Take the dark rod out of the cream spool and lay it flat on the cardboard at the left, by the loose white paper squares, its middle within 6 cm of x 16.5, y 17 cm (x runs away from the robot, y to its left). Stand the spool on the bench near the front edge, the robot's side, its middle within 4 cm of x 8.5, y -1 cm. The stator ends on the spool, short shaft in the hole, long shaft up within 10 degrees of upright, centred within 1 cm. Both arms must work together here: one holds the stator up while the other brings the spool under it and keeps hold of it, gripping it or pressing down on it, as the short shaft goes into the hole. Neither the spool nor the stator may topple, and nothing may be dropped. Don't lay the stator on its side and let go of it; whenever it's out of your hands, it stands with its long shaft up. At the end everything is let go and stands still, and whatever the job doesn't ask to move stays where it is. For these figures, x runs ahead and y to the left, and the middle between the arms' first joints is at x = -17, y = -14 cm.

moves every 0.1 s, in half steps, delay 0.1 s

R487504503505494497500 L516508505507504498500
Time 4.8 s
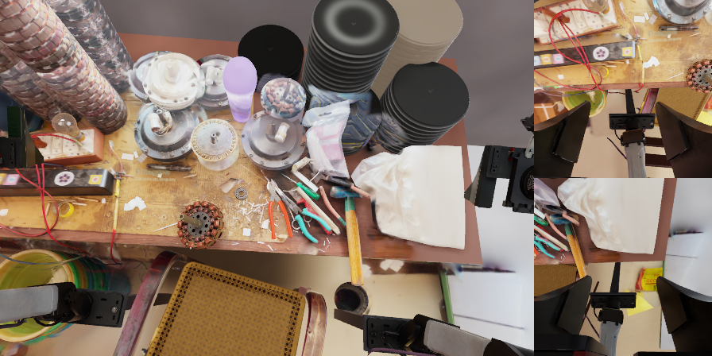C571 R606640294504589545600500492087 L384640311505590543600498492087

R473508504511486493500 L532516511514510496500
R441518509524470483494 L572534522530522491489
R416516514539458475494 L609532534551532485489
R400512522551448466492 L639532548567538477483
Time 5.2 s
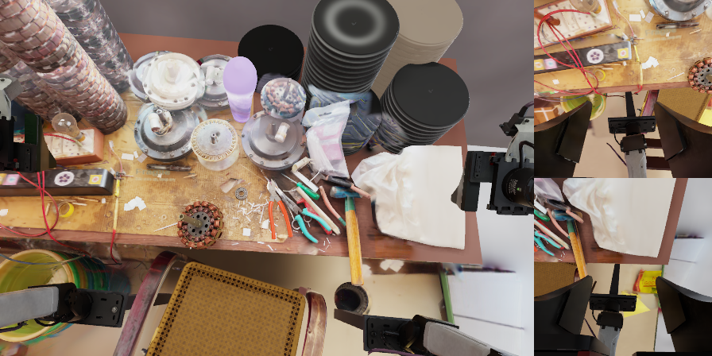C571 R597646293500588548600497506082 L391650311511589545598497482077

R403508534560446461495 L649524567577540472490
R405508547564448462493 L655520582582540469485
R407508554567448462495 L657516589585542466490
R405502557569450463493 L654508589583538464487
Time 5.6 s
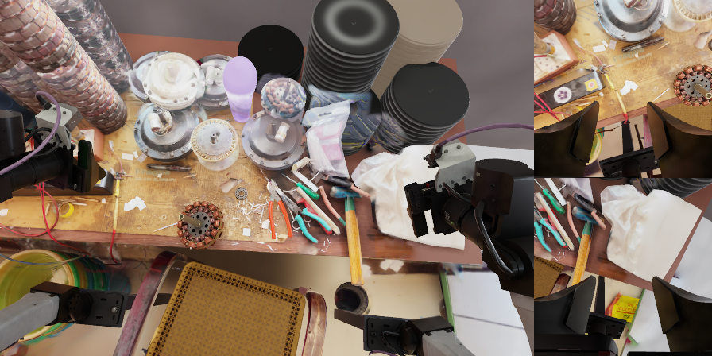C571 R578654293492575565590478537073 L413665315531572562591496459058

R402494557570450464495 L651496590580536465493
R400490556573450467492 L644482589572528463500
R399486554574450470495 L637482588562524465500
R396482552575448471493 L629492582551518466500
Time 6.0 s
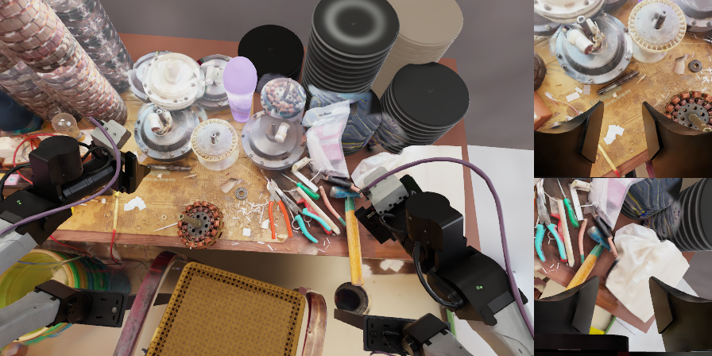C571 R560663297479560577568452556064 L434675325549551571583499444051

R389476551576448474495 L623498574544516469500
R384474550574446475492 L615496568541514469500
R380476546573444474495 L608494564540512470500
R378480545571444476493 L585484551536508472500
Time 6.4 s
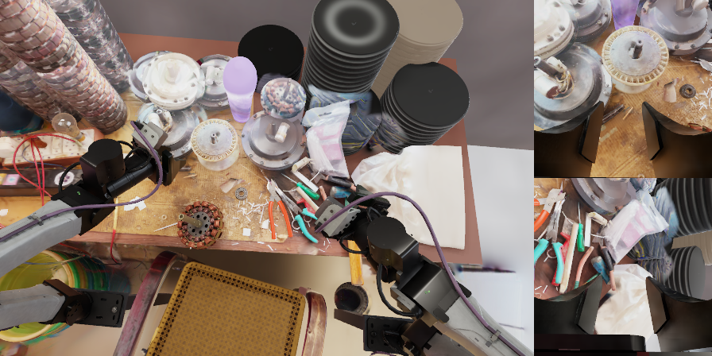C571 R541670302460542581536425556055 L452686334560538570576499435051

R370478539572440478495 L568474540530506476500
R363482538571444483500 L543456530526502480500
R357486536573448487500 L528452520521502484500
R355492539572456491500 L519454515517500485500
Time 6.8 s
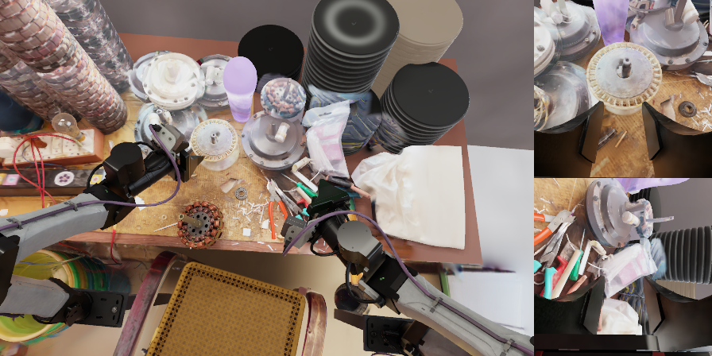C571 R523680308445532577508410543051 L457686337564530571575500434051

R358492539572462497500 L516464513513500487500
R362484540573468503500 L512470510510500490500
R359462543573470508500 L512474507509500492500
R383440536565476515500 L511480506506500492500
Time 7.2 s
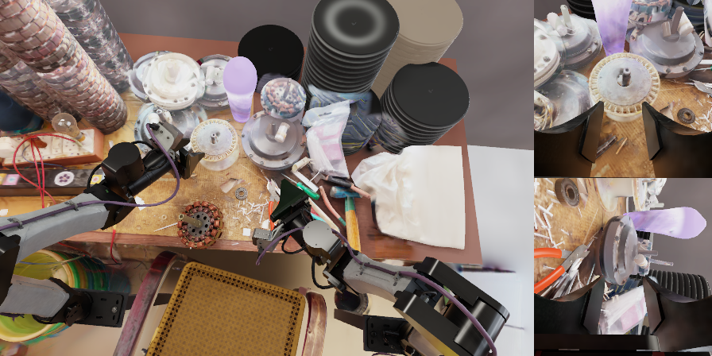C571 R504693314435521573492403522051 L458683338565525572575500433051

R410436522554480516500 L509486505504500495500
R446434510539486516500 L505492504
R466444501527490514500 L502496504
R475454495520492511500 L500496503
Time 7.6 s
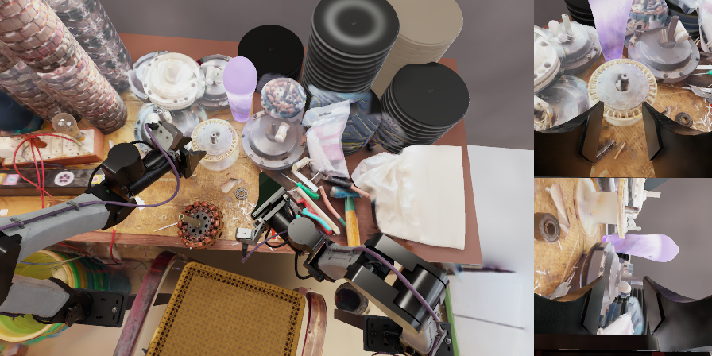C571 R498689316431509572494400507051 L459682338565523572575499433051

R480462496515494510500 L500496503
R480472496511494509500 L500496503
R481474495509494508500 L500496503
R484480495508496506500
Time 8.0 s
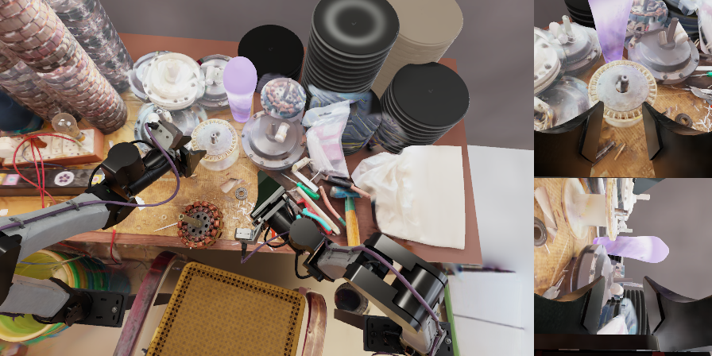C571 R496686316429504571497400503051 L459681338565522573575499433051

R490486497505496504500
R496494499 L497504500
L497504500
hold
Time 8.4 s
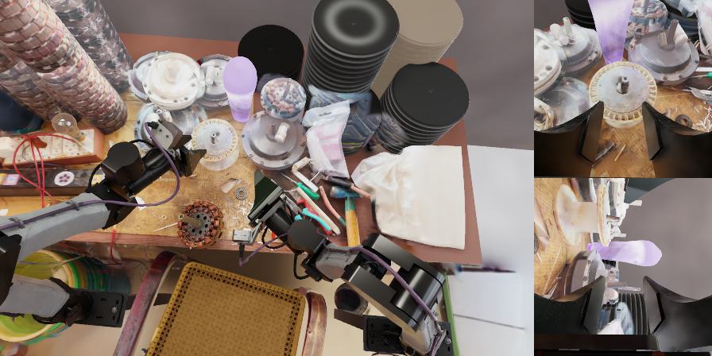C571 R495684316428501570499400501051 L459681338565522573575499433051

R503504503
R502504501
R502504501
R502502501
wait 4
L508508506
L516514515
L532522531500500500493
L547524541501500498493
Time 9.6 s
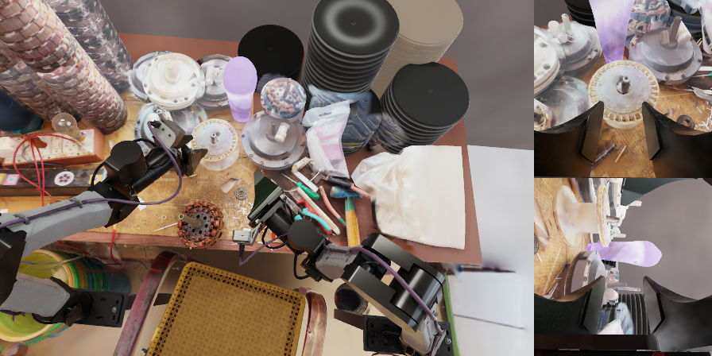C571 R495685316428501570499400501051 L462686341564525572575499434047

L548516539504500498491
L542506534507500495495
L530494527508500494493
L525490523508500494500
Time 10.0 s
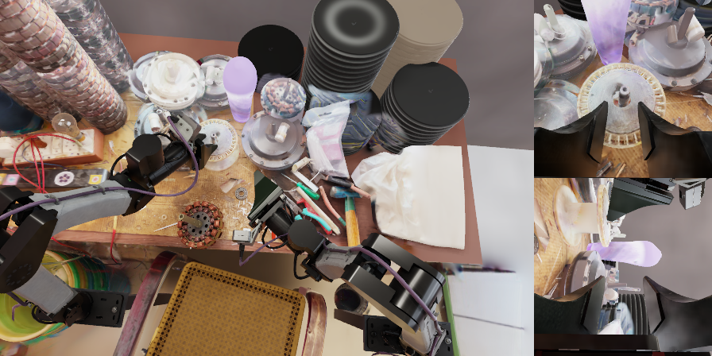C571 R495685316428501570499400501051 L467690346564527572575499434039

L519488515507500495493
L515488507507500495495
L510488503504502495494
L509488502504502495500
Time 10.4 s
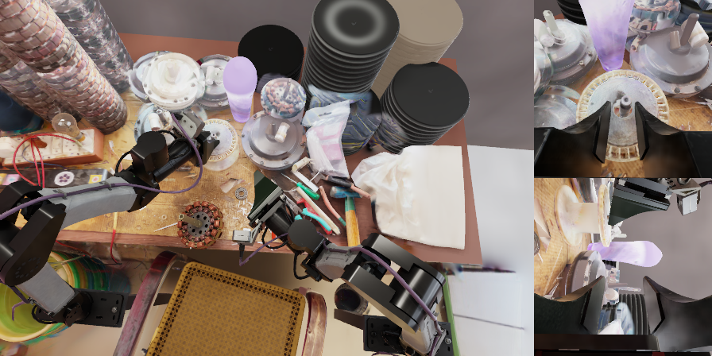C571 R495685316428502569498400501051 L468690348564525573575500434031

L509488502504502495500
L509490502504502495500
L509490502
L507492501
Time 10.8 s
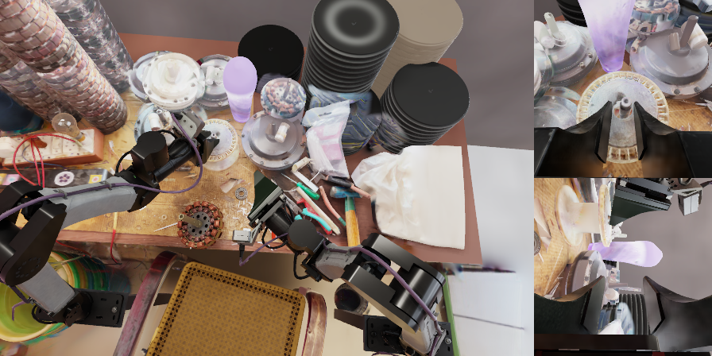C571 R495685316428502569498400501051 L468690348564524573575500434029

L507494498503502497472
L505496497501502498472
L504498498500500500487
L501500498500500500488
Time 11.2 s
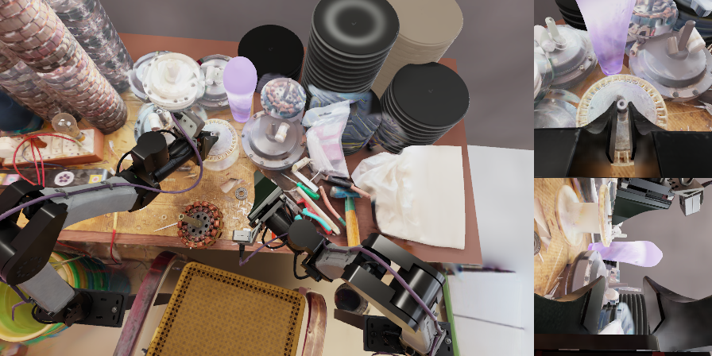C571 R495685316428502569498400501051 L469689348564523573575500434014

L500500500500500500488
L500500500500500500488
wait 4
L501484498
L500470500
L502434501
L502398501
L500360497
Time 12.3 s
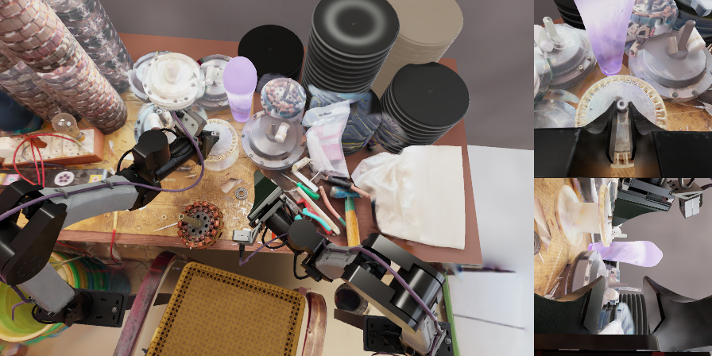C571 R495685316428502569498400501051 L470685349564526572575499434014

L498330496
L492334491503502500490
L486358486498504506490
L462414467485516521490
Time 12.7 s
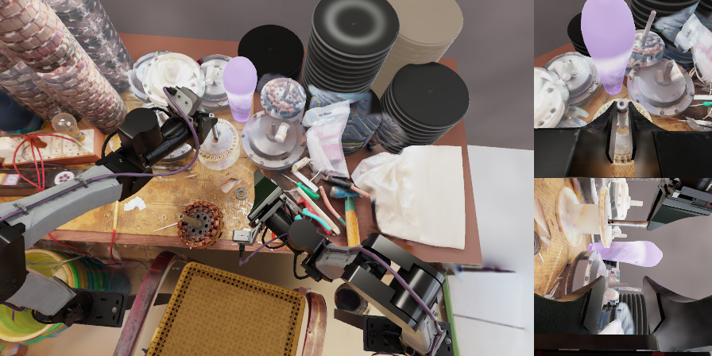C571 R495685316428502569498400501051 L471661350565522573574500433014

L443456453477526535490
L419502432467540550490
L401526419462550559490
L396540403458558564490
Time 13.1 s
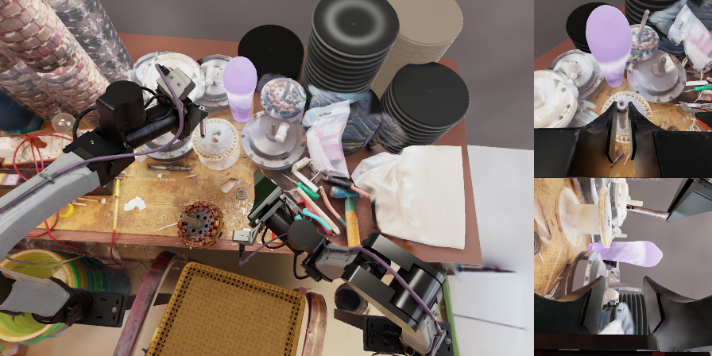C571 R495685316428502569498400501051 L461660346567546559564504423014

L399544389455564564490
L404556386455566564490
L406580387454566563490
L408620394454558563490
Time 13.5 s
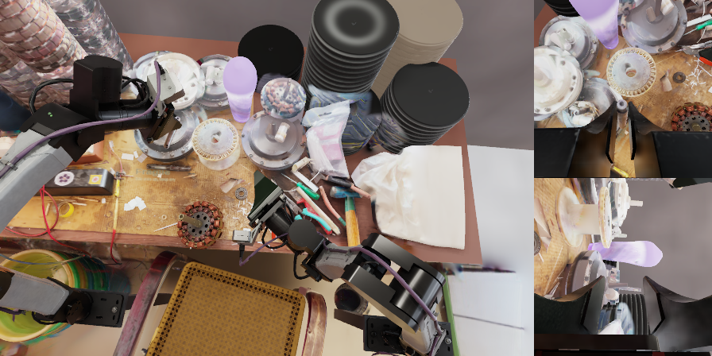C571 R495685316428502569498400501051 L449664338561571534541508409014

L410638398458552561490
L417638409467548556490
L415638421474544554490
L416640429477540554490
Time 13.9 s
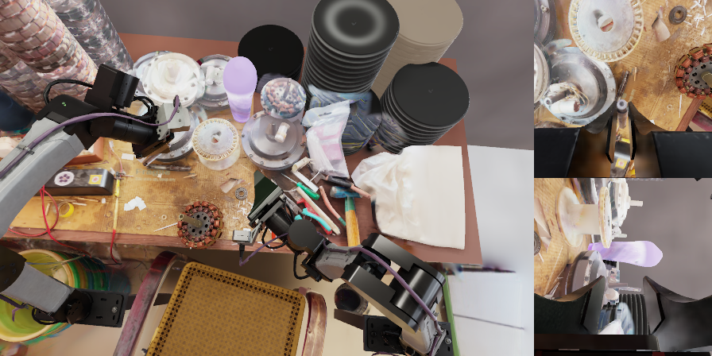C571 R495685316428502569498400501051 L442680330549586515522505403014

L418636436480538553490
L430608443482532545490
L444580452487528535490
L459544464491520524490
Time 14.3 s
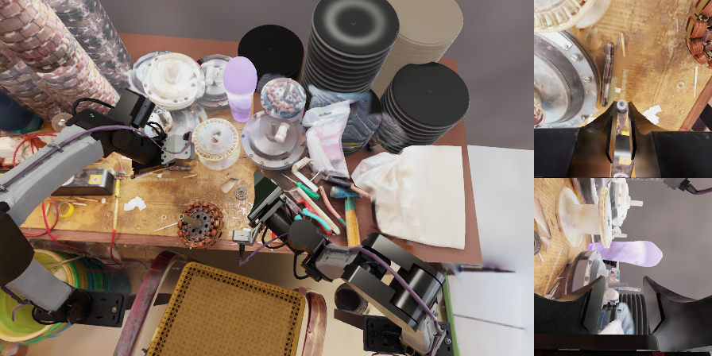C571 R495685316428502569498400501051 L433698325532595504508502400014

L468524469492514516490
L474516469490510512490
L477516465488508511490
L476516463486506511490
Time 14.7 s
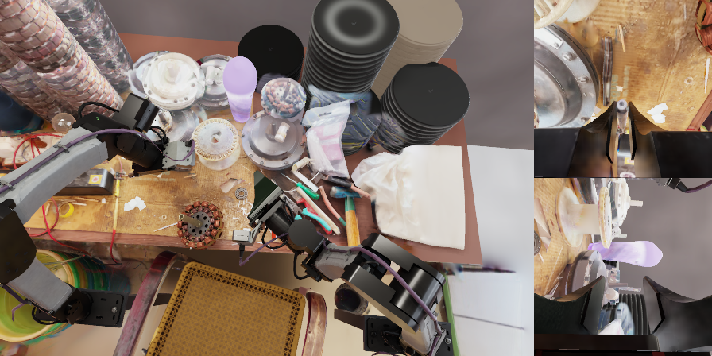C571 R495685316428502569498400501051 L432699325529595506504505400014

L476516463486506511490
L478514464485504509490
L482510468487504507490
L486506473488502506490
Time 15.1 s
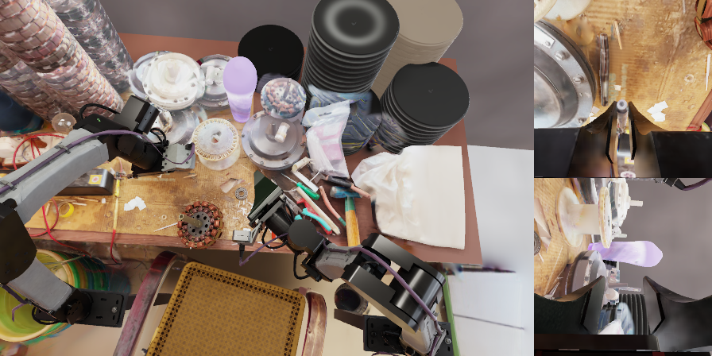C571 R495685316428502569498400501051 L431701323527596503502502400014

L490502484492500504490
L495500491
L497500497
hold
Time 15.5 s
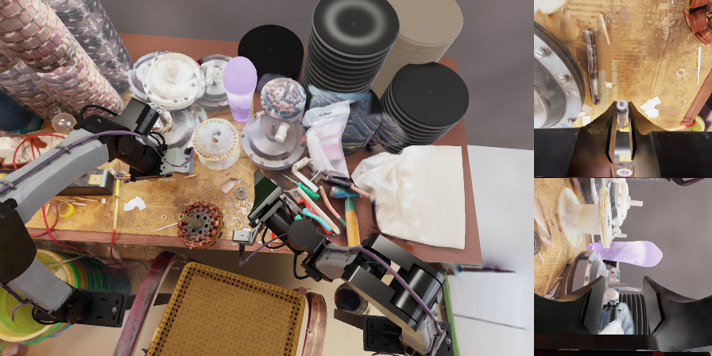C571 R495685316428502569498400501051 L430701321525597499501499400014

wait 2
L500498503
L500498503
L500498503
L500498503
hold
L503498503
L503508503
L503518503
L505536504
L507552504
L511558506
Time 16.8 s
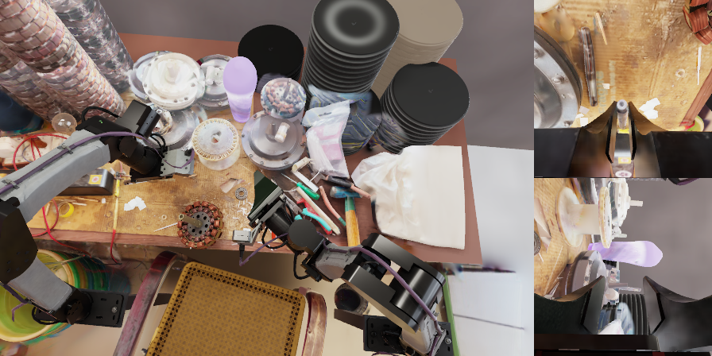C571 R495685316428502569498400501051 L430704320525597497501497400014

L515552510
L518544510505500497490
L516548505
L515544507
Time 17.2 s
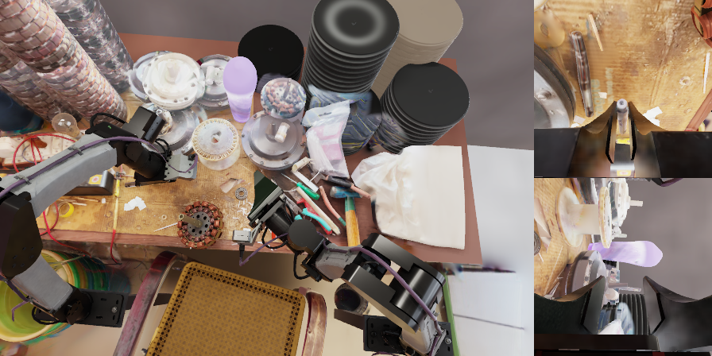C571 R495685316428502569498400501051 L430709320524597498501497400014

L513538506
L512530507
L511524506
L509520505
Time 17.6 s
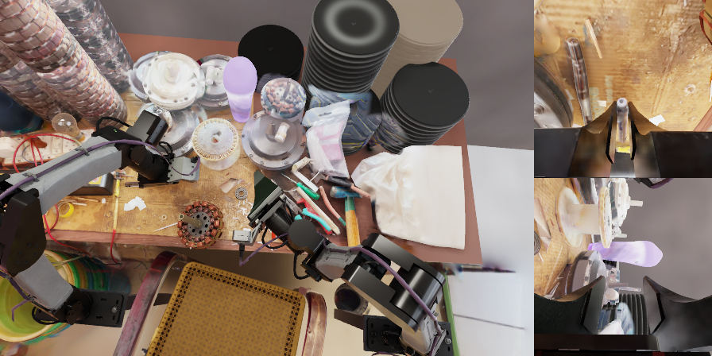C571 R495685316428502569498400501051 L431712320524597498501497400014

L509518505
L510516503503498497514
L510516503503500497513
L509512502501500498511
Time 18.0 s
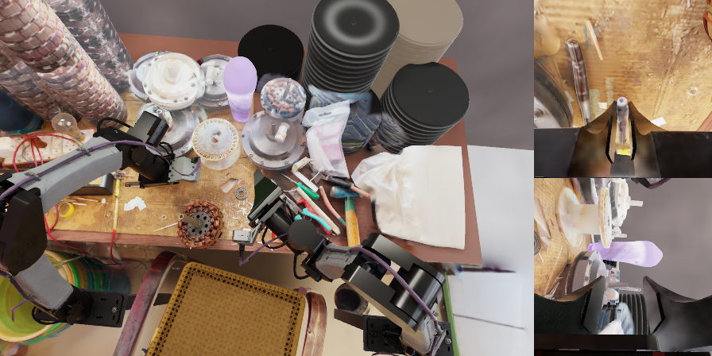C571 R495685316428502569498400501051 L431714321525597499501499400025

L507504501
L504498498
hold
hold
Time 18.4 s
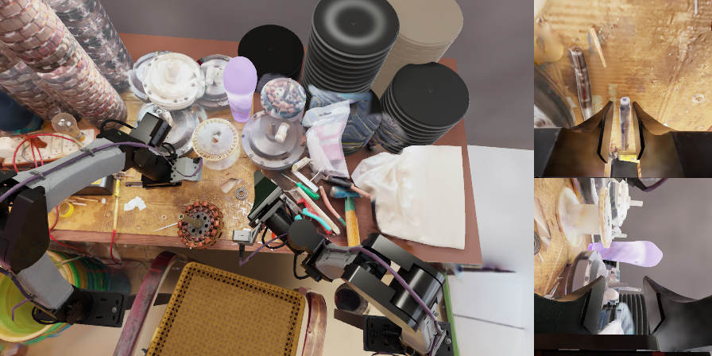C571 R495685316428502569498400501051 L432715321525597500501499400026

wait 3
L500486497
L500472497
L501438493500498497500
L502404491501494493500
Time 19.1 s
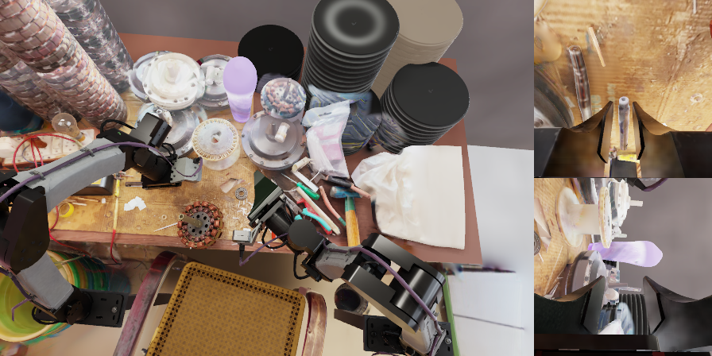C571 R495685316428502569498400501051 L432714320524597498501498400026

L506364471502484478515
L505334450503474464515
L509326422502462447526
L508342398496454438517
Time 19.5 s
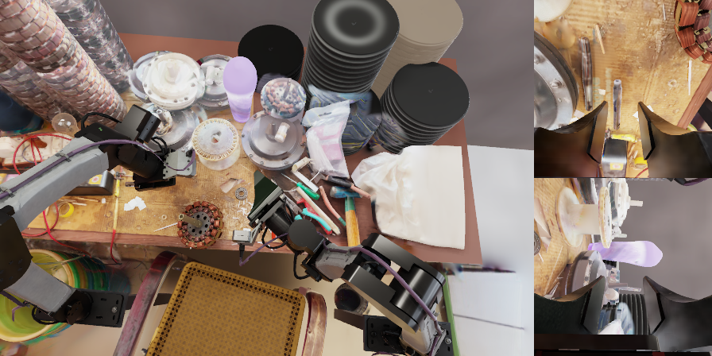C571 R495685316428502569498400501051 L433691314540592507513502401051

L522398384491450436512
L542440385487450433500
L564478400490452433500
L583490420497452433500
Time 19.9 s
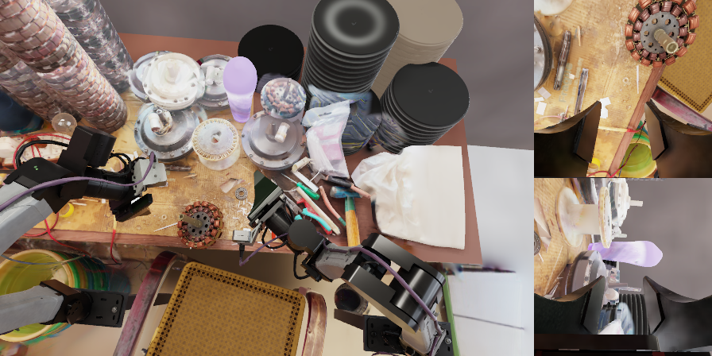C571 R495685316428502569498400501051 L435686293559580513537488408058

L579482454505460440500
L569470482509466448500
L551456516513476462500
L537456525514484473500
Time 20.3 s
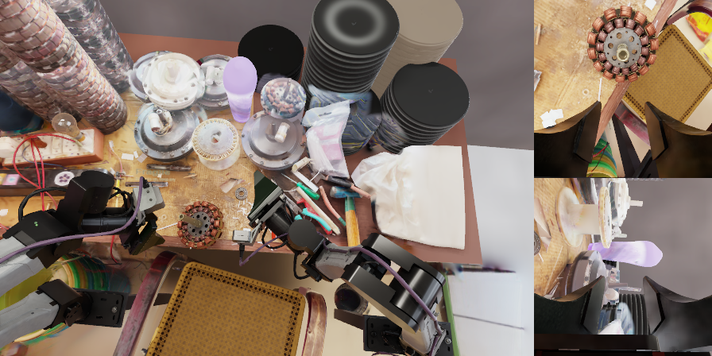C571 R495685316428502569498400501051 L442688284569570519546478414058

L523460529515490481500
L515468525514494486500
L511472522514496489500
L510474519516498490500
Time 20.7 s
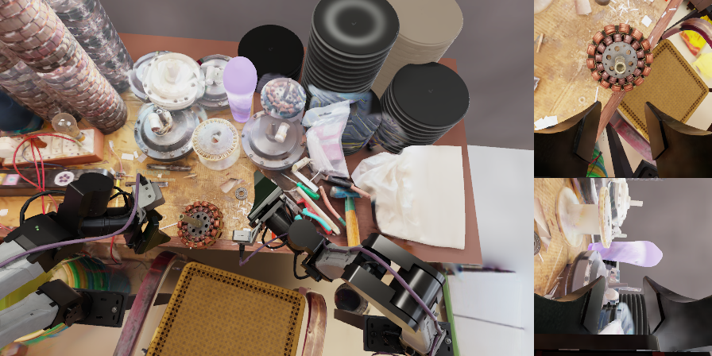C571 R495685316428502569498400501051 L444686286572566523548477415058

L507476516515498491500
L504482511511498493500
L501492508505498497500
L499500504
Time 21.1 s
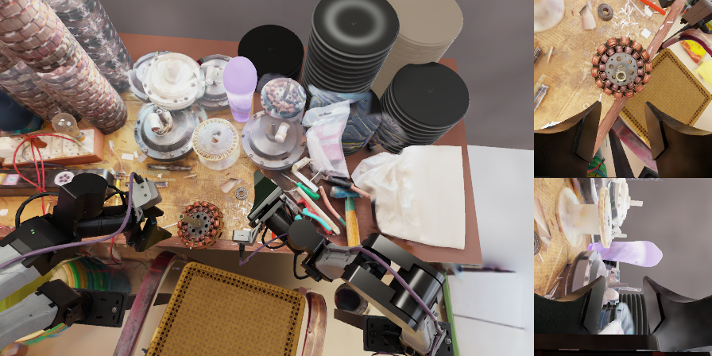C571 R495685316428502569498400501051 L446683288574562526547480414058

L499502502
L497504500
L497504500
hold
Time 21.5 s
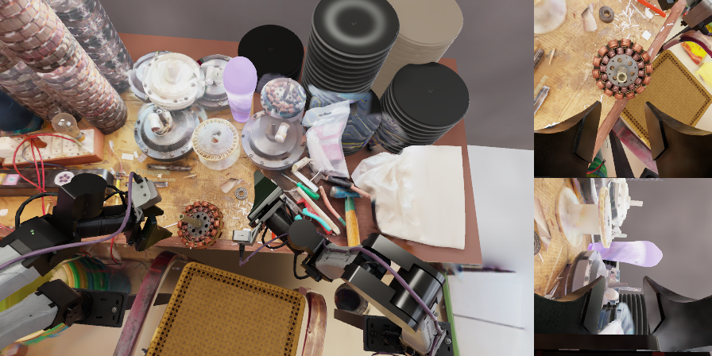C571 R495685316428502569498400501051 L445683288574562527548480415058

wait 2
L507510504
L516518505
L531534512500500500490
L544548515498502499490
L549546519500500497488
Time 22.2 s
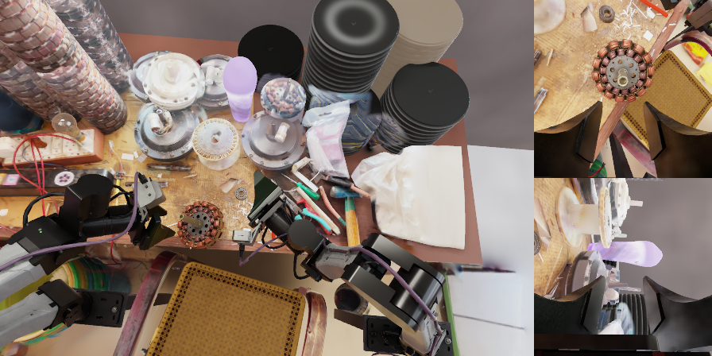C571 R495685316428502569498400501051 L448688289573563526548479415049

L548536524503498497494
L544520523507498495490
L539514522507498495493
L529510516504500495491
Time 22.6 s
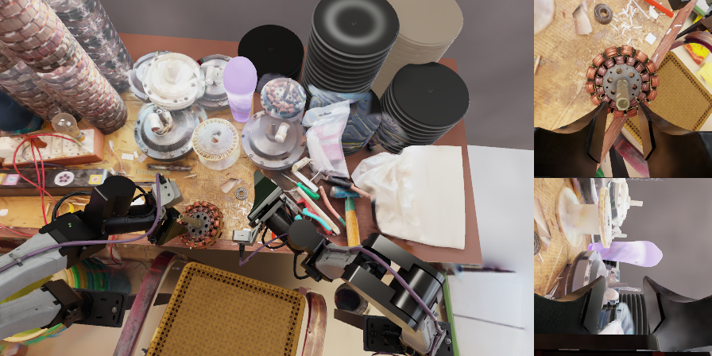C571 R495685316428502569498400501051 L455694291574562526548479415036

L521510512503500497494
L515506507501500498494
L510504503
L507506501
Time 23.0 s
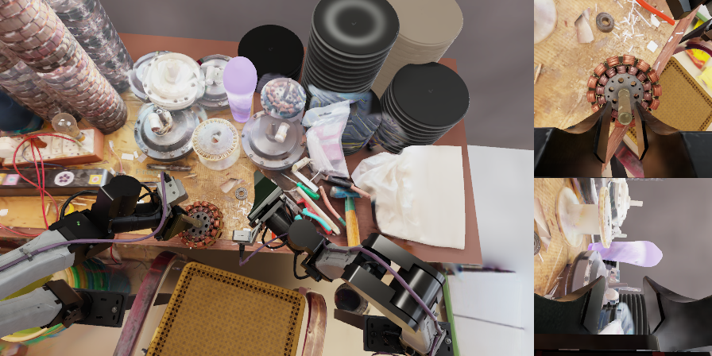C571 R495685316428502569498400501051 L456694292574561527548479415029

L506506499
L506506499
L506508499
L504506498499502502471
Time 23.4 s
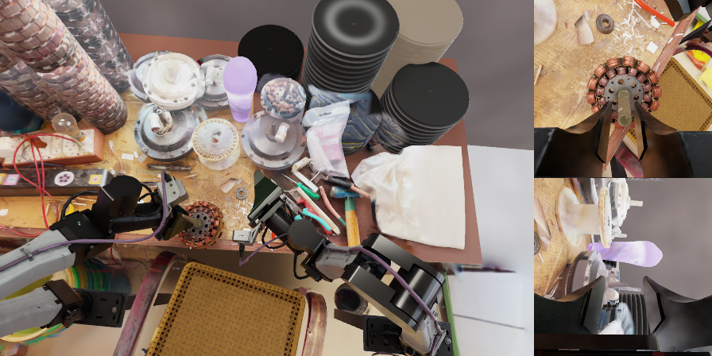C571 R495685316428502569498400501051 L457695292574561526548479415022

L503502500500500500471
L503498500500500500486
L500500503502500501486
L502498501502500501486
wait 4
L502488501
L500476503
L500450503
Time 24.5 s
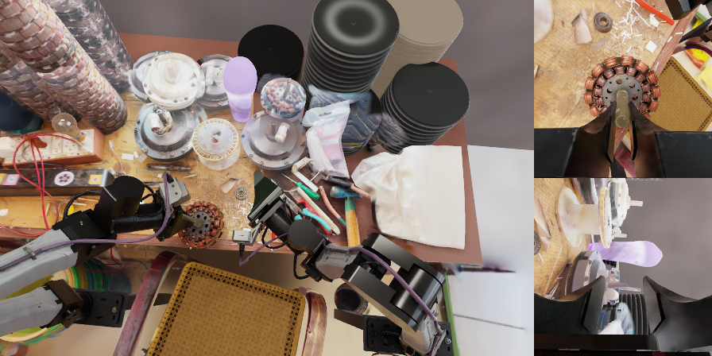C571 R495685316428502569498400501051 L457695292574562526548479415016

L500422503
L503386505502500501490
L515352510507502501490
L533310519516506500490
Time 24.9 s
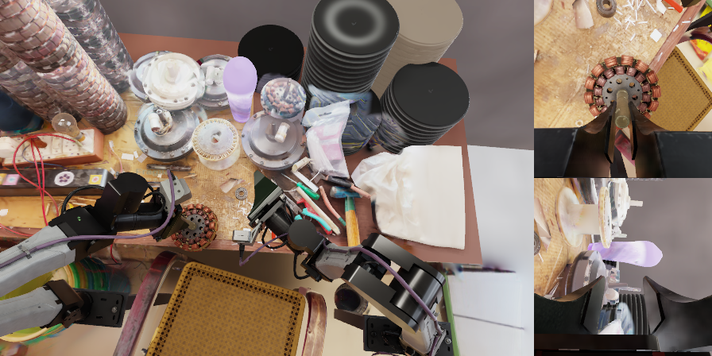C571 R495685316428502569498400501051 L452692289561577522554480419016

L553272533523510498490
R499502502 L569250546528510494490
R497502503 L569254548528508497490
R486510514500504500500 L554276539523506503490
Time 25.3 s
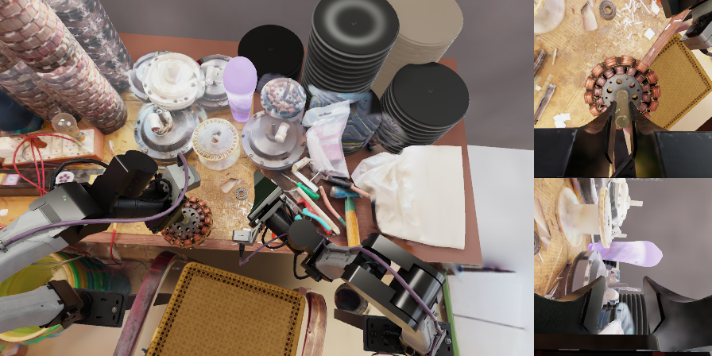C571 R495685316428502569498400501051 L459669294554581523553488416016

R474518525 L534300522517506511490
R456532544500510500500 L514340509512504510490
R449564554495512493500 L497370500512504507490
R448586558492516491500 L485406493511502499490
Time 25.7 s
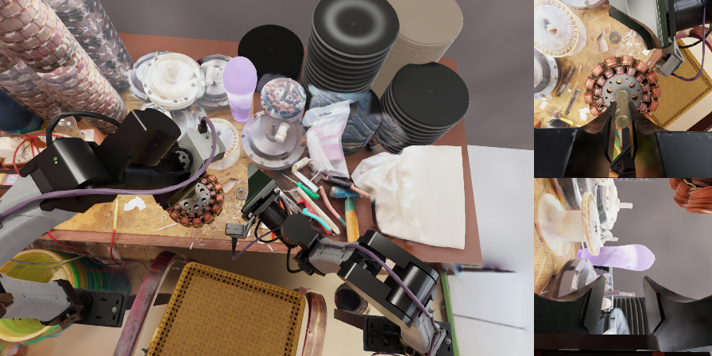C571 R487682323430495571504400497051 L466648298544586524552497415016

R449590554489516488500 L481426492511502493490
R456582547489512488500 L487436494513502487490
R463576539490510487500 L497432500514502483490
R469572534490506487500 L506428508518504478490
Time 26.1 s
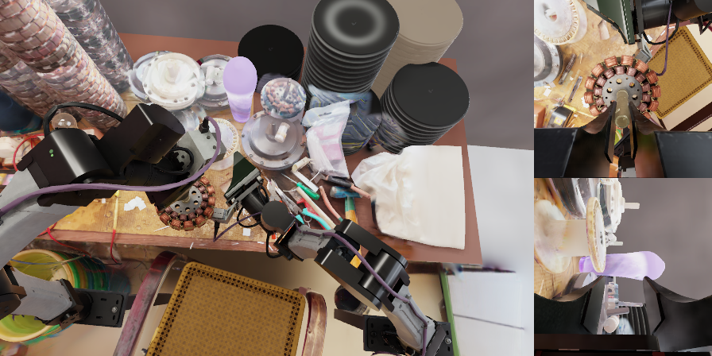C571 R479686331433495574504400496051 L462649296538590521553498415016

R473572533490506487500 L512426510520504475490
R481572526490506487500 L512430510519504477490
R489570520490506487500 L509442508516502480490
R497568513489506488500 L506452505512502482490
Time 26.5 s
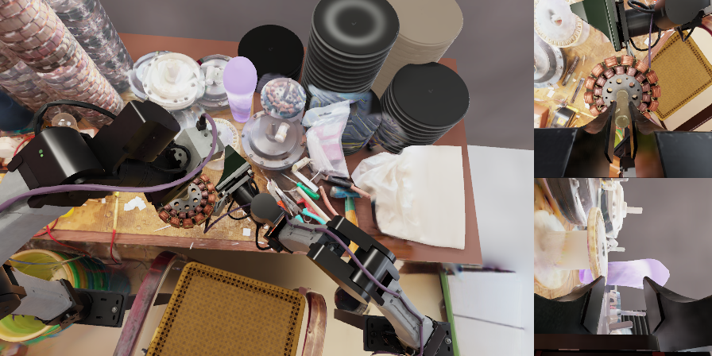C571 R475687334433495574504400496051 L463645297542587524552499414016

R502566510489504488500 L503462503510500485490
R505566507490504487500 L502470501507500488490
R506568505490504487500 L503478500505500491490
R505568504490504487500 L506488502502500494490
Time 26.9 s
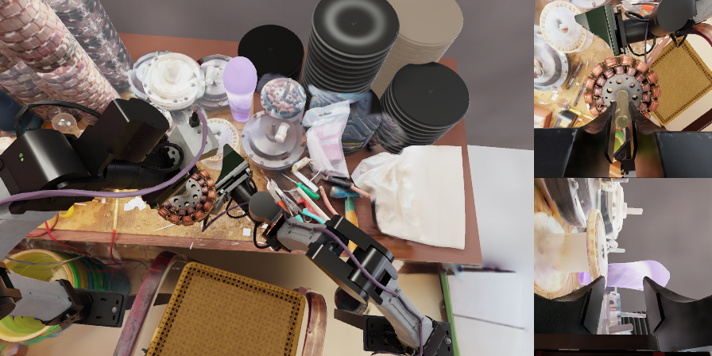C571 R475687334433495574504400496051 L463641297546585527551500414016

R505566504489504488500 L507496504
R505566504489504488500 L509502505
R507564501487504487500 L509502502
R506564499487502487500 L509504502
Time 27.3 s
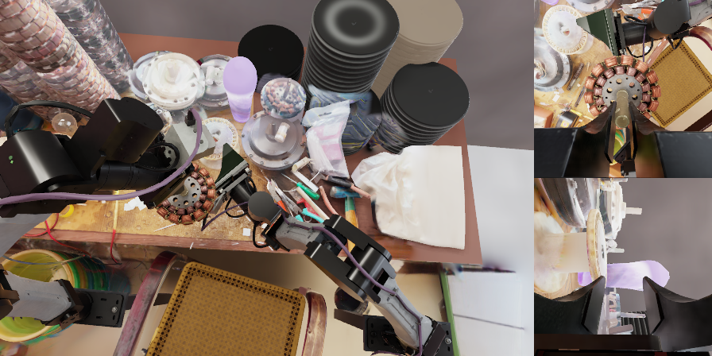C571 R475687335434493575505400494050 L463640297547584528551500414016

R507560498487502487500 L506504502
R508558499487502487500 L505504504
R507556498487502487500 L503504503
R507556498486502486500 L503504503
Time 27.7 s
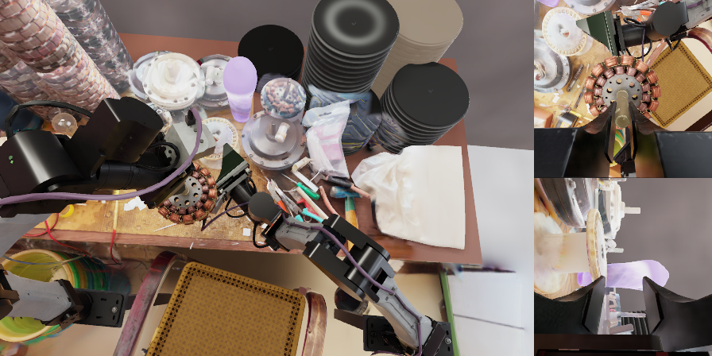C571 R475687335434492575505400494050 L464639297548583528551499414016

R507558498486502486500 L503504503
R506556499487502487500 L502504501
R507556498487502487500 L502506501
R507556498487502487500 L502508501
R506556499486502486500 L502508501
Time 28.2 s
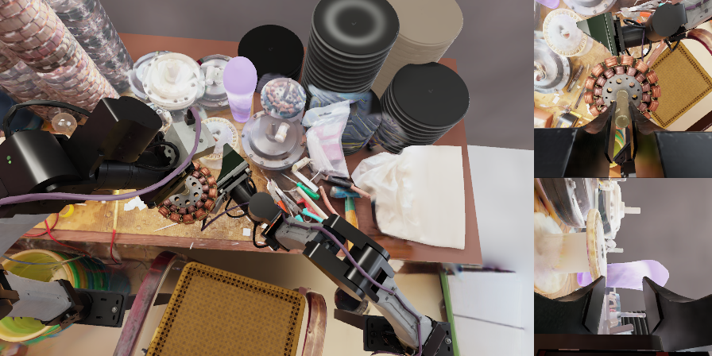C571 R475687335434492575506400494049 L464639297548583528551500414016

R507556501486502486500 L502508501
R507556501486502486500 L502508501
R500500500500500500500 L500500500500500500490
R500500500
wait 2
R503496497
R504492495
R510488488497500497500
R518486481494500495500
R527490473490502490500
R531492468487502487500
R523494475492502494500
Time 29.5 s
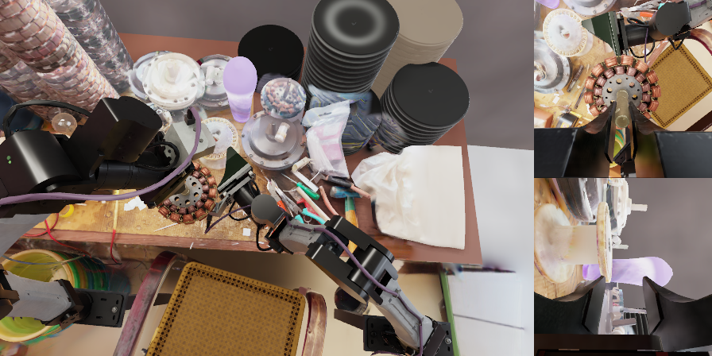C571 R480698332435508576492400504050 L464639297548583528551500414016

R503438484507500513500
R488410496517498524500
R488424496517498524500
R488430496517496524500
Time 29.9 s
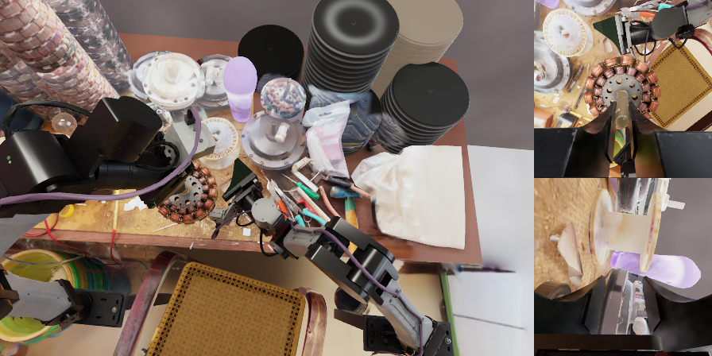C571 R482703331436514576488401508050 L464639297548583528551500414016

R487438494517496524500
R487436494517496524500
R487438494515496523500
R487438494515496520500
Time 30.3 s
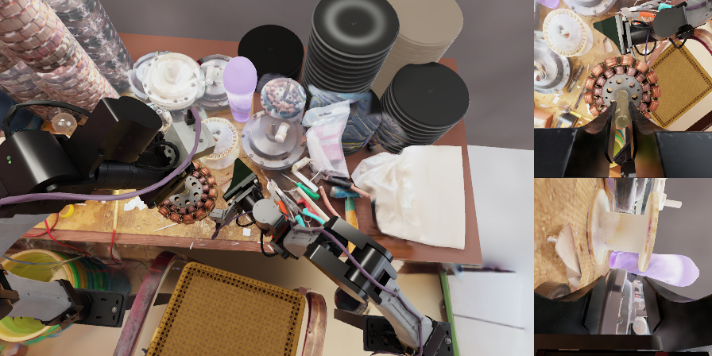C571 R482703331436512576490401507050 L464639297548583528551500414016

R487440494513496519500
R487440494513496519500
R487440494513496519500
R487440494513496519500
R488442496513496519500
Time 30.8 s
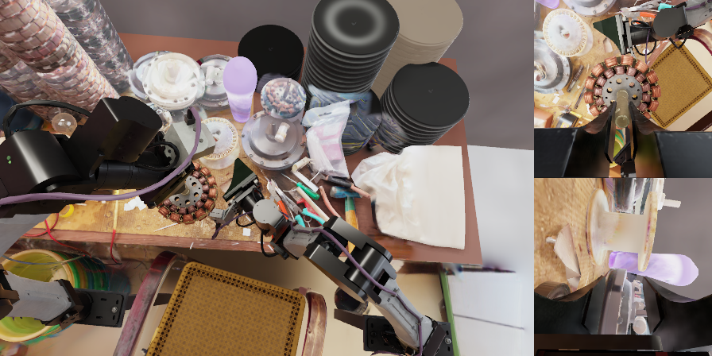C571 R482702331436511576490401506050 L464639297548583528551500414016

R490444497512496517500
R493448499510498516500
R494456501508498512500
R494464501508498509500
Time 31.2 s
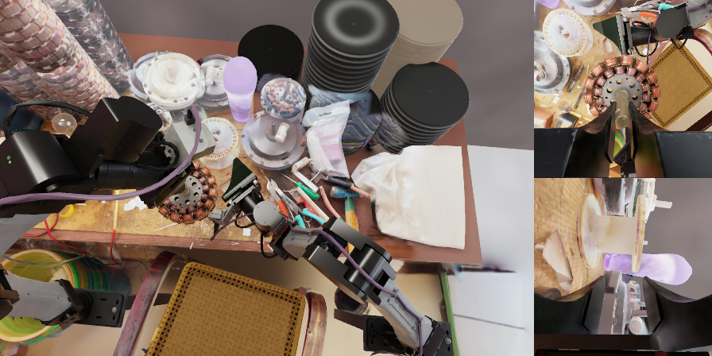C571 R481699330435506576495400503050 L464639297548583528551500414016

R496472499505498507500
R497478500
R497482500
R497486500
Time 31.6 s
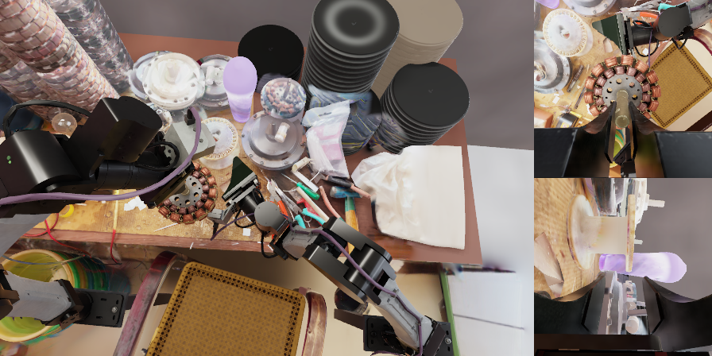C571 R481698330435503576497400502050 L464639297548583528551500414016

R497486500
R497486500
R497488500
R497494500
hold
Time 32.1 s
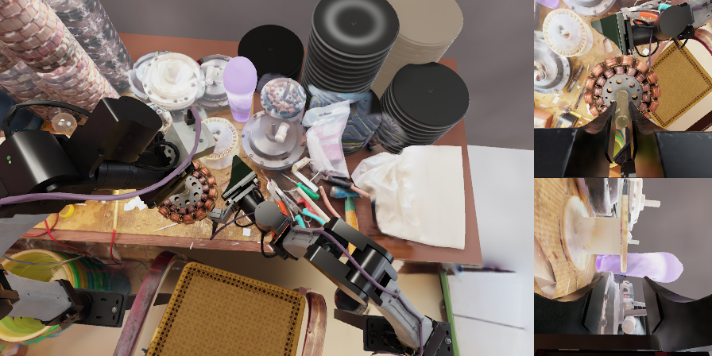C571 R480695330435501576499400501050 L464639297548583528551500414016

R500506500
R500506500
R500506500
R500506500
R502506501
R500506500
R500506500
R502506501
R502506501
hold
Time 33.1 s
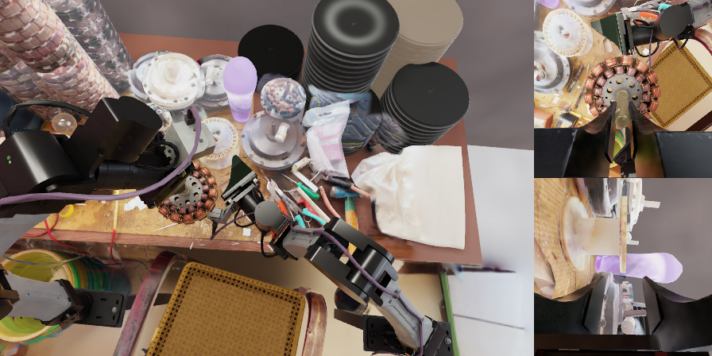C571 R480696330435502576498400501050 L464639297548583528551500414016

hold
R497502503
R494502508
R487502513
R479500519
R474500523
R474510525
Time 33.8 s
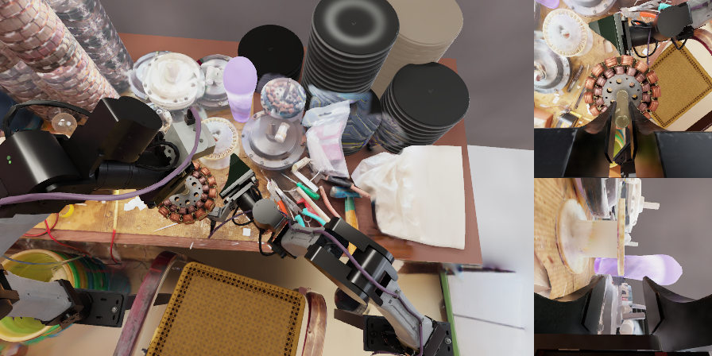C571 R478692332435500576499400500050 L464639297548583528551500414016

R481526520
R483540517497500495500
R493550512494502492500
R495550509494502492500
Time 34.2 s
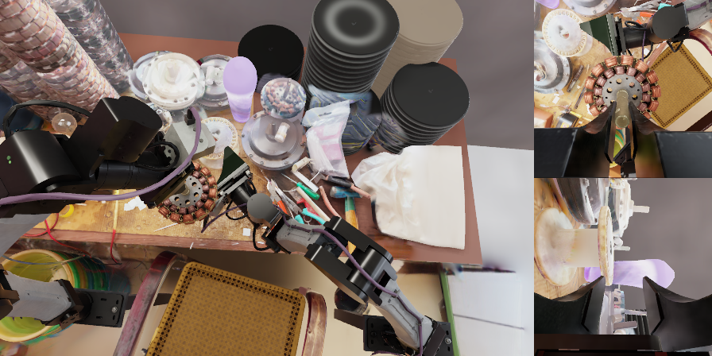C571 R475690334434499576501400499050 L464639297548583528551500414016

R499546507495502493500
R499540507497502495500
R499538507
R499538507
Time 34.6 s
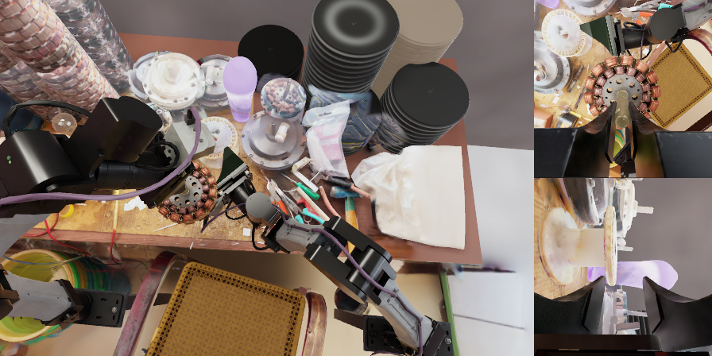C571 R475691334434500576500400500050 L464639297548583528551500414016

R501534506
R503520503
R502504504
R502494504
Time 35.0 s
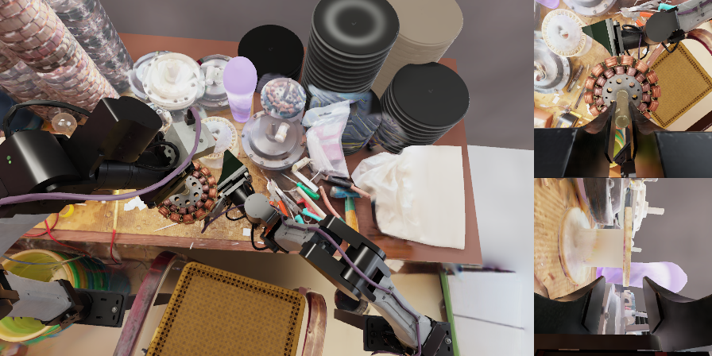C571 R475696334435503576497400502050 L464639297548583528551500414016

R502494504
R503498503
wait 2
R502498504500500500493
R502496510500500500493
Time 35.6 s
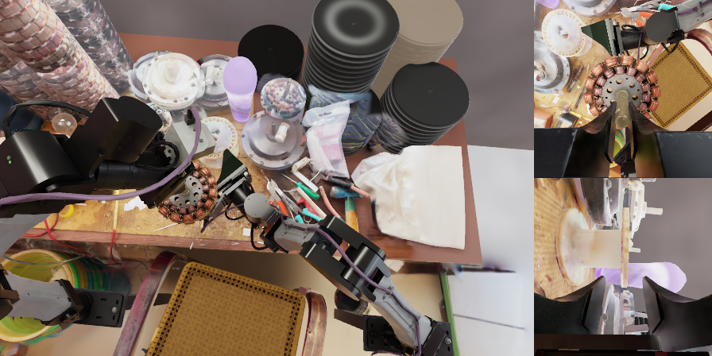C571 R474696334435503576498400501048 L464639297548583528551500414016

R501496508500500500484
R499498504500500500488
R502502504500500500492
R502504504
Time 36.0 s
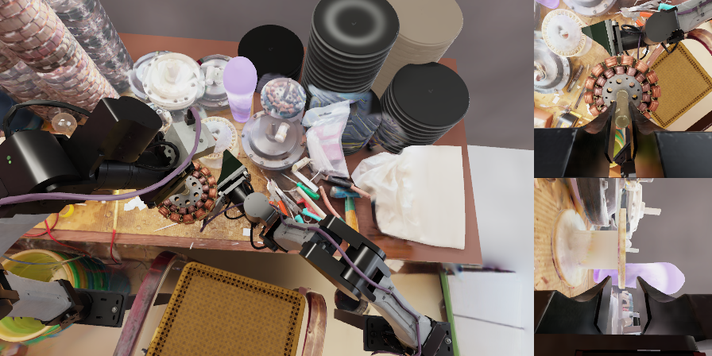C571 R474695335434502576498400501032 L464639297548583528551500414016

R502504504
R502504504
R503502503500500500488
R503502503500500500488
R503500503500500500492
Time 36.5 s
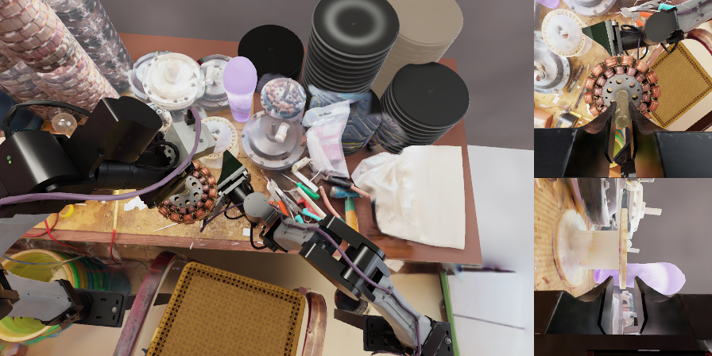C571 R474695335435502576498400501020 L464639297548583528551500414016

hold
hold
hold
R497502497500498500480
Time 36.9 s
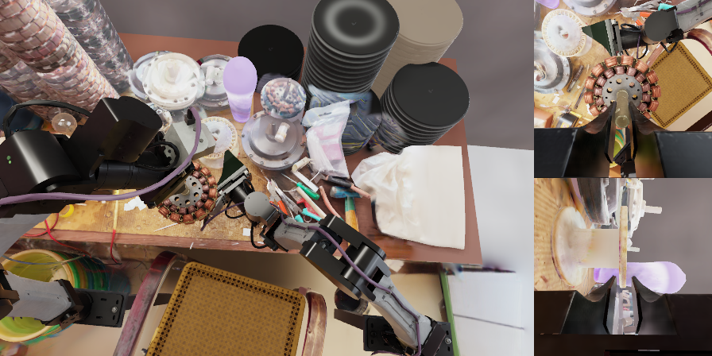C571 R474695335435502576498400501020 L464639297548583528551500414016

R497500497500498500480
R498500499500498500491
R498500499500498500492
R498500499500498500492
R500492497
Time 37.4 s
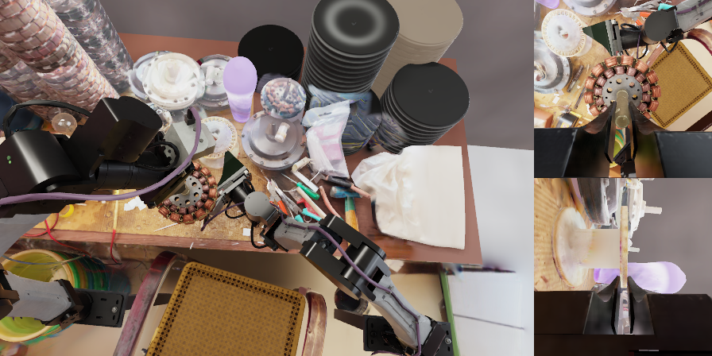C571 R474695335435502576498400501009 L464639297548583528551500414016

R500484497
R502466491
R505450484
R509434476
R511416470
R507400475
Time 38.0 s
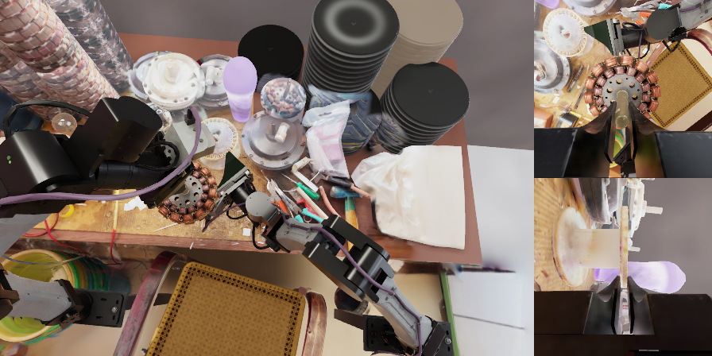C571 R476694334434506575495400503009 L464639297548583528551500414016

R505384481506502505492
R500382484508502509492
R499382486510502513492
R497392485511502514492
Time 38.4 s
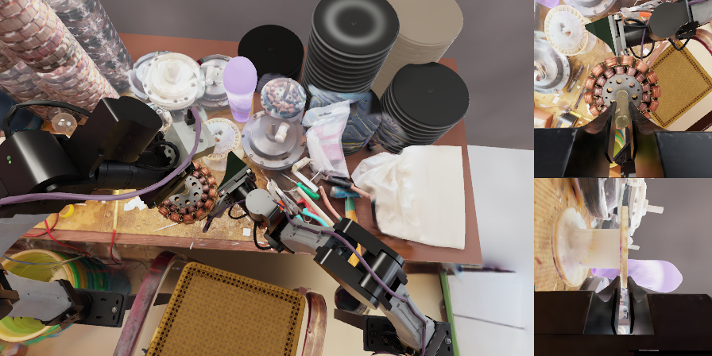C571 R477690333435510575491401506009 L464639297548583528551500414016

R497406485511502514492
R497412485511502514492
R497412485513502516492
R499408486513502516492
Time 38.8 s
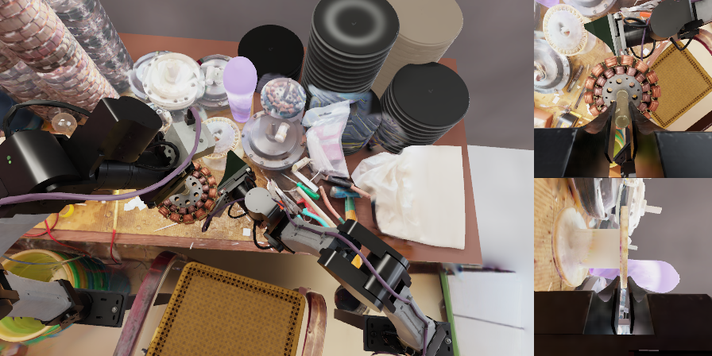C571 R477690333435512575490401507009 L464639297548583528551500414016

R499406486515502517492
R498410490515502517492
R501422496513504516492
R506446502510504510492
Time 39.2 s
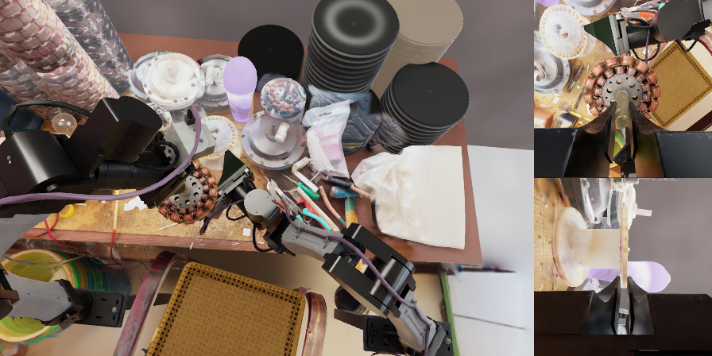C571 R476681331433506574495400504009 L464639297548583528551500414016

R506474505505504507492
R505496504
R503504503
R502506501
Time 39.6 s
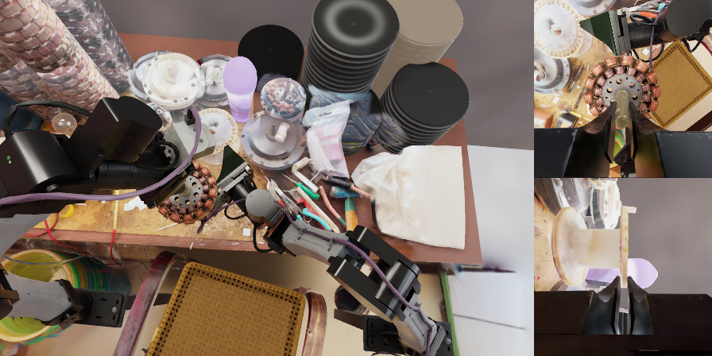C571 R476677331435502576498400501009 L464639297548583528551500414016

R502506501
R502508501
R502508501
R502506501
R500506503
R500506503
R499506502
R497504500
R498504490
R497506482500496500492
R496506463500492500492
R491500444500488500492
R484488425502486501492
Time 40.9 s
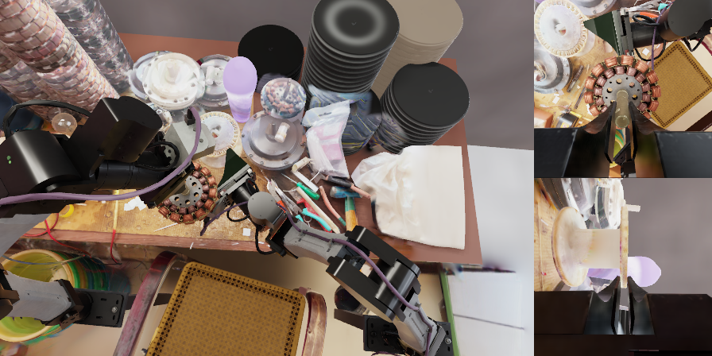C571 R478683327434507574494400504009 L464639297548583528551500414016

R477470414503482505492
R477456411506482508492
R481454415507482511492
R485460421505484509492
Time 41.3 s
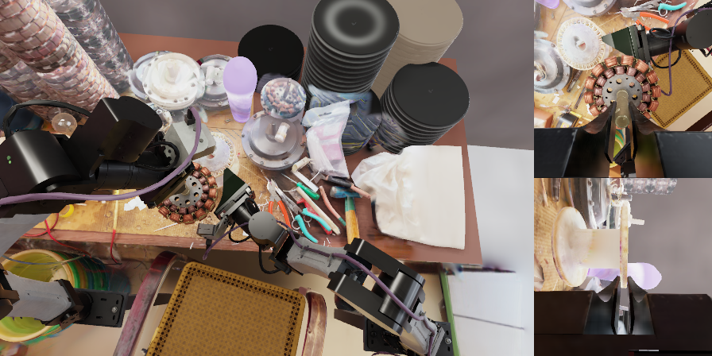C571 R476682314427506569495400503009 L464639297548583528551500414016

R485468421505484507492
R484472418503484505492
R486474416503484505492
R487474417503484505492
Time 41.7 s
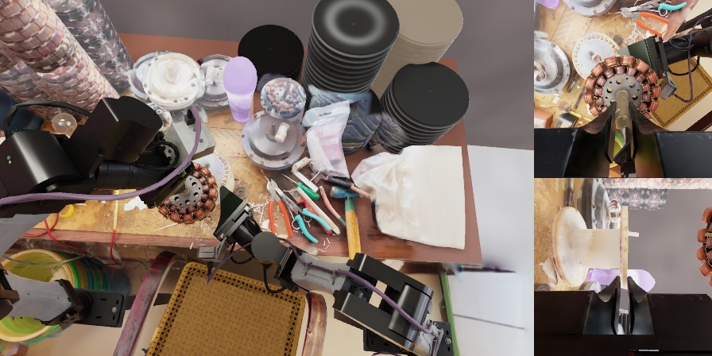C571 R474681303423506563494400503009 L464639297548583528551500414016

R488474420505486507492
R490480433504488508492
R493488442502490507492 L500502500
R498504462503496505492 L499516502
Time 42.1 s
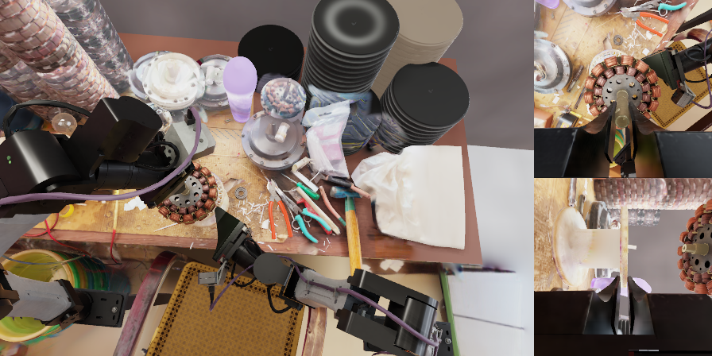C571 R472681291418505556495400502009 L464639297548583528551500414016

R499516476 L499530502
R500530487 L499556504
R501556493 L494566501
R501582496 L488562498
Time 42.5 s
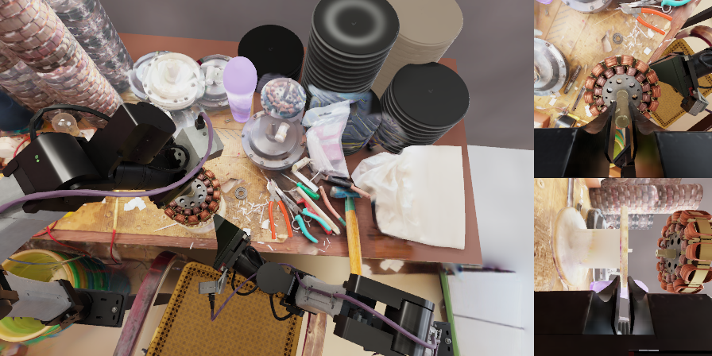C571 R472683289417500556500400500009 L465652298544586525551499414016

R499588494498500493492 L487550500506500492490
R499572494 L491540505509500489490
R499554494 L494538508510500488490
R498538493 L495526506509502489490
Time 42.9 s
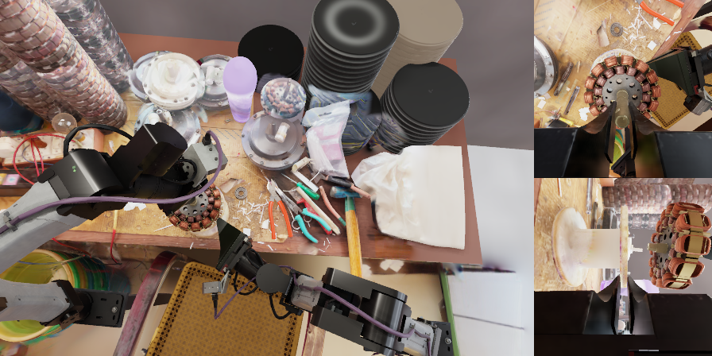C571 R473692289417503556497400501009 L464663298544586525552498414016

R497532495 L495516503509502492490
R497526495 L494496501508502491490
R497522495 L493484499508502491490
R495522496 L491476495506502492490
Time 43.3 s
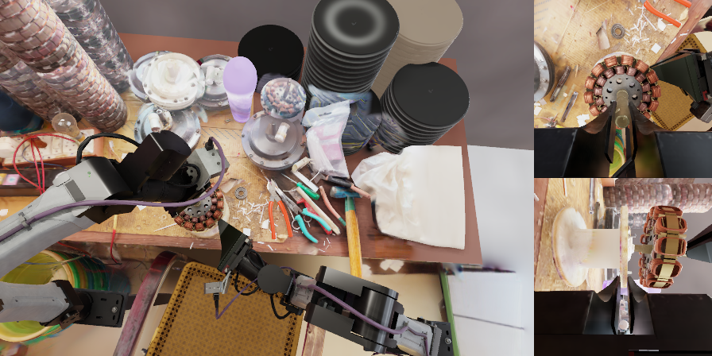C571 R473693289417501556499400500009 L465668299545585526552499414016

R495522496 L487476494505502494490
R495524496 L485478493504502495490
R495526496 L484478492504502495490
R495522496 L486482491
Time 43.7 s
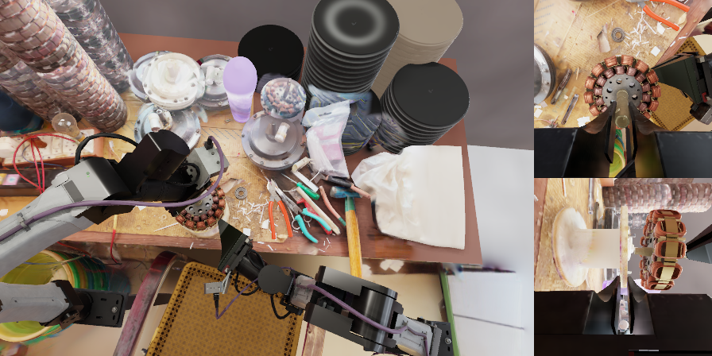C571 R473694289417502556498400501009 L464666299547584527551499414016

R495512496 L491490492
R493504496 L495500496
R494504498 L497510497
R497504500 L498512499
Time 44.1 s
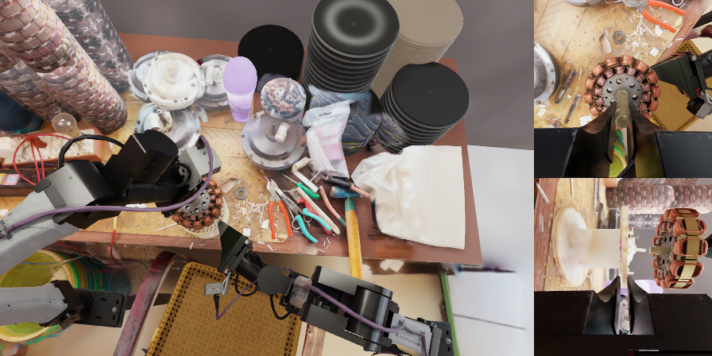C571 R472695288417502556498400501009 L463663298549582528551499414016

L498510499
R502502501 L500508500
R502504501 L500508500
L500508500
L500506500
L500506500
L500506500
L500506500
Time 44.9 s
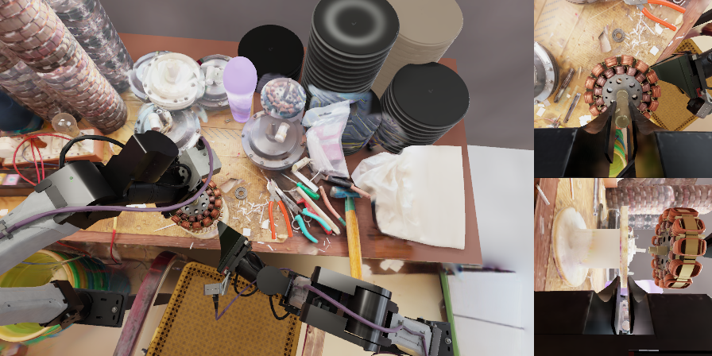C571 R472695288417502556498400501009 L463664298549583528551499414016

L502506501
L502506501
L502504501
L502504501
L502504501
L502504501
L502504501
hold
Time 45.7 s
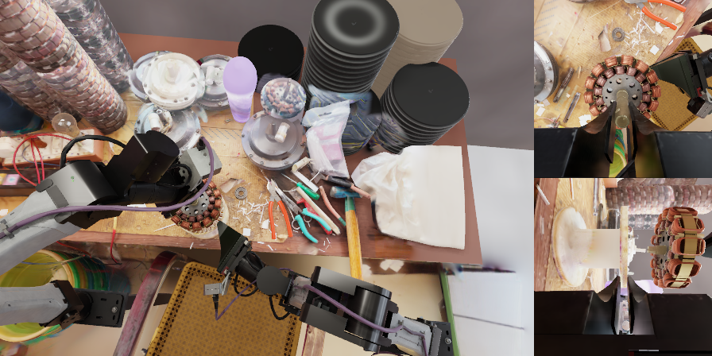C571 R472695288417502556498400501009 L463664298548583527551499414016

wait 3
L499504502
L499510502
L496522505503500497490
L495530506504500495490
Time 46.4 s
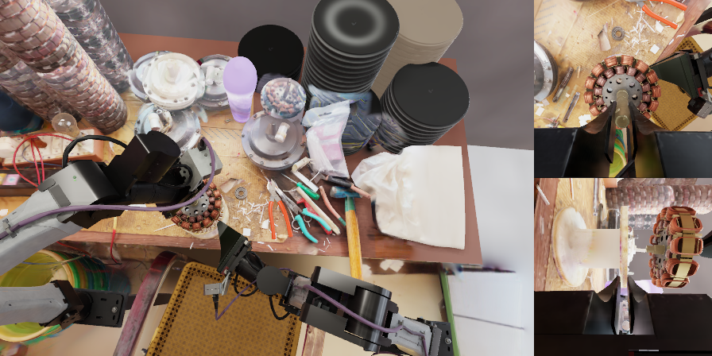C571 R472695288417502556498400501009 L463666298547584527551499414016

L496524507506500492490
L501506508509502489490
L508484509511502486490
L508478509511504486490
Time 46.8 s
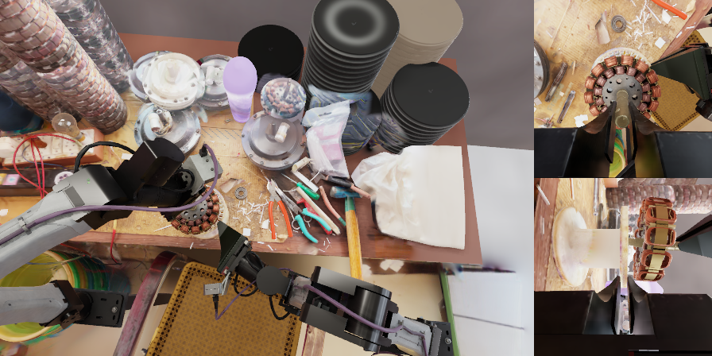C571 R472695288417502556498400501009 L462673299546585526551498414016

L503476503509502489490
L500476500508502491490
L500472500508502491490
L502472501508502491490
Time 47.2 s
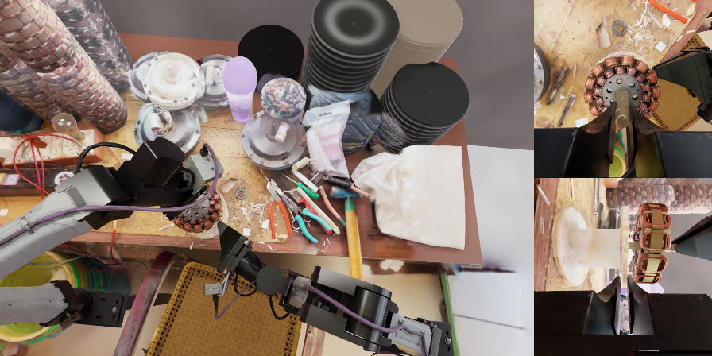C571 R472695288417502556498400501009 L462674299546585526551498414016

L502472501508502491490
L502474501508502491490
L503480503505502494490
L505492504
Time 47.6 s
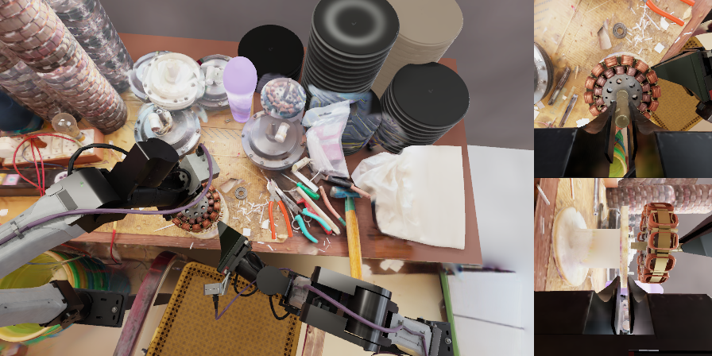C571 R472695288417502556498400501009 L461670298550582528551499414016

L505502504
L505502504
L505502504
L505502504
L505502504
L505502504
L503502503
L503502503
L503502503
L503502503
L503502503
L505502504
L505502504
L506502505
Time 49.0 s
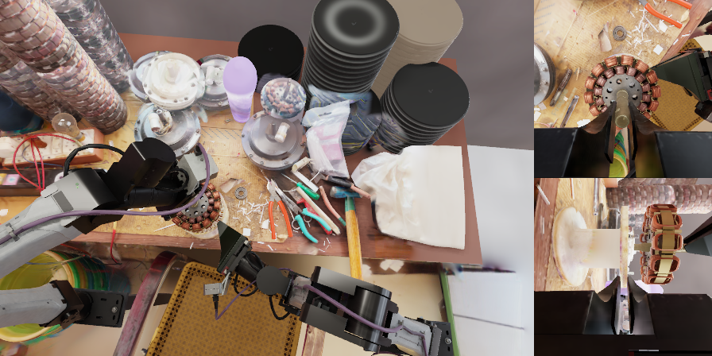C571 R472695288417502556498400501009 L462671299550582528550499414016

L505498504
L505494504
L503492503
L503492503
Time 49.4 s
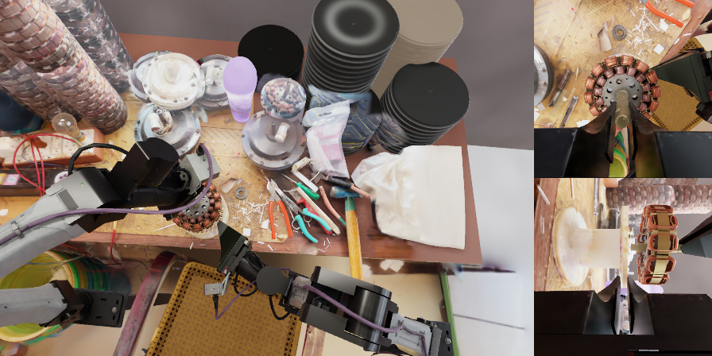C571 R472695288417502556498400501009 L462671299550582528550499414016

L503492503
L502494501
hold
hold
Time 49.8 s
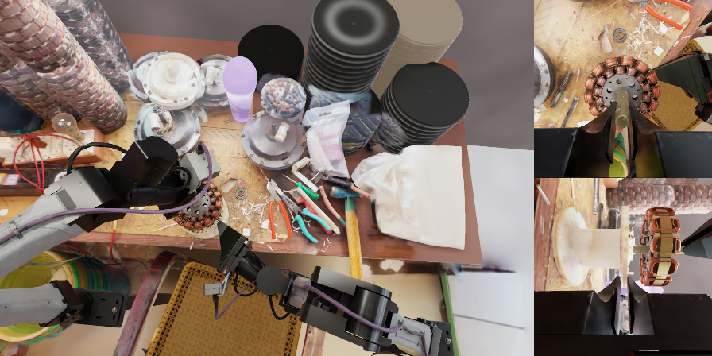C571 R472695288417502556498400501009 L463670299550581529550499414016

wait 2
L498506499
L498512499
L498518499
L498526499
L497532497
L495540496
L491546492
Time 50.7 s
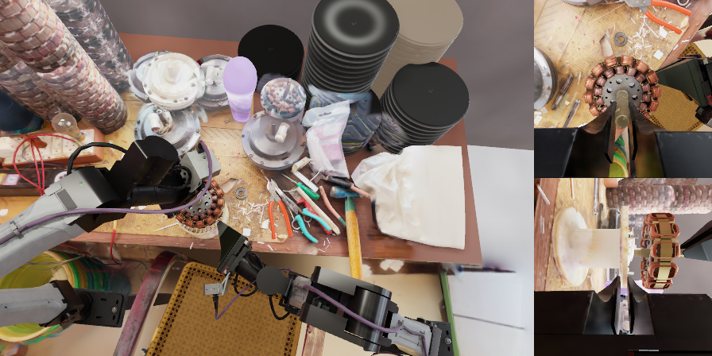C571 R472695288417502556498400501009 L464670300552580530550500414016

L489548491
L488544493
L489538494499500502490
L491530495
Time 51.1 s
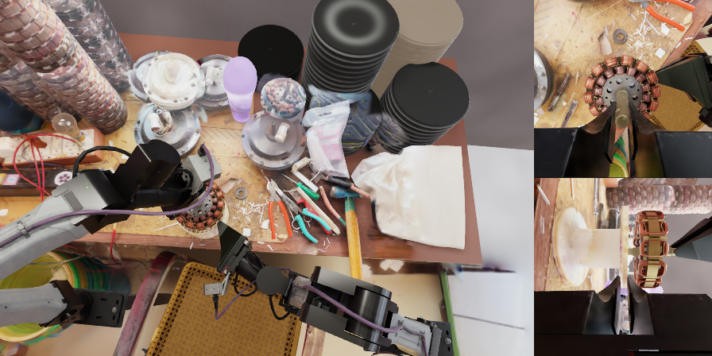C571 R472695288417502556498400501009 L463674300551581529550499414016

L491524495
L489518494
L489516494
L489514494
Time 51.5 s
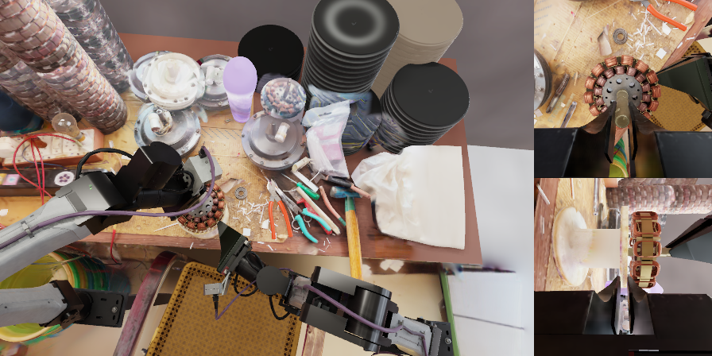C571 R472696288417502556498400501009 L463677300551581529550499414016

L492506494
L494500495
L494500495
L494500495
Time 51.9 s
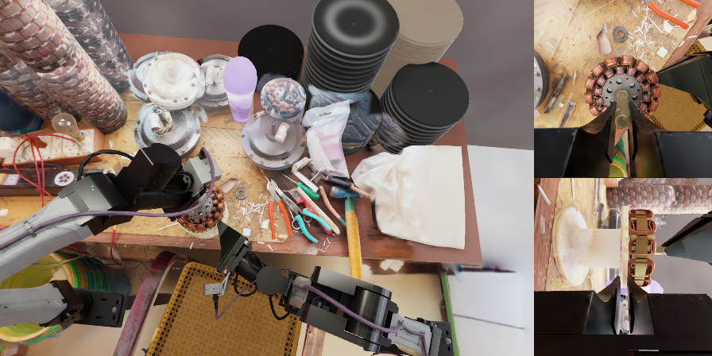C571 R472696288417502556498400501009 L463677300551581529550499414016

L494500495
L494500495
L495500496
L495500496
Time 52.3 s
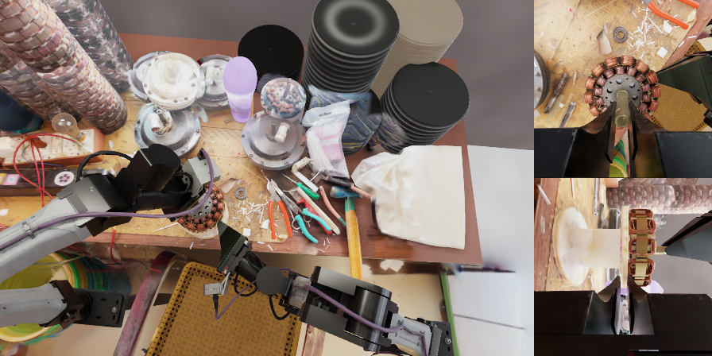C571 R472696288417502556498400501009 L462677300551581529550499413016

L495500496
L495500496
L495500496
L495500496
L495500496
L497500497
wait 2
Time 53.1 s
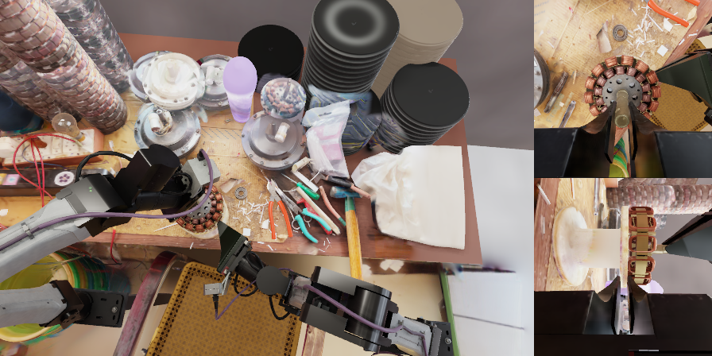C571 R472696288417502556498400501009 L462677299551581529550499413016

hold
L500500500500500500507
hold
L500500500500500500518
L500500500500500500517
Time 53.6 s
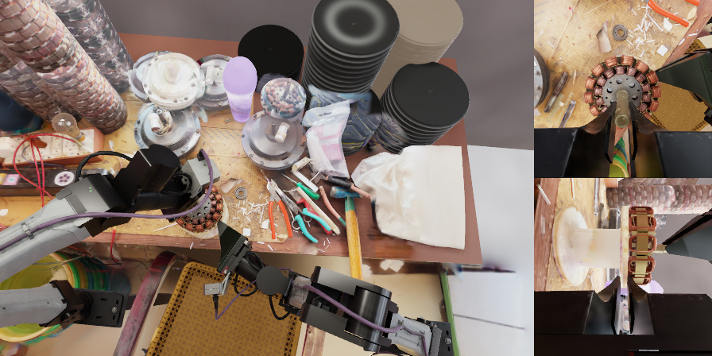C571 R472696288417502556498400501009 L463675300553579531550500413020

R500498500500500500514 L491506492495500506530
R500500500500500500506 L475540483483500517518
R504498498500500500521 L454540468478500524523
R509490495500500503514 L440518459478500524512
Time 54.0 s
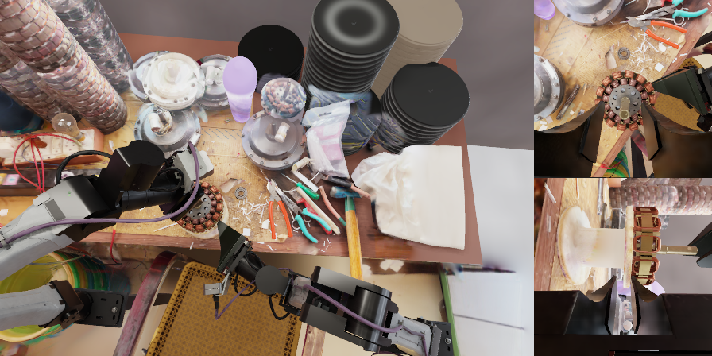C571 R472697288417504556496400501020 L464667302559572536550502413054

R524486483499500502518 L421488448478500524525
R539480475499500502509 L411468441480500522518
R552458462497500503519 L414480441478500524520
R557436456496500505514 L423504442473502527509
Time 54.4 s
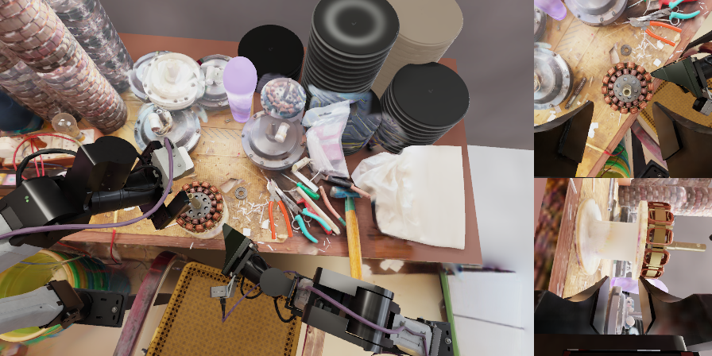C571 R479700284417512555487401503048 L456650297561568540551504414085

R550424461496502507516 L441544452470502530506
R542428470496504507508 L458568463469502532500
R527454486496506507505 L467576468470502530500
R517476495496506507500 L472572474473500527500
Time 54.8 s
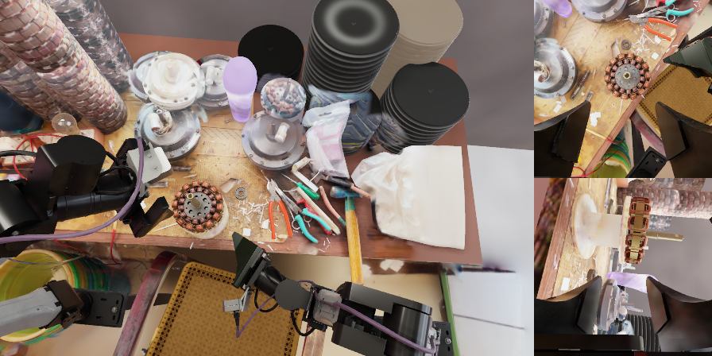C571 R485692279417513554487401503059 L452648295560571538550504414087

R510486500496506507500 L475568477474500525500
R507484501497506510500 L476566478474500525500
R507482501497506510500 L480562481475500524500
R507480501497506510500 L483554483479500519500
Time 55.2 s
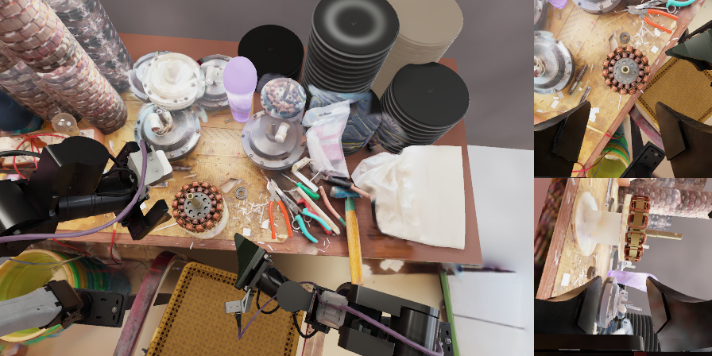C571 R485693279417514554486401504059 L451653293555576533550501414087

R506480499497504510500 L486538489486500514500
R503478500500504510500 L489522491491500508500
R500478500501502508500 L494514495496500505500
R499484502502500507500 L497510497
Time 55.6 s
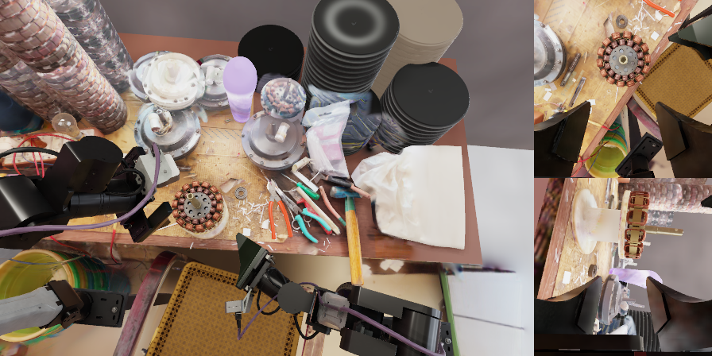C571 R486692279418513556488401506059 L449656292552580530550500414087

R499486502501500506500 L501506498
R499490502
R499494502
hold
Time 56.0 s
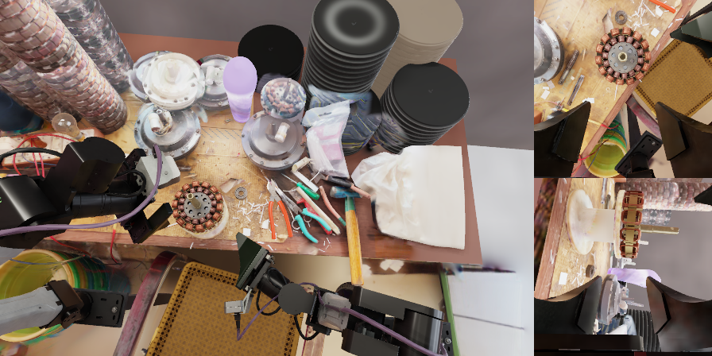C571 R486690279418511556490401506059 L449657292551581529550499414087

hold
hold
hold
hold
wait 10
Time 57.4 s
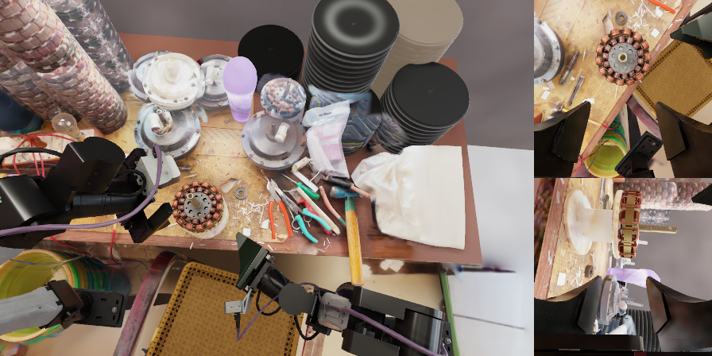C571 R486690279418511556491401506059 L449656292552580530550500414087

done
